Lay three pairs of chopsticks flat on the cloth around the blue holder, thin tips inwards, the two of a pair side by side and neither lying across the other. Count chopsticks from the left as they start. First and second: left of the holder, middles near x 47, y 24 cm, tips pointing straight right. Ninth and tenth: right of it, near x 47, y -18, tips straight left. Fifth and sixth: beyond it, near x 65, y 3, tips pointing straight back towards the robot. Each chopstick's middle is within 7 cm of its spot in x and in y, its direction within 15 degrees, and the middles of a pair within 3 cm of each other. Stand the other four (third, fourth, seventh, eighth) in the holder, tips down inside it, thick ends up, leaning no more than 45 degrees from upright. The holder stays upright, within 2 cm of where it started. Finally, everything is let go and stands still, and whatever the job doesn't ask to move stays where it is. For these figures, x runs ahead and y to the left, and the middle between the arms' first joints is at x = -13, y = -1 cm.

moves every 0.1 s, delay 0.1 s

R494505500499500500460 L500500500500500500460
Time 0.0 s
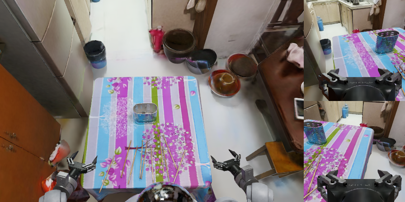C562 R593777318476561576595500531102e592735173 L422770315518555582597502477102e425727164

R488510500498501500460 L500500500500500500460
R481514502495502501460 L500500500500500500460e490489498
R477516503492503502460e517501508 L500500500500500500460e487486498
R478512504492503502460e563470511 L501502499499501500460
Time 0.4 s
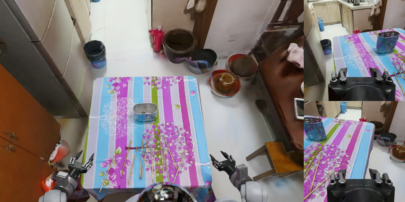C562 R587783318479566572596503526048e598732176 L421770315518555582597502477048e424725164

R479512502491501502470 L501501499500500500470
R476520497487501500485 L501505499500500500485
R474521499486503501495e579466556 L503509498499500500495e490489499
R468523497485503501500e566480569 L505518496494500500500e480488504
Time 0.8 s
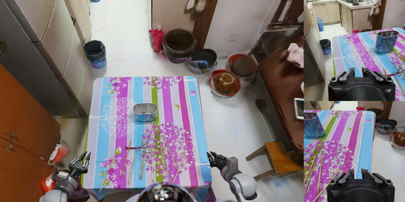C562 R578790319481577561598510518018e623723190 L422771315518555582597502477018e421723165

R469522500485503499500 L508527494489500499500
R467520500486504499500 L510531494488500499500
R469519502488506500500e508532559 L511532493488500500500e471494515
R467521499487508500500e490546552 L511533491489501501500e467488515
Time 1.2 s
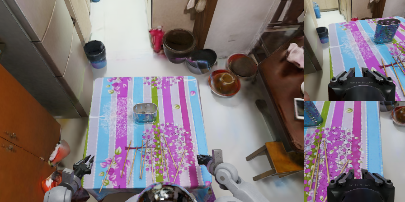C562 R566800317486588544599513506018e634729214 L425783313518567572598497478018e413721168

R468522499487510498500 L511534488490503502500
R465519499489512498500 L510536487491503502500
R467519497490514498500e462547539 L510536488491503502500e474493519
R474515497492513499500e500507558 L510537488491503503500e469491523
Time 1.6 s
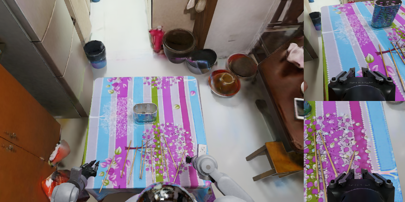C562 R555809315497596529599508485018e627745233 L430797308519577561597497475018e402719175

R485511498495509498500 L510537487491504504500
R495510500497509495500 L510534488491504504500
R493511498496510496500e515467574 L508531492492504505500e475499530
R496510501497508496500 L506525494495503503500e475495528
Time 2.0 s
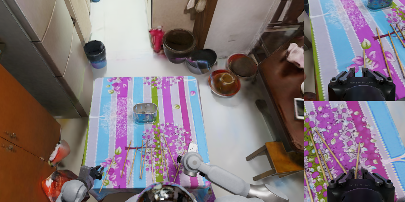C562 R548814312504598521595504468018e628742257 L434811304516585550595499470018e393719183

R496510502498508497500 L504520495497502502500
R495511501499506498500 L502514496
R495510501e495496519 L501509498e486491516
R497506500e498497511 L500505499e486489514
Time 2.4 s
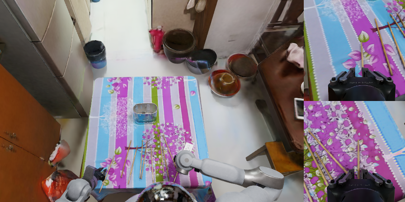C562 R546818312508598519592500460018e628737271 L435817303516586548595500469018e388718190

R500502501 L499503497
L500501498
hold
hold
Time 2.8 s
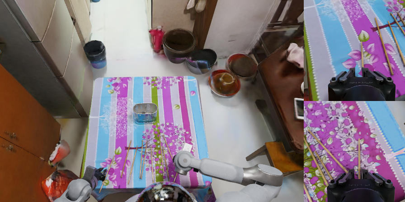C562 R546818313508598520592500460018e627737273 L435817303516586548595500468018e385716193

hold
R501506501 L504506499
R503511501 L507512498
R505517500 L509518498499499500500e493504515
R505520500e502494505 L509520498e491503520
R504515499e502492509 L505515498
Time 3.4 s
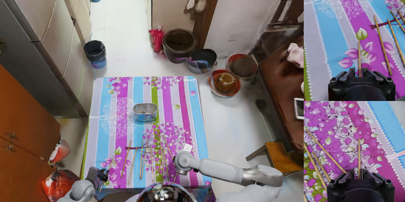C562 R547824313508598519592501460018e628736273 L439823302515587548595500469018e384718196

R504508501 L502510498
R501503501 L499504501e493495510
R501502501 L499502500e492493510
R501502501 L498502498
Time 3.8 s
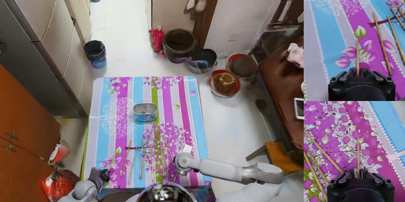C562 R548826313508598519592500460018e628735274 L439825302516587548595500469018e382718199

R501502500 L499502498
R501502500 L499502498
R501502500 L499502499
R501502500 L499502499
R501502500 L499502498
R501502500 L499502498
R501502500 L499502498
R501502500 L499502498
R501502500 L499502498
R501502500 L499502498
R501502500499499500495 L499501498500499500495
R501501500499499500495 L499501498500499500495
R500501501500500500492 L499501499500500500493e493494509
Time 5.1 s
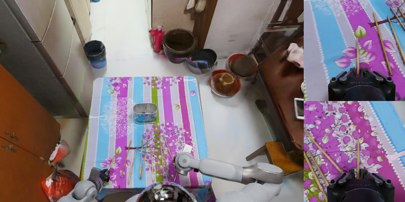C562 R548826313508598519592500461015e628734275 L439825302516586548595500470014e381717201

R500501501500500500493e500497505 L499501499500500501494e493494510
R500501500500500500495e500497505 L499501499500500501495
R500501500500500500495 L500501500499500500495
R500496501500499500495 L499497501499500500495
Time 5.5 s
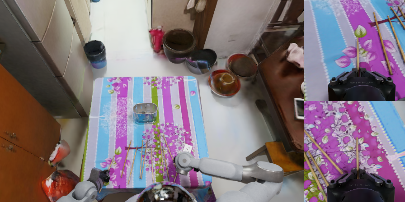C562 R548826313508598519592500461005e628733276 L439825302515587548595500470005e379714203

R500490502501498500495 L499493501500501500495
R499479510502489502495 L500481510500506500495e482476525
R498470516503480503495e517471503 L503471519500511500500e475464541
R502468529506476502506e518467503 L503469535503515501506
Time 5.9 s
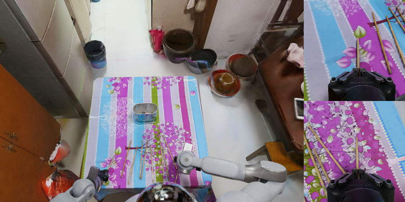C562 R547819316502598521597503476005e631728276 L438820305518588545593500462005e375709211

R502472535508473501500 L506475540504517500500
R506479539510474499500 L501483545505517500500e490486540
R507484539510476497500 L500490544506516501500e496498531
R507490533508481496500 L497494537506512502500
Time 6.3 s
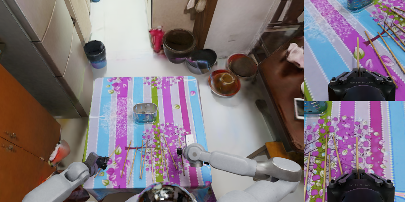C562 R548810331492594533599503517005e637718276 L440812322530584545580504440005e370703225

R507493528507485496500 L498496529504507501500
R505497519504491498500 L499498519502503500500
R504498514502496499500 L499498514
R502499508 L500499506e499499506
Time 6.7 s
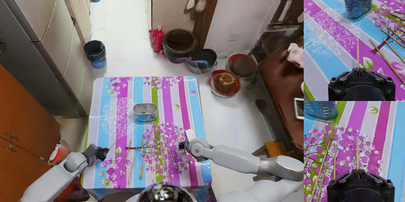C562 R549808340489592537595498531005e638714277 L440811330532583546576507435005e370707228

R501499503e500495505 L501499503e498495506
Re500495504
hold
L500498501
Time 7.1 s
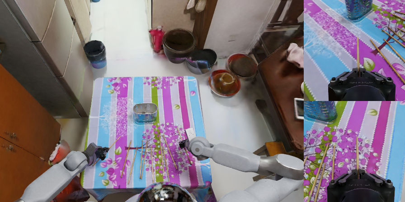C562 R550808341490592538595497532005e638713278 L440811331532583546576506435005e370706230

hold
hold
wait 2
R500499507500499500500 L501499506
R500498515501497499500 L500498512500501500500
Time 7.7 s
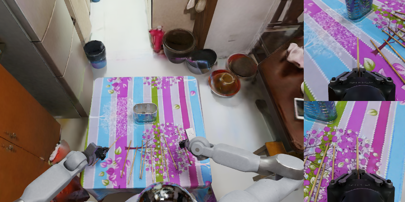C562 R549808341489592537595498533005e638713279 L440810332532583546576507435005e370708231

R501498529503488496500 L499499526502506502500
R500498538505480493500e494486520 L497500538503511503500
R503499543506478492500e491476528 L495500547504515504500e509525530
R502499543506476491500 L492500552505517506500e511523537
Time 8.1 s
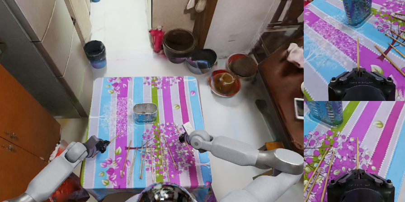C562 R548807354485590540582489556005e634707287 L440810345536583544564512424005e374717238

R504500547505475489500 L493502554504517505500
R502502551504474489500e475462543 L495503555502517505500
R503504554502474489500 L495507554501518505500
R503507553501474489500 L498508553501518503500
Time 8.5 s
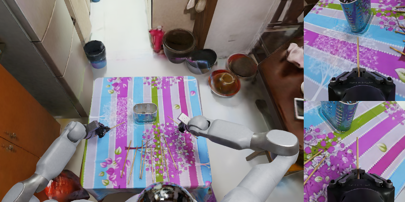C562 R546808372481591537552477582005e625695302 L440810367542583536538521410005e381726257

R499513549499474491500 L500516545499516502500
R496519543496474491500 L502520540498516502500
R496525533495476492500e447496535 L503524529497515502500
R494528525495477494500e449507528 L503526522496513501500
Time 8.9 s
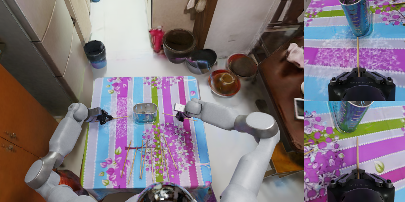C562 R541816387478595524513479597005e608691315 L443816384548584524512521403005e393731277

R498525514496484496500 L500524512497507501500
R500521508498492497500 L498519506498502501500
R501515503499497498500 L496513501
R500509501 L500506501
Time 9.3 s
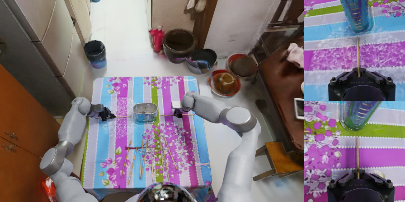C562 R540824391479596516496483598005e596693321 L444824387549585518505518402005e402732287

R501504500 L499503500
R501502500
hold
hold
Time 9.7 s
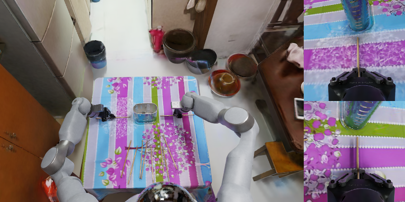C562 R540825391479596516496483598005e595694322 L443825387549585517505517402005e403732288

hold
hold
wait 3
R500500500500500500518 L500500500500500500518
R500500500500500500518 L500500500500500500518
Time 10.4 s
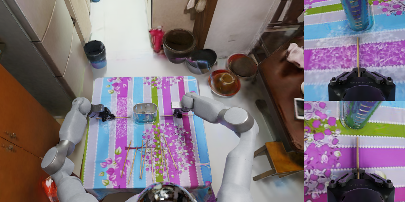C562 R540825391479596516496483598009e595695322 L443825387549585517505517402009e403732288

R500500500500500500513 L500500500500500500513
hold
hold
hold
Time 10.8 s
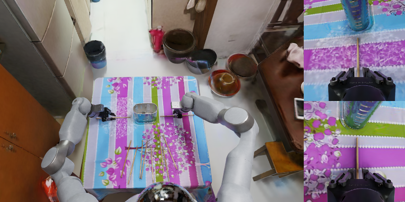C562 R540825391479596516496483598022e595694322 L443825387549585517505517402022e402732288

hold
R500496499 L501495499
R499492499500501501500 L501490499500499499500
R498484494501507504500 L503483492502492497500
R497479489502513506500 L504479485503485495500
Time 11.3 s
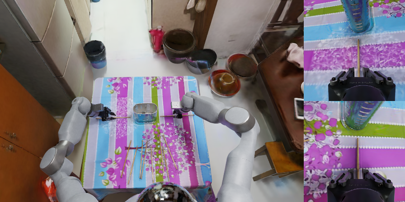C562 R540822390478596518501482598022e599693320 L443821387549584522511518402022e398732282

R495479478502517509500 L510478472503481492500
R491481469502519512500 L518476467504479490500
R491484461501519511500 L520480456503480491500
R489487456500518510500 L523479452502480491500
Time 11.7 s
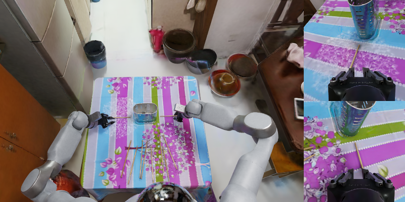C562 R540815380472591529531480593022e615692311 L445814374548577542545519413022e386733259

R486489453499517510500 L524482448500481492500
R489490453499517509500 L524484446498482493500e490498443
R489492453499516508500 L525488444497482493500e496500447
R489494452499516508500 L524490444496481494500
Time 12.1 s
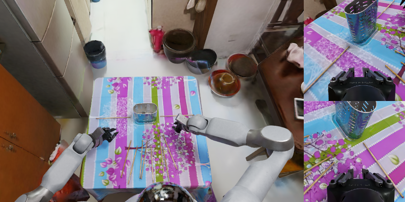C562 R536811364469588537557486581022e627697300 L453809354541573554572511431022e381732236

R489498452498517507500e513510482 L521496449494483496500
R490500452497517506500e509510486 L521497457494485496500
R490505455497517505500 L517503462493484498500e502500486
R491509456497519505500 L515507464492484499500e495494502
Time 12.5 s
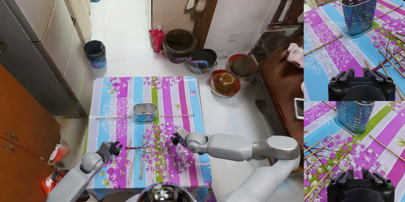C562 R534811346473586543578493563022e631704293 L459810335528578556588502453022e384735222

R492514462497519505500 L512513469491485502500
R491518466497519504500 L512515474491484502500
R494519474497515502500 L512515479493488502500
R493518478497510502500 L510516482494490501500e513517505
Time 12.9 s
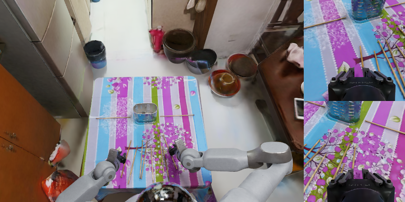C562 R532817333481586547592499540022e629713291 L462817324513585551597500474022e386738224

R497511488499506501500e495518495 L506512488496494501500e504506507
R498507492e498512495 L504507493
R500502497 L501503497
L499501498e496496503
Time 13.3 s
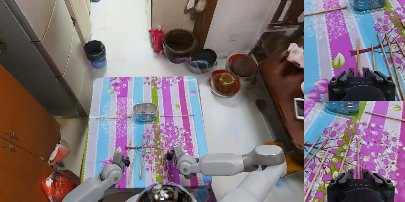C562 R531821330482587547594500535022e628719290 L465820321510587549598500479022e388741226

Le496496503
hold
hold
hold
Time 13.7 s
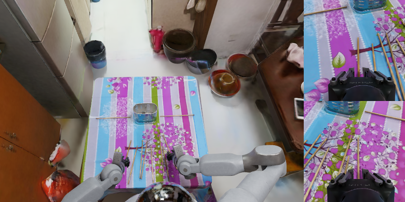C562 R531821330482587547594500535022e627719290 L464820321510587549598500479022e387740227

R501506501500501500495 L500507500500500500495
R502513501500502500495 L500513499500500500495
R502515500500501500492 L500514498500500500492e494494512
R500513499499500500492 L500512499500500500492e491491516
R500507499499500500493 L498507500500500500493
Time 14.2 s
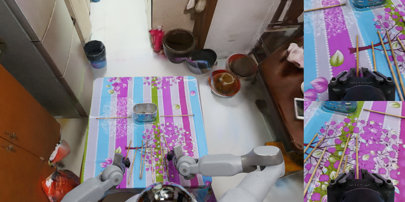C562 R531825331483586547594500533013e627721290 L464825321510586549598500479013e386739229

R500503499500500500494 L499503499499500500494
R500501499500500500495 L500501499499500500495
R500501499500500500495 L500500500500500500495
R500496499499499500495 L499494501501502500495
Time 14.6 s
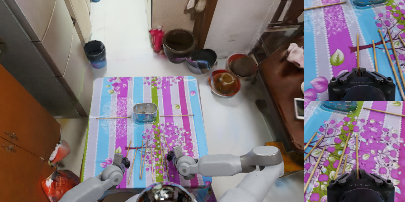C562 R531825331483586548594500533006e627720290 L464825320510587549598500479006e384737231

R500490500499497500495 L499488502501503500495
R502480508499490501495 L498476507502510498495
R504473514499483501506 L497467513504516496506e468448520
R513472528501481500500e521468488 L486466526508518498500e469442522
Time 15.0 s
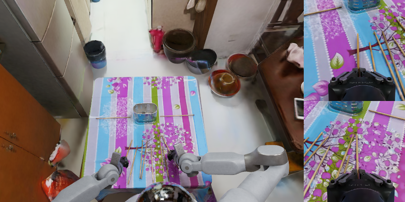C562 R532819332476587542588502547006e631714289 L463817323519585550594498466005e379728233

R515474536502479499500e517470489 L485472529508520499500
R520481543505481497500 L480482533508519502500
R521486546506482496500 L476488536509517504500
R519494536504486496500 L479495530507513505500
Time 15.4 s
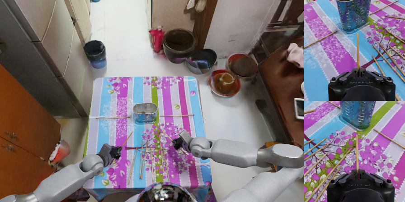C562 R536811346465586537569497572006e636703287 L457807336534578552580505440006e371712239

R518496532504489496500 L481499524506510505500
R512500520502494498500 L488500516503506502500
R509500515501499499500e496489509 L490500512501502501500
R503501506e496491508 L495500507
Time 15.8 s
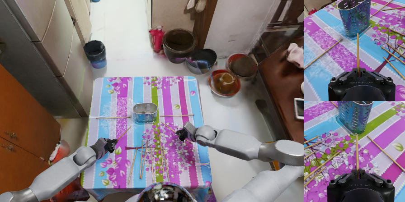C562 R541810356464585537562492578006e636699289 L452807343536577553573512433006e371710241

R501500503 L498500502
hold
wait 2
R502500504500499500500 L499500504
R504500509 L497500508
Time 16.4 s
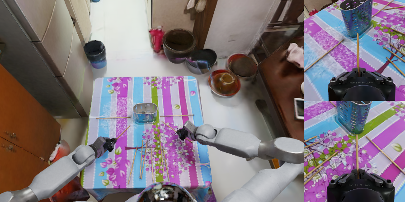C562 R541810357464586536561492579006e634697291 L451807344536577553573512433006e371710242

R509502522502493496500 L490501522501506504500
R511503530504487494500 L485502532502511508500
R515505538505484493500 L479505542503514510500
R516508539505482492500e481489524 L478509543502518511500
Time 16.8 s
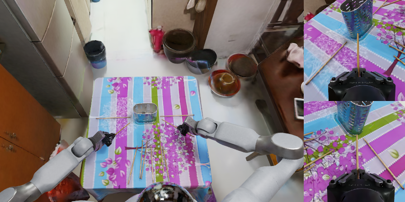C562 R544811367462586534545485588006e630695296 L447807355537579549559520422006e373714248

R516511539504482493500 L476511547500519510500
R515513537502482495500 L475514547499519509500
R513516531501482498500 L480518543498519506500
R509517528500483500500 L484522538495519503500
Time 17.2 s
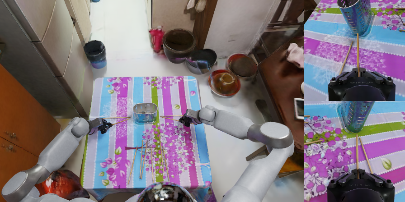C562 R547816380458587525517480597006e621694306 L441812372541584536529525408006e381721265

R505519519499485501500 L490524530494517501500
R502519514499486503500 L492524523495515499500
R501517508499491503500e484523507 L495523513496510499500
R503515506499496501500e489520503 L494520508497504500500
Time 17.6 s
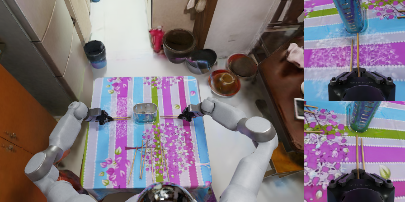C562 R547822386450586514498482598006e613699312 L441821381549585519505519402006e392725282

R500509503 L495513503
R500505502 L497507502
R501503500 L498503501
L500501500e501504498
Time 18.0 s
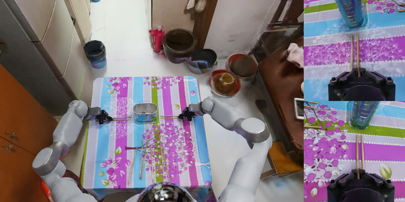C562 R547825386450585513497483598006e611703312 L440824382550585517504517402006e396727285

Le501504497
L502500500
L503500500
hold
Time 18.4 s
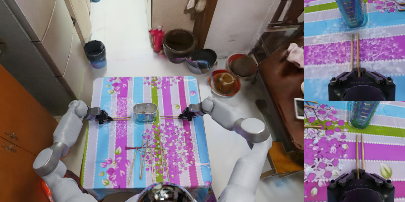C562 R547825386450585513497483598006e611703312 L439825382549585517504517402006e396728285

hold
hold
R500500500500499500514 L501500500500500500516
R500500500500499500511 L501500500500500500516
R500500500500500500508 L501500500500500500512
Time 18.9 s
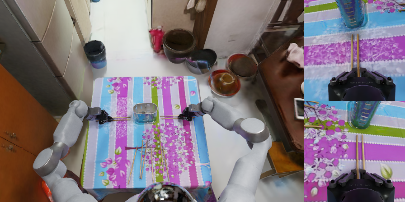C562 R547825386449585513496483598015e610704312 L440825382549585517504517402017e396728285

hold
hold
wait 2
R500497499 L500494500
R500495499 L501489499500501500500
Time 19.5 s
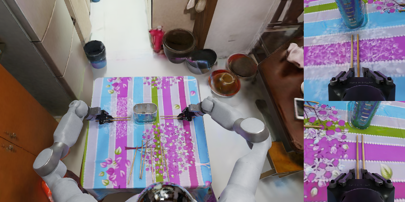C562 R547825386449585512496483598016e611703312 L440824382549585517504517402021e396727285

R499488496501497499500 L508479490501511502500
R499483492502494498500 L516472483501520503500
R496480485503490496500 L530473472502528504500
R494480478503486494500 L536478461502532506500
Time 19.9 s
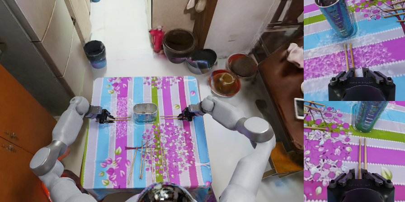C562 R547820382452587511487481597016e614698311 L446815375548587505478518404021e394724286

R491481472503485495500 L541482452501533506500
R492483469503485495500e513484492 L544482451501532505500
R492486466503485494500e513487491 L543487448501531505500
R488486466502486495500 L544489447501531505500
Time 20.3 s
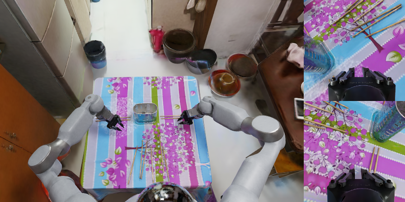C562 R545814370458591505464478591016e618690309 L463809355538591486436515424021e395721288

R488487465502485496500 L544494447500532505500e511492517
R491490463502485495500 L543498449500532505500e516490522
R491491462502485495500 L536505453500533505500
R490491463502484495500 L532511456499534505500
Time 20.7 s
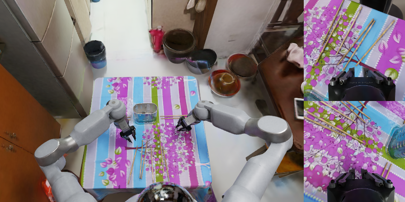C562 R541809356464593500444479580016e620685307 L480808334521594472408509462021e401719296

R492493465502484495500e504496496 L526517465499532506500
R492494467502485496500e504498497 L521520473500531505500e536496527
R491495472501490498500 L515521481499524504500e531491524
R494495477500493498500 L508522488500518504500
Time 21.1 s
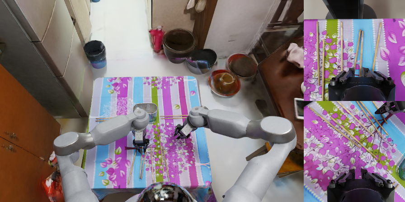C562 R538807343470595496428480566016e621683307 L491816322501594466400503505021e414720304

R497497485500496498500 L505516492500510503500
R499498491 L504510492499503501500e509490509
R500499495 L500504498e503487508
L496501502
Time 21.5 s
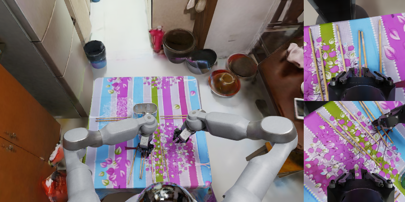C562 R537806338472596495425481564016e621681307 L493820319496594466401501514021e420719308

L498500501
R502500501 L498501501
R502500501
hold
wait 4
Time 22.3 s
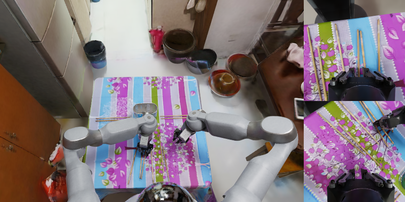C562 R537806338472596495425481564016e621681306 L493821319496594466401500514021e420718309

hold
L500506500500499500495
L500513500500499500495
L499514499500499500492e505493505
L499512498500499500492e506487508
L497505502501500501493
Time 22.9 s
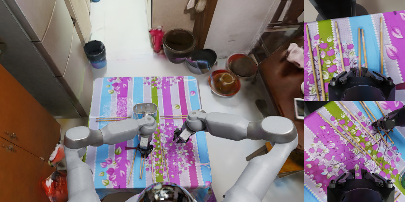C562 R537806338472596495425481564016e621681306 L493825319497594466401501512012e421717310

L498502501500500501495
L500501500500500501495
L500501500500500500495
L500493500500498499495
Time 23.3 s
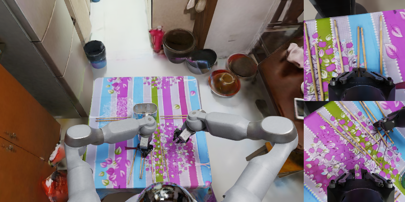C562 R537806338472596495425481564016e621681306 L493826319496594466401500512005e421714311

L498486501500495499495
L497470509499485497495e479474500
L496459514498476494506e468468494
L489455527499472494500
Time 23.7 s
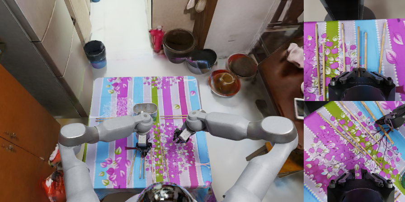C562 R537806338472596495425481564016e621681306 L492815322509593465401505490005e414709309

L489456528497472493500
L492464528498477494500
L492474525499480496500
L495484516499488498500
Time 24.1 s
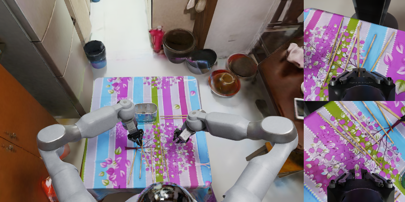C562 R537806338472596495425481564016e621681306 L488800332529590468411512455005e402701304

L495489513500494499500e495488499
L499494506e499490501
L498499503
hold
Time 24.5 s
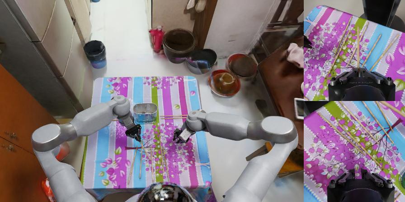C562 R537806338472596495425481564016e621681306 L487797336531590469414513451005e400698303

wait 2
R500500500500500500506 L498496506
R500500500500500500506 L496491513500498500500
R500500500500500500505 L492481529500488499500
L490473540500479498500
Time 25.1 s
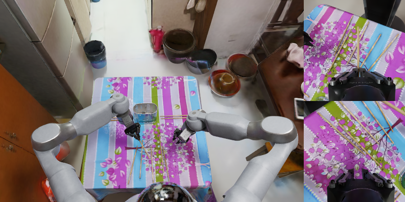C562 R537806338472596495425481564021e621681306 L486795339533590470416513447005e399697303

L487474547500470497500
L490478546499466495500
R499499496 L492483547498465495500
R498499493 L494484550498465494500
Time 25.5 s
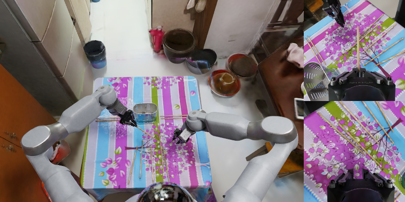C562 R537806338472596495425482564022e621681306 L481784360549586490455515412005e394695298

R495500483501495499500 L496488552498467493500
R494500476501492498500 L496491555497467493500
R492500470501489497500 L499495557496467492500
R492501469503486496500 L502498559496468492500e511524505
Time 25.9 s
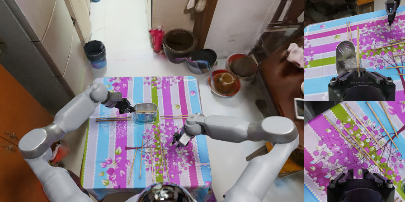C562 R536806331476597495419483556022e621681307 L480780383558580514504513401005e394699297

R491503466502485496500e494503505 L502504559495469492500e517528508
R491503465502485496500e494506506 L505506559494468490500
R490504465502486497500 L504513558493468491500
R490505464501486497500 L505518556492469491500
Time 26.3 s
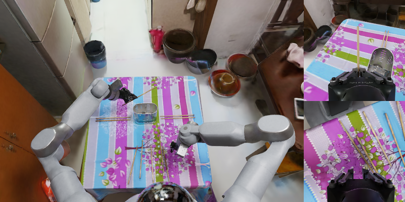C562 R534807320483598496409486539022e618681309 L482782405557575532545504411005e401708301

R493507464501486496500 L506525550491470490500
R492507465501486496500 L505530546490470490500
R492508466501486496500 L503537536488470491500
R493509468502485496500e481513513 L504539528487470492500
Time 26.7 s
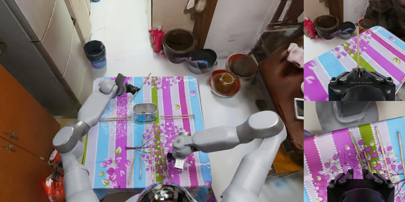C562 R531810306490599496402491517022e610682314 L486794427549573547581481445005e419720307

R494511469502485496500e479516513 L502542517485471493500
R492513469501486497500 L503543509485472493500
R494514473501486496500 L498543501486475496500
R496514476501486496500 L500542494486477497500
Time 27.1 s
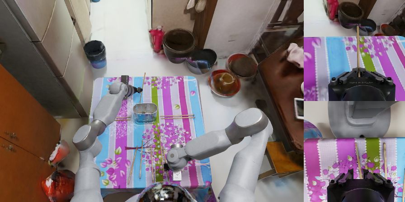C562 R530815296497600499400497496022e601687320 L487811432536579549593465487005e436725311

R496513481501489497500 L502532494490485498500
R497513484500492498500 L504521496495492499500
R498510489500496499500 L498512499498496499500
R499506493e499511500 L500506499
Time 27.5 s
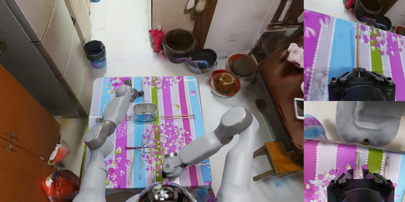C562 R528820291500600500401500485022e593690323 L489821430531583546593463504005e445727312

R499503495e502508498 L500503500
R498501497
hold
hold
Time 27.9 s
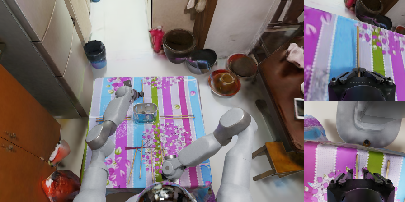C562 R528821290500600500401500484022e592693323 L488822429531583546593463505005e446727312

hold
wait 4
R502507499500500500495 L500499500500499500514
R503513498500500500495 L500499500500499500512
R503514498499500500492 L500498500500500500508
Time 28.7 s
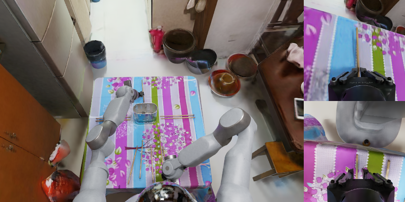C562 R529823289500600500401500484019e592694323 L489822429531583546593463505015e445727312

R501511499500500500492 L498498500
R500506500500500500492 L490489499503506501500
R500502498500499500494e504506498 L483479499505511502500
R500501499500499500495e505505498 L474476495508519504500e449484497
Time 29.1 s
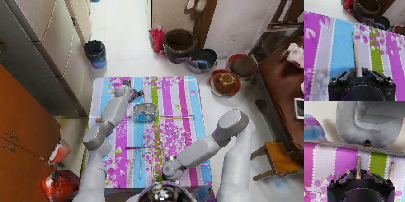C562 R529826289500600501401500484008e592697322 L484818429533582547593464497016e438726311

R500500498499500500495 L476474491511526505500
R500497499499501500495 L471478482511528507500
R499494500500501501495 L472481474510528506500
R497483504498504503495 L478482466509528506500
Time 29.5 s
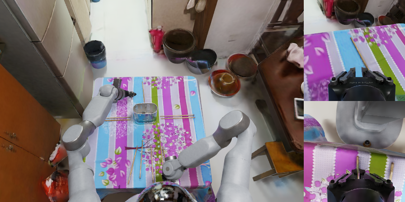C562 R529825289500600500401500485005e596696321 L472808423545578544586476455016e417718307

R496474508495508505506 L479484459508529507500
R494469515494510507500 L485486453507530506500
R494468518494512508500 L488487450506529506500
R493469521494513508500e538487478 L494490447504530506500
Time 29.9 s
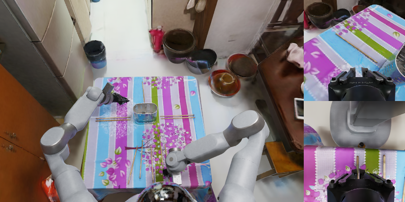C562 R528814293491599490400491499006e606690316 L464803404553579531561491421016e402708301

R493471522493513508500e535492477 L499490447503531505500
R495475524492513507500 L504491451502530505500
R495477525493513507500 L504493455502528505500
R496482522495511506500 L509494463501522503500
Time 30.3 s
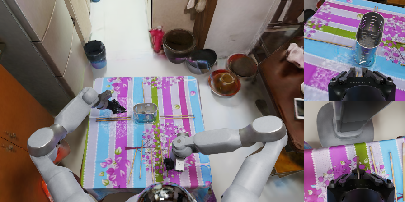C562 R525803300478596481404482519006e618687309 L464799384555583510521498402016e396701298

R497486518496509504500 L508496468500517502500
R497490512497505503500 L507497477500510500500
R498493510 L505498486500503500500e493503492
R499497505 L502499493e494504494
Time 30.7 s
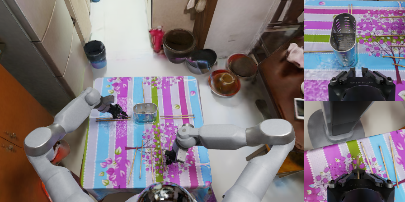C562 R524799305473594478406479528006e621686306 L466798374554584501506498400016e394699298

R499498502 L504498496
L502499499
hold
hold
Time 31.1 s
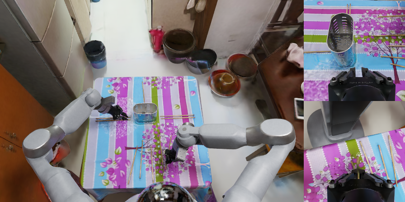C562 R524799305472594479406479528006e622685306 L467798373555584501505498400016e393700297

R499494506499501500500 L500499500500500499506
R497488511499502501500 L500499500500500499506
R494477525496508505500 L499500500500500500505
R492469533491514508500
R492465546490519511500 L501499497
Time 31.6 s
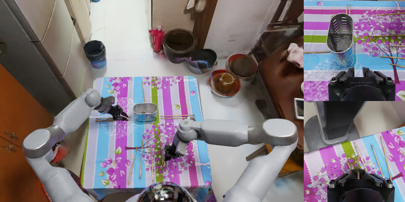C562 R521790312464589473411476540006e624684304 L467798373555584501505498400022e393700296

R491463548488521513500e514509486 L502499493
R493462550487522513500e512513488 L507500483501506500500
R491461550487522514500 L511501475501511501500
R492460552488521513500 L515501471501516502500
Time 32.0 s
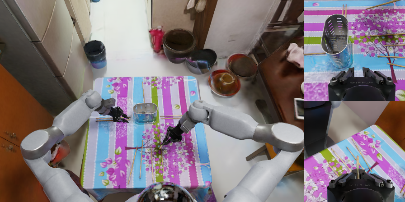C562 R515773330439574471434472570006e627686301 L469799367554584497497499400022e393699296

R493461552488520513500 L516501472502519502500
R493461553487519513500 L518502473502519501500
R493463553487519513500e496518503 L517504472501519501500e507505506
R492463555487519514500e494521504 L517505471501519502500e509506507
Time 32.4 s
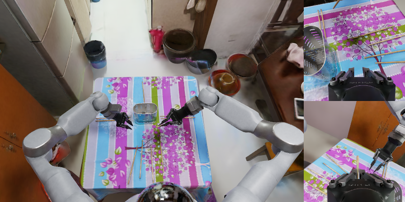C562 R511755351419555479462478590006e627689301 L475800356549586485470501405022e395699298

R491464553486518515500 L521504472501519501500
R492467555486518514500 L521504471501519501500
R491468556485519514500 L519506471501519502500
R491472556484519515500e488524507 L519506471501519502500
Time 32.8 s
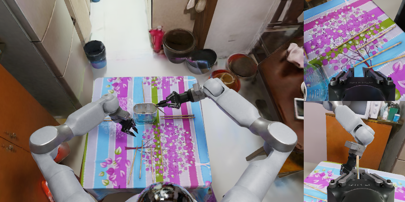C562 R506739373405532493491494599006e623697304 L483802345541588474445501417022e399700302

R491475555484519516500e487529506 L519506472501518501500
R491482554482520517500 L518507472501518501500
R490487552482519516500 L518508472501519501500
R490503541488512510500 L518509473501519501500
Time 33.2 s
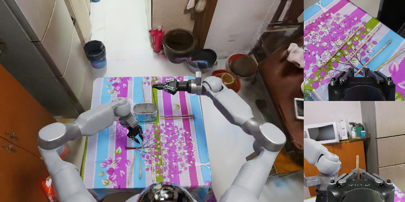C562 R502729396402509516517522596006e617706307 L491805334531589466424502435022e406701306

R491515531495506505500e476520511 L516510474501519501500
R495540514498503502500e480528505 L515512474501519501500
R497561499 L515513475501519501500
R498575492 L513513477501519501500
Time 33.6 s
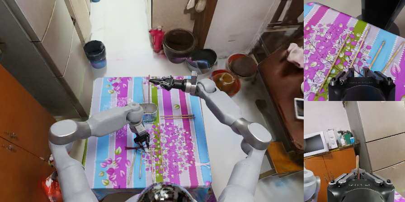C562 R499742402402505520521526594006e609715309 L497810324519590461409501458022e414703311

R496575492 L512514479501519501500
R497565493 L510514482501518501500
R498557494e476530496 L509515484501518501500
R500538497e482523496 L506514488501513501500e522500508
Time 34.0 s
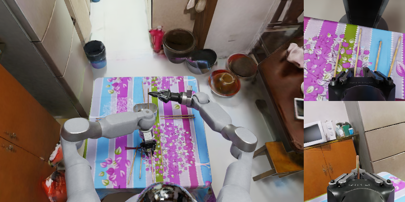C562 R497768399402506519520526594006e601726308 L502816317507591460401501485022e423705315

R500524500 L506514488501509501500e518500506
R500512501 L503510494501505501500
R500509500 L504506495
R500505499 L501504498
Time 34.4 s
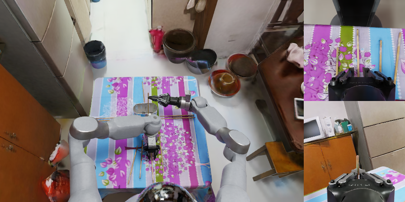C562 R497774398402505520521527594006e597731307 L504820314503592460400500493022e429705317

R500503499 L500502499
hold
hold
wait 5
R500500500500500500517 L500506500500500500495
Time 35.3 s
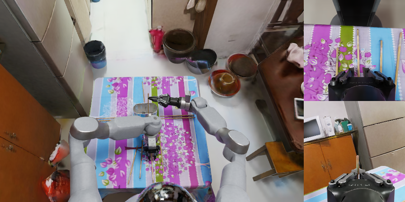C562 R497775398402506520521527594006e597731307 L504820313503592460400500493022e429706317

R500500500500500500517 L499513500500499500495
R500493502500500500513 L499513499499500500492
R500487504 L499511500500500500492
R501469510 L501505501500500500492
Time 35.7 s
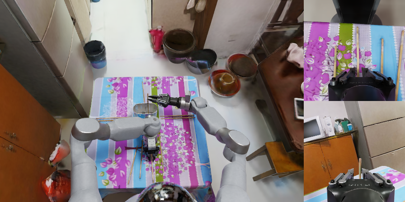C562 R497773398402506520521527594022e598729308 L504825314503592460400500493014e430708316

R501454514 L500501500500500500494
R501454506506495496500 L500501500500500500495
R502465495512489491500 L500501499500500500495
R504477483515486488500 L499494500500498499495
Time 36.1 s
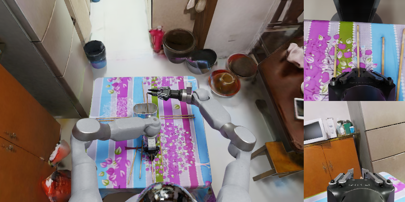C562 R497758400401511513515518597022e602722310 L504826314503592460400500493005e429708316

R506483476517485487500e513479503 L499488500500496499495
R507493465517484486500e517483497 L493473508499486497495
R506497459516483487500 L489462513499478495495
R506505456514483487500 L479459524500474495506
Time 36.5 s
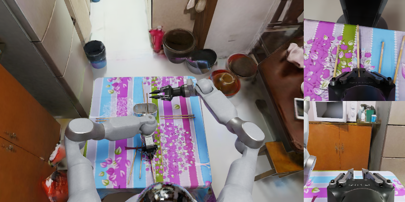C562 R501756386405530496493492599022e607714311 L500817317514591461404503472005e419704313

R506511458513484487500 L479458524500474495500
R505512466511486489500 L480467524500477496500
R503509473509489491500 L484475520500482496500e468495478
R502507482505493495500 L491484513500489498500e481500485
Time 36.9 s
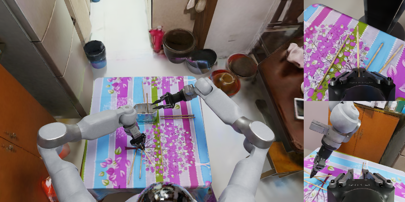C562 R503762372413547484471479593022e613708309 L491803327532590469419508442005e402698304

R502504488502497498500 L494489508500495499500
R502503495 L500494502
L499497501
L501497500
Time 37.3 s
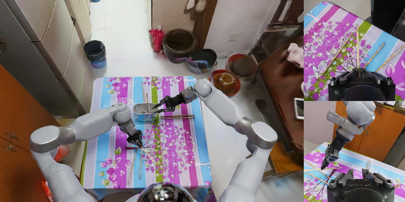C562 R503763369414549482468478592022e614707309 L489801329534589470422509438005e398698301

L501497500
L501498500
L501498500
L501497500
L501497500
L501498500
L501498500
L501498500
L501498500
L501498500
R501502496501499500500 L496494505
R502505492 L491491510500498500500
R505510482504496496500 L477485525500489498500
R507515473506493493500 L465480532500482497500
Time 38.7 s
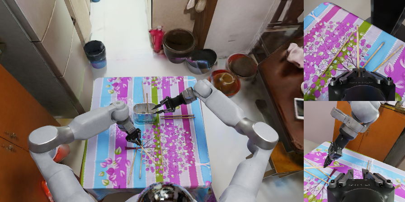C562 R505765366416552482466476591022e616706308 L486797332537588471426510434005e395696298

R506513470509489491500 L458481540499473496500
R507514470511487489500 L463482541498468494500
R506514471511486489500 L464487546498466493500
R506516470511487489500e505498496 L468489549497466493500e483510476
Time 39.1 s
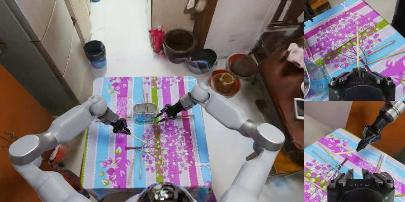C562 R509772355429567478447470579022e619703306 L470790350553584489462512408005e385695288

R506518470510487490500e505501495 L473493554496466492500e492515485
R505518468509487490500 L477494558496466491500
R506521468509487490500 L482499561494468492500
R505521468509487490500 L487502564493468492500
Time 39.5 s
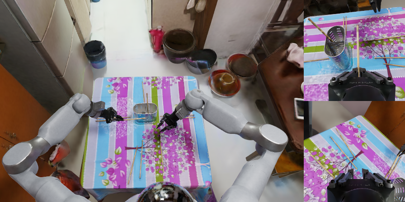C562 R512780345443579478431468565022e621702305 L462787369563577510506508400005e383699284

R506523469508487490500 L497507566493469492500
R504523469508486490500 L500511565492470493500e524529519
R503525471508487490500e495508502 L507515563490470493500e531532523
R502525470507486491500e494511503 L512517562489469492500
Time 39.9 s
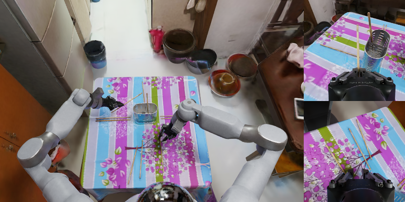C562 R515791333463591482414473544022e620702306 L462790400562572532554491416005e393709293

R503526469506486491500 L515524556488470493500
R503526470507486491500 L518527551487470494500
R503526471507486491500 L520532541486470495500
R503526471506486491500 L522534534485470496500
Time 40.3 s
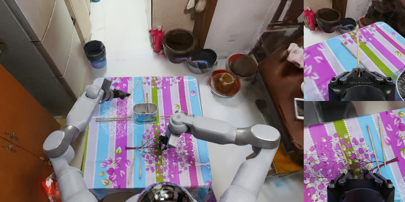C562 R517802323478597487405482523022e615705308 L471800422552573545582471451005e411719303

R503526473506485491500 L521536521485472497500
R503526474507484490500 L519534513485474498500
R503525476506485491500 L512536504486477501500
R502524477505486492500 L512536500488478503500
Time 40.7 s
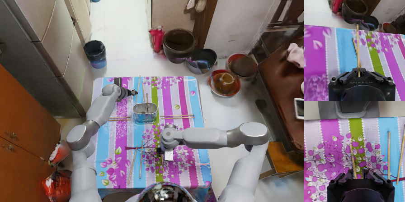C562 R519812315493600495400493501022e608708312 L480813428537581546592462493005e429723310

R504522481504491494500 L511531495492486501500
R502519482502494496500 L510523494496494500500
R503514488501496498500 L498514498498497500500
R501509492 L500508499
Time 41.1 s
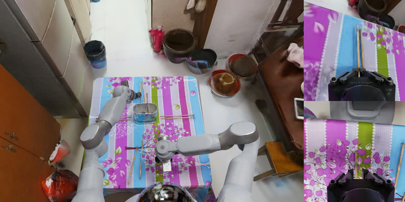C562 R520820309500600500400500490022e603711314 L484823427531585543592462508005e440726312

R501505496e497497503 L499504499
R500502498e497496503 Le498496502
Le497496502
hold
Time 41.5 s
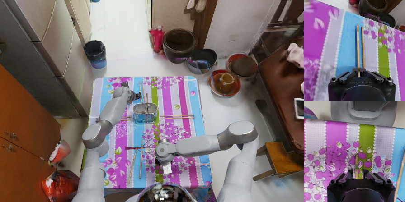C562 R520821308499600500401499490022e602711315 L484824426531585543592462509005e441725312

hold
hold
hold
R502506498500500500495 L500499501500500500514
R503513496500500500495 L500500501500500500512
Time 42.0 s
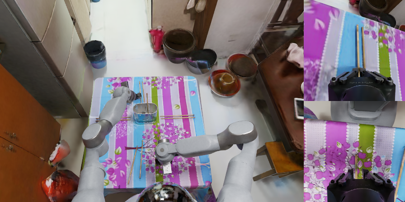C562 R520821308499600500401499490021e602712315 L484824426531585543592462509008e440725312

R503515496500500499492 L497496500501501501508
R502512497500500499492 L496493499
R500506499500500500493 L488484499505511502500
R500503499499500500494 L483476498509520504500
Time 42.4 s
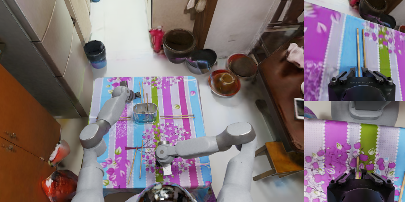C562 R521826307500600500401500490013e601713314 L483821427531584544593463504016e436723312

R500501499500500500495 L473475494511526507500e455473498
R500501499500500501495 L479476487513530508500e458469498
R499497499500500501495 L479479478513532510500
R500493499499501500495 L480481470512532510500
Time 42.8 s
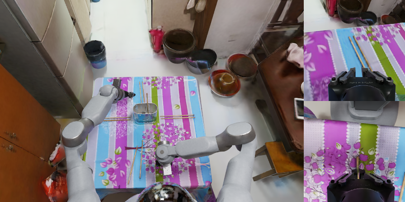C562 R521826307500600500401500490005e603713314 L471810422541580544587479456016e417712309

R498482502497505503495 L485482463511532510500
R497474507495508506495 L488483457510532511500
R496469513494511508506 L493486452509532511500
R495468515494512508500 L497488449508533511500
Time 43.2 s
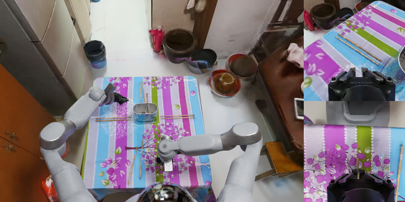C562 R520817308493599492400493501005e608709312 L463802406547581536559502419016e402700303

R496468519493513508500 L500491446506533511500
R495469520493513509500 L501492447506532511500
R497473523493513508500 L503494451505532511500e485487488
R497476520492513507500 L504496454504531511500e490491491
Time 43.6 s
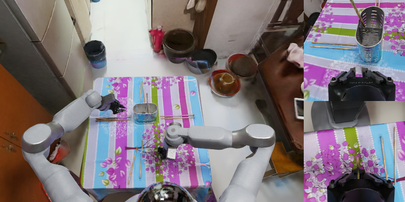C562 R518804314479596483404483521005e616705308 L461800385545587520513516402016e393690298

R498481518494511505500 L507496462503523507500
R498485516496508504500 L505497465502517505500
R499489510497505503500e505503495 L503500473501510503500
R501492508499503501500e503503497 L503500482500504500500
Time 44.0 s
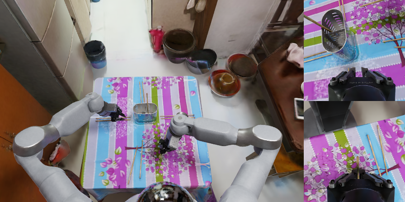C562 R516797320471593479408479534005e619704306 L463798371542590512486520403016e390687295

R500497502 L502500492
hold
hold
hold
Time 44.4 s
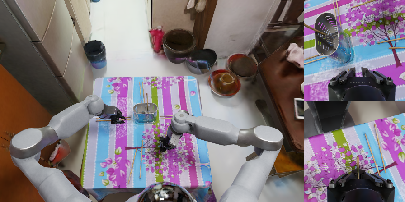C562 R516797321470593479409479535005e619704306 L464798369543590511485520403016e389687294

hold
R499494504499501501500 L500500501500500501506
R498488509 L500500501500500501506
R496475522495508505500 L501500495500501500505
R492465531490515510500 L500501490
R495461542488520513500 L501502480501506502500
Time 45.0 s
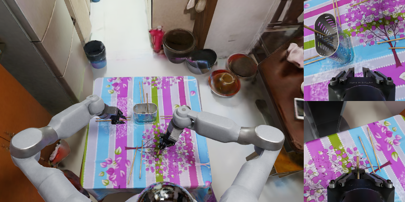C562 R513787327460588474415476547005e620703305 L464798368542590511484520403022e388686293

R495459543487522514500 L502503471503511504500
R496457546486522514500 L505503466503516504500
R495456545486522514500 L505504465503519505500
R496457548486522514500 L504504465504519506500e493501492
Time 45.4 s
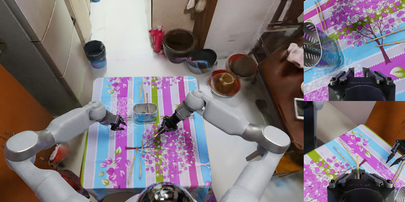C562 R509768343434570473441474576005e622703303 L465800356538592508462523410022e386685290

R496457548486521515500 L505504463503518505500e493503491
R496458550486521515500e496512500 L507503461502518504500
R495458550486520515500e494514501 L506503462503519505500
R495459550485520516500 L505504461503518506500
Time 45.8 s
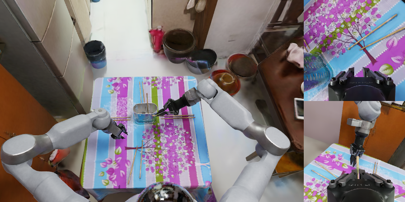C562 R507751361416551481468482593005e622706303 L466801344532595504440523423022e384685288

R495462552485520517500 L505504460502518505500
R495467552484520517500 L505505460502518505500e496505495
R495471552483520517500 L504505461502518506500e497507496
R495479551482521517500 L507506461502518505500
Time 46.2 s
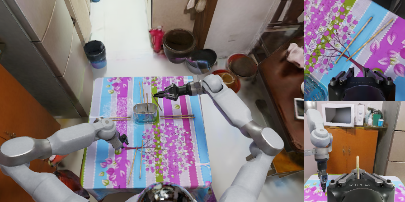C562 R504733384402522501503505600005e617713304 L467804327522597501418519446022e383684287

R495485550482521518500e485531497 L506506463502518505500
R496501539488513512500e480528502 L504509461501519505500
R495512531493507507500 L504509462501519505500
R498536516497504503500 L503511464501519506500
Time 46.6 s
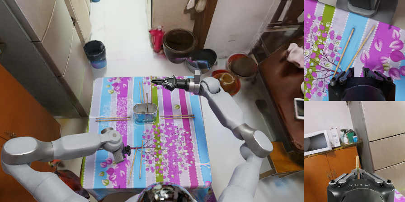C562 R501732401402506519520526594005e611722304 L469806313515599500406514470022e385686289

R500558501 L504512465501520506500e508511510
R501575492 L503514468501520505500e509514510
R500575492 L503515470501519505500
R500565493e476527495 L501516473501518505500
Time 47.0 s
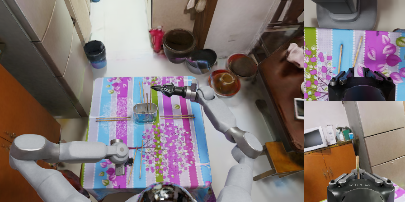C562 R501756400402505520521526594005e604730304 L470812302506600500400506499022e389689294

R501557494e476524496 L502517475501518505500
R501535498 L500517479500513504500
R501524499 L501516480499508502500
R500512500 L499512487500504501500e504513502
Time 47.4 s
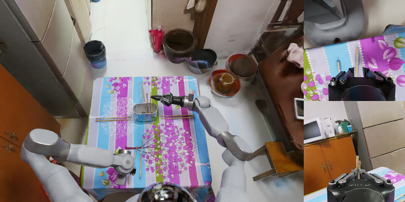C562 R501773399402505521521527594005e597737303 L471819293501600500402501519022e395693299

R500508499 L500508491e501511500
R500504499 L500504496
R499503499
R499502499
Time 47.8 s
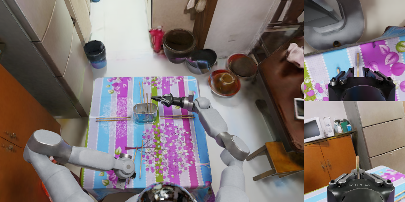C562 R501775399402505521522527594005e596738303 L471821291501600500402501520022e396696300

R499501499
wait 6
R500500500500499500518 L499506497500500501495
R500500500500499500518 L499513495500500501495
R500491504500500499513 L499514495499500500492
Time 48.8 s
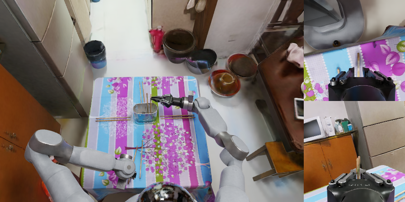C562 R501775398402506520521527594019e596737303 L471823290500600501402500520019e396697300

R500482506 L498512497499500500492
R500462510 L498506499500500500492
R501449513501500500500 L499502498500500500494
R496451498510492493500 L499501498500500500495
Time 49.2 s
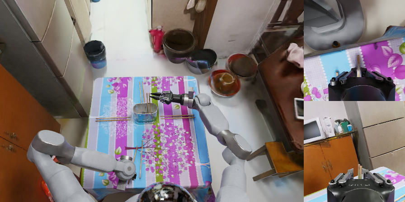C562 R501764401402507519521527594022e599732305 L471826290500600501402500520008e397699300

R492463480517485486500 L499500497499500500495
R488480462519481482500 L500493498499499499495
R486494450519479481500 L500486500499498499495
R485509441518478481500e514489497 L505469509494490494495
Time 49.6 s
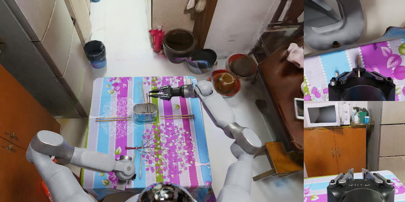C562 R498756390403526502503502600022e605724308 L471824290501600500402501519005e395697299

R485518438518479481500e512494496 L508457516490483489495
R485522442516480483500 L508454532491479488506e466480464
R488526445515480483500 L507456533488478489500e474487468
R491522457512483486500 L505466534490481491500
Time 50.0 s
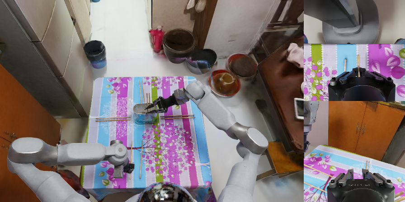C562 R493767364419556483466479592022e609719307 L474805297519597484402518488005e385689288

R493518466510486489500 L502475531492484493500
R496512477506492493500 L500484519495490496500
R495506484502496498500 L499489516499495498500
R498503494 L501494505
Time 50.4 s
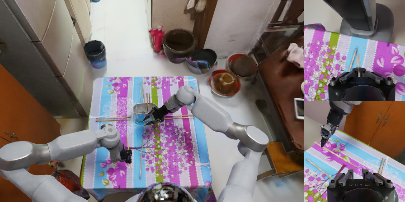C562 R491773353428566478452475584022e609717308 L475797306529594480407523472005e381687283

R501502499 L499498503
hold
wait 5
L501494505499499499500
L502489510
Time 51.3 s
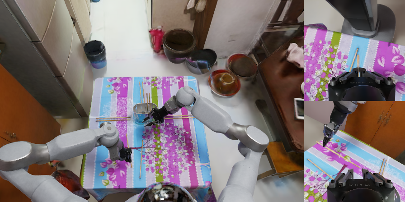C562 R491773353428566478452475584022e610717308 L475796307530593479407524471005e381686283

L504478524496492496500
L507469532491486492500
L504466544490481489500
L503465546488478488500
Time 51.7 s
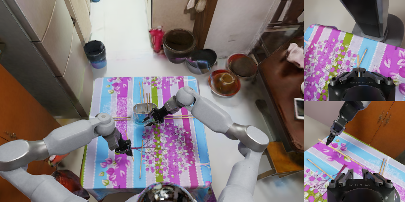C562 R491773353428566478452475584022e610717308 L478784317545586475417529452005e381685283

L502463548487477488500e498508497
L503462550488478487500e499510499
R499503496 L503462550488479487500
R498506492501500499500 L501463551488480488500
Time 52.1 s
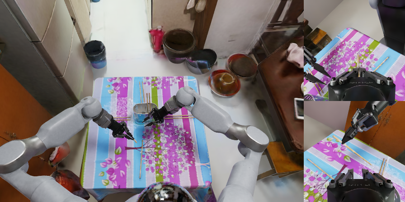C562 R491773353428566479452475584022e610717308 L480767336568569477443531423005e381686283

R497513482503496496500 L503462552488480487500
R496517475505492494500 L502462552487480487500
R495519471507490491500 L502464553486481487500e508513510
R494519471508488490500 L502464554486481486500e509516511
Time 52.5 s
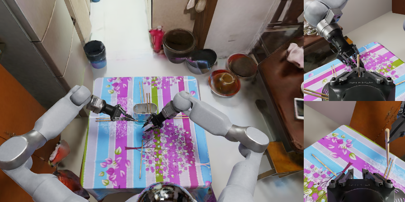C562 R491781345437574478443474578022e609717308 L482749357586549487473522406005e383688286

R493518471509487490500 L502466555485480485500
R495520471509487489500 L502468555485480485500
R495520469508487490500 L503473554484481485500
R495520469507487490500 L502476554483481485500
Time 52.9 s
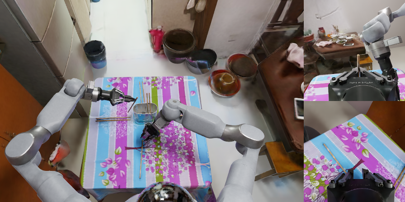C562 R489790334452585479426474562022e605716312 L484734379596526505505502400005e387694291

R496521470507487490500 L502483553482480484500e510523507
R495521471508487490500 L502488552482480484500e509527504
R497521471508488490500 L503504540488487489500
R497521470507487491500 L504513530495494495500
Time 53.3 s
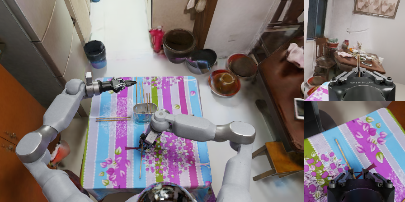C562 R488799322469594483413479545022e597715316 L485729399596509526527476407005e392702294

R497522472507487491500 L501539514498497499500
R497522474507487490500 L498559500
R498522475507486490500 L498575492
R498522477508486490500 L500575491e522541501
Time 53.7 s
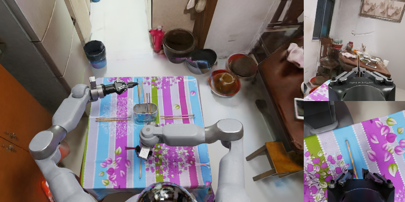C562 R487809312485598490404488526022e586715319 L485749401596507528529475408005e399711297

R499521479508487490500 L499564493e523538500
R498520480507488491500 L497552497
R499518485505491493500 L497534500
R500517488503494495500 L498524499
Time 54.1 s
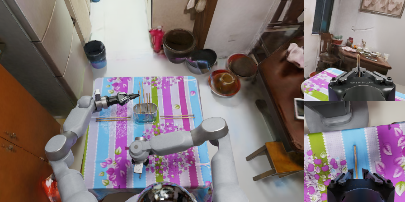C562 R487817304497600498400498508022e573716322 L486771399596508528529474408005e406723298

R501512493502497497500 L498512500
R500508495 L500508499
R500504498 L501503499
L502502499
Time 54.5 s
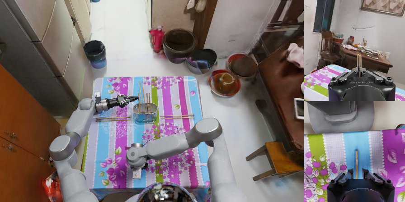C562 R487821302500600500400500506022e569718321 L485775399596508528529474408005e409725299

L502501500
hold
hold
hold
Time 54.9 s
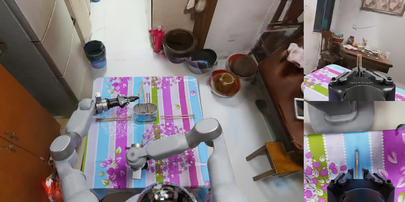C562 R487821302500600500400500506022e569718321 L485775399596508528529474408005e409725299

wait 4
R501506499500500500495 L500500500500500500525
R501513498500500500495 L500500500500500500525
R501514497499500500492 L500494501500500500518
R500511498499500500492 L500489503500500500505
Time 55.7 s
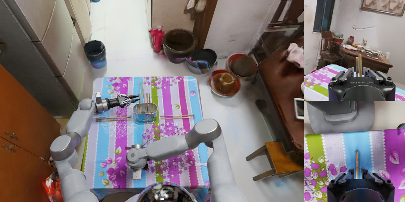C562 R487825302500600500400500506017e569719321 L485774398596508528529474408029e408724299

R500506500500500500492 L500474508
R500502500500500500494 L500464511
R500500499500500500495 L497462508
R500500499500500500495 L496468504
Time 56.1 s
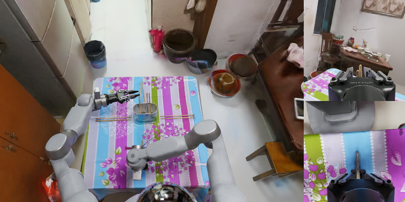C562 R487826302500600500400500506006e569720320 L484762402596508528529474408029e404720298

R500493500499501501495e506502499 L485476496500500499500
R500486501499501502495e510499500 L476479490
R500469508495508506495 L465488482
R500455514491515510506 L463491478499500499500e473499474
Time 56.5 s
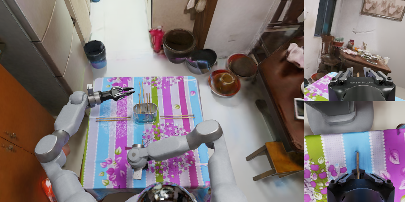C562 R487820301496600495401497511005e575720320 L474754398596507529530474408029e397716293

R502451527489519513500 L464496476499500500500e476501474
R502452529488519514500 L466499476
R504462528489517511500 L472497480501501501500
R502470523491513509500 L478497485
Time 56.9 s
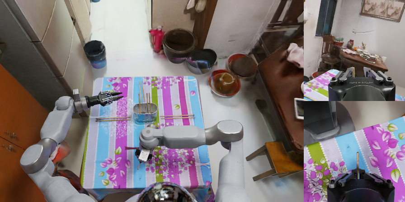C562 R488802311477596482409485538005e591717317 L460753389595508529530473408029e388715285

R502481516494508506500 L488497491
R502488512497504503500 L492498495
R500494504e502491503 L498498497
R500497502e500491503
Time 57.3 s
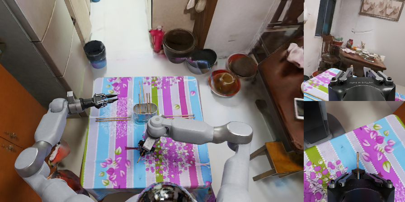C562 R488796315470593478413483546005e597716315 L456752387596508528529474408029e386713282

R501499502
hold
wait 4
R501493505500501500500
R502487510499502501500
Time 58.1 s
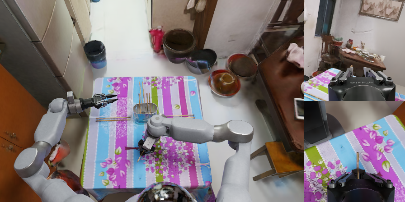C562 R488796316470593478413483546005e599714316 L456752386596508528529474408029e386713282

R503474522495509505500
R505465530491514509500
R508459540489519512500
R508458542487522514500
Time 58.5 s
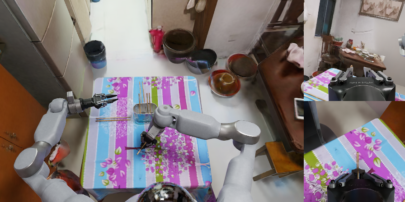C562 R489782326455585473425480563005e605712313 L456752386596508528529474408029e386713282

R509458545487522515500
R509457547487522515500
R510457549487522515500
R511458550487521515500
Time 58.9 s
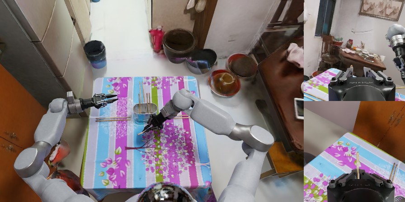C562 R491763344429566475453482586005e613714307 L456752386596508528529474408029e386713282

R512460552488520515500
R512460553488520515500
R512463554487520516500
R513466555486520517500
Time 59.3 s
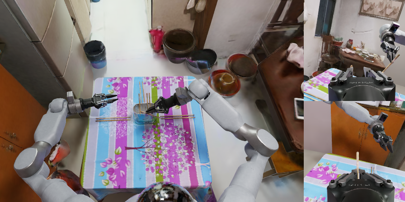C562 R495744365411544488483492598005e615716304 L456752386596508528529474408029e386713282

R513471556485520518500
R512474556486520518500
R512482554485520519500e485529495
R513488552484519520500e481533494
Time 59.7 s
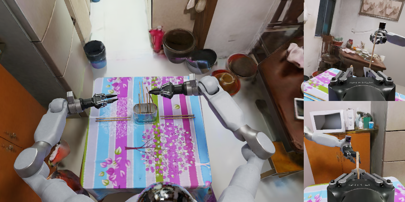C562 R499733386402521506508510599005e613722303 L456752386596508528529474408029e386713282

R510505542488513514500
R509516533494506507500
R506538514498502503500
R505559500
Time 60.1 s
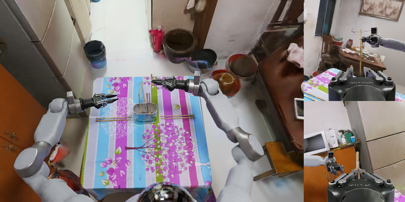C562 R503737403402505520521525595005e605731302 L456752386596508528529474408029e386713282

R504575491
R504576490
R504566492e479522494
R503557493e478519496
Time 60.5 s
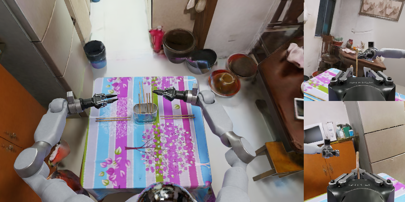C562 R504766399402506519520525595005e599737301 L456752386596508528529474408029e386713282

R502535497
R502524498
R501513498
R500509498
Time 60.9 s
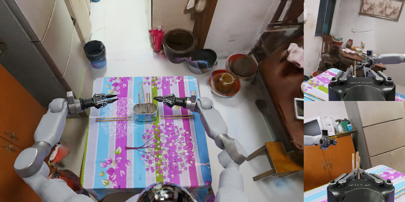C562 R505776398402506520521526594005e594741301 L456752386596508528529474408029e386713282

R499505498
R499503498
R499501498
R499501498
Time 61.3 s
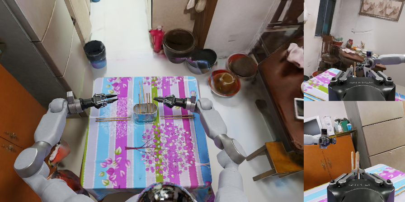C562 R505777398402506520521526594005e593742301 L456752386596508528529474408029e386713282

R499501498
R499501498
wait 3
R500500499499500500525
R500500499499500500525
R500500500500500500518
R501500501500501500505
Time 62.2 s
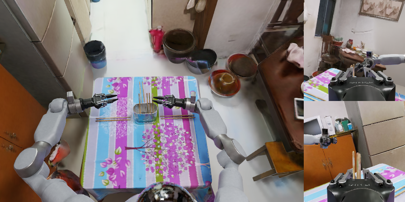C562 R505777397402506520520527594029e593742301 L456752386596508528529474408029e386713282

hold
hold
hold
R501491504
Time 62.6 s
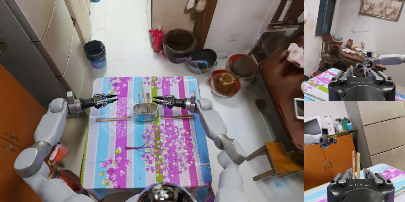C562 R505778397402506520521527594029e594741300 L456752386596508528529474408029e386713282

R501482506
R501460512
R501443516
R515447506
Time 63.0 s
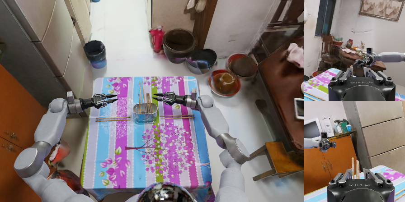C562 R505765401402507521522528593029e599739300 L456752386596508528529474408029e386713282

R528462493503500500500
R538481486
R537487483500499500500
R525492486
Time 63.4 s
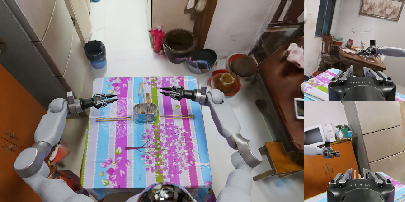C562 R519754397402506520521527594029e608736296 L456752386596508528529474408029e386713282

R514494493e509501491
R504496496
R501498499
hold
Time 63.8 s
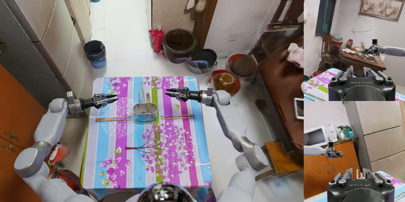C562 R522752396402506520521527594029e612736294 L456752386596508528529474408029e386713282

hold
hold
hold
hold
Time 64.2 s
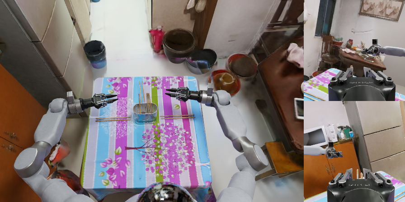C562 R522752396402506520521527594029e612736294 L456752386596508528529474408029e386713282

hold
hold
hold
hold
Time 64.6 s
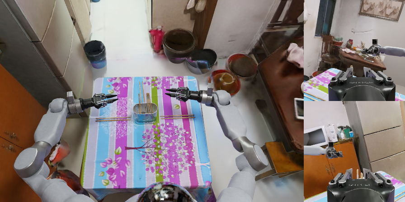C562 R522752396402506520521527594029e612736294 L456752386596508528529474408029e386713282

hold
hold
hold
hold
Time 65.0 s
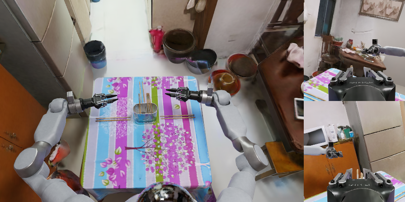C562 R522752396402506520521527594029e612736294 L456752386596508528529474408029e386713282

done
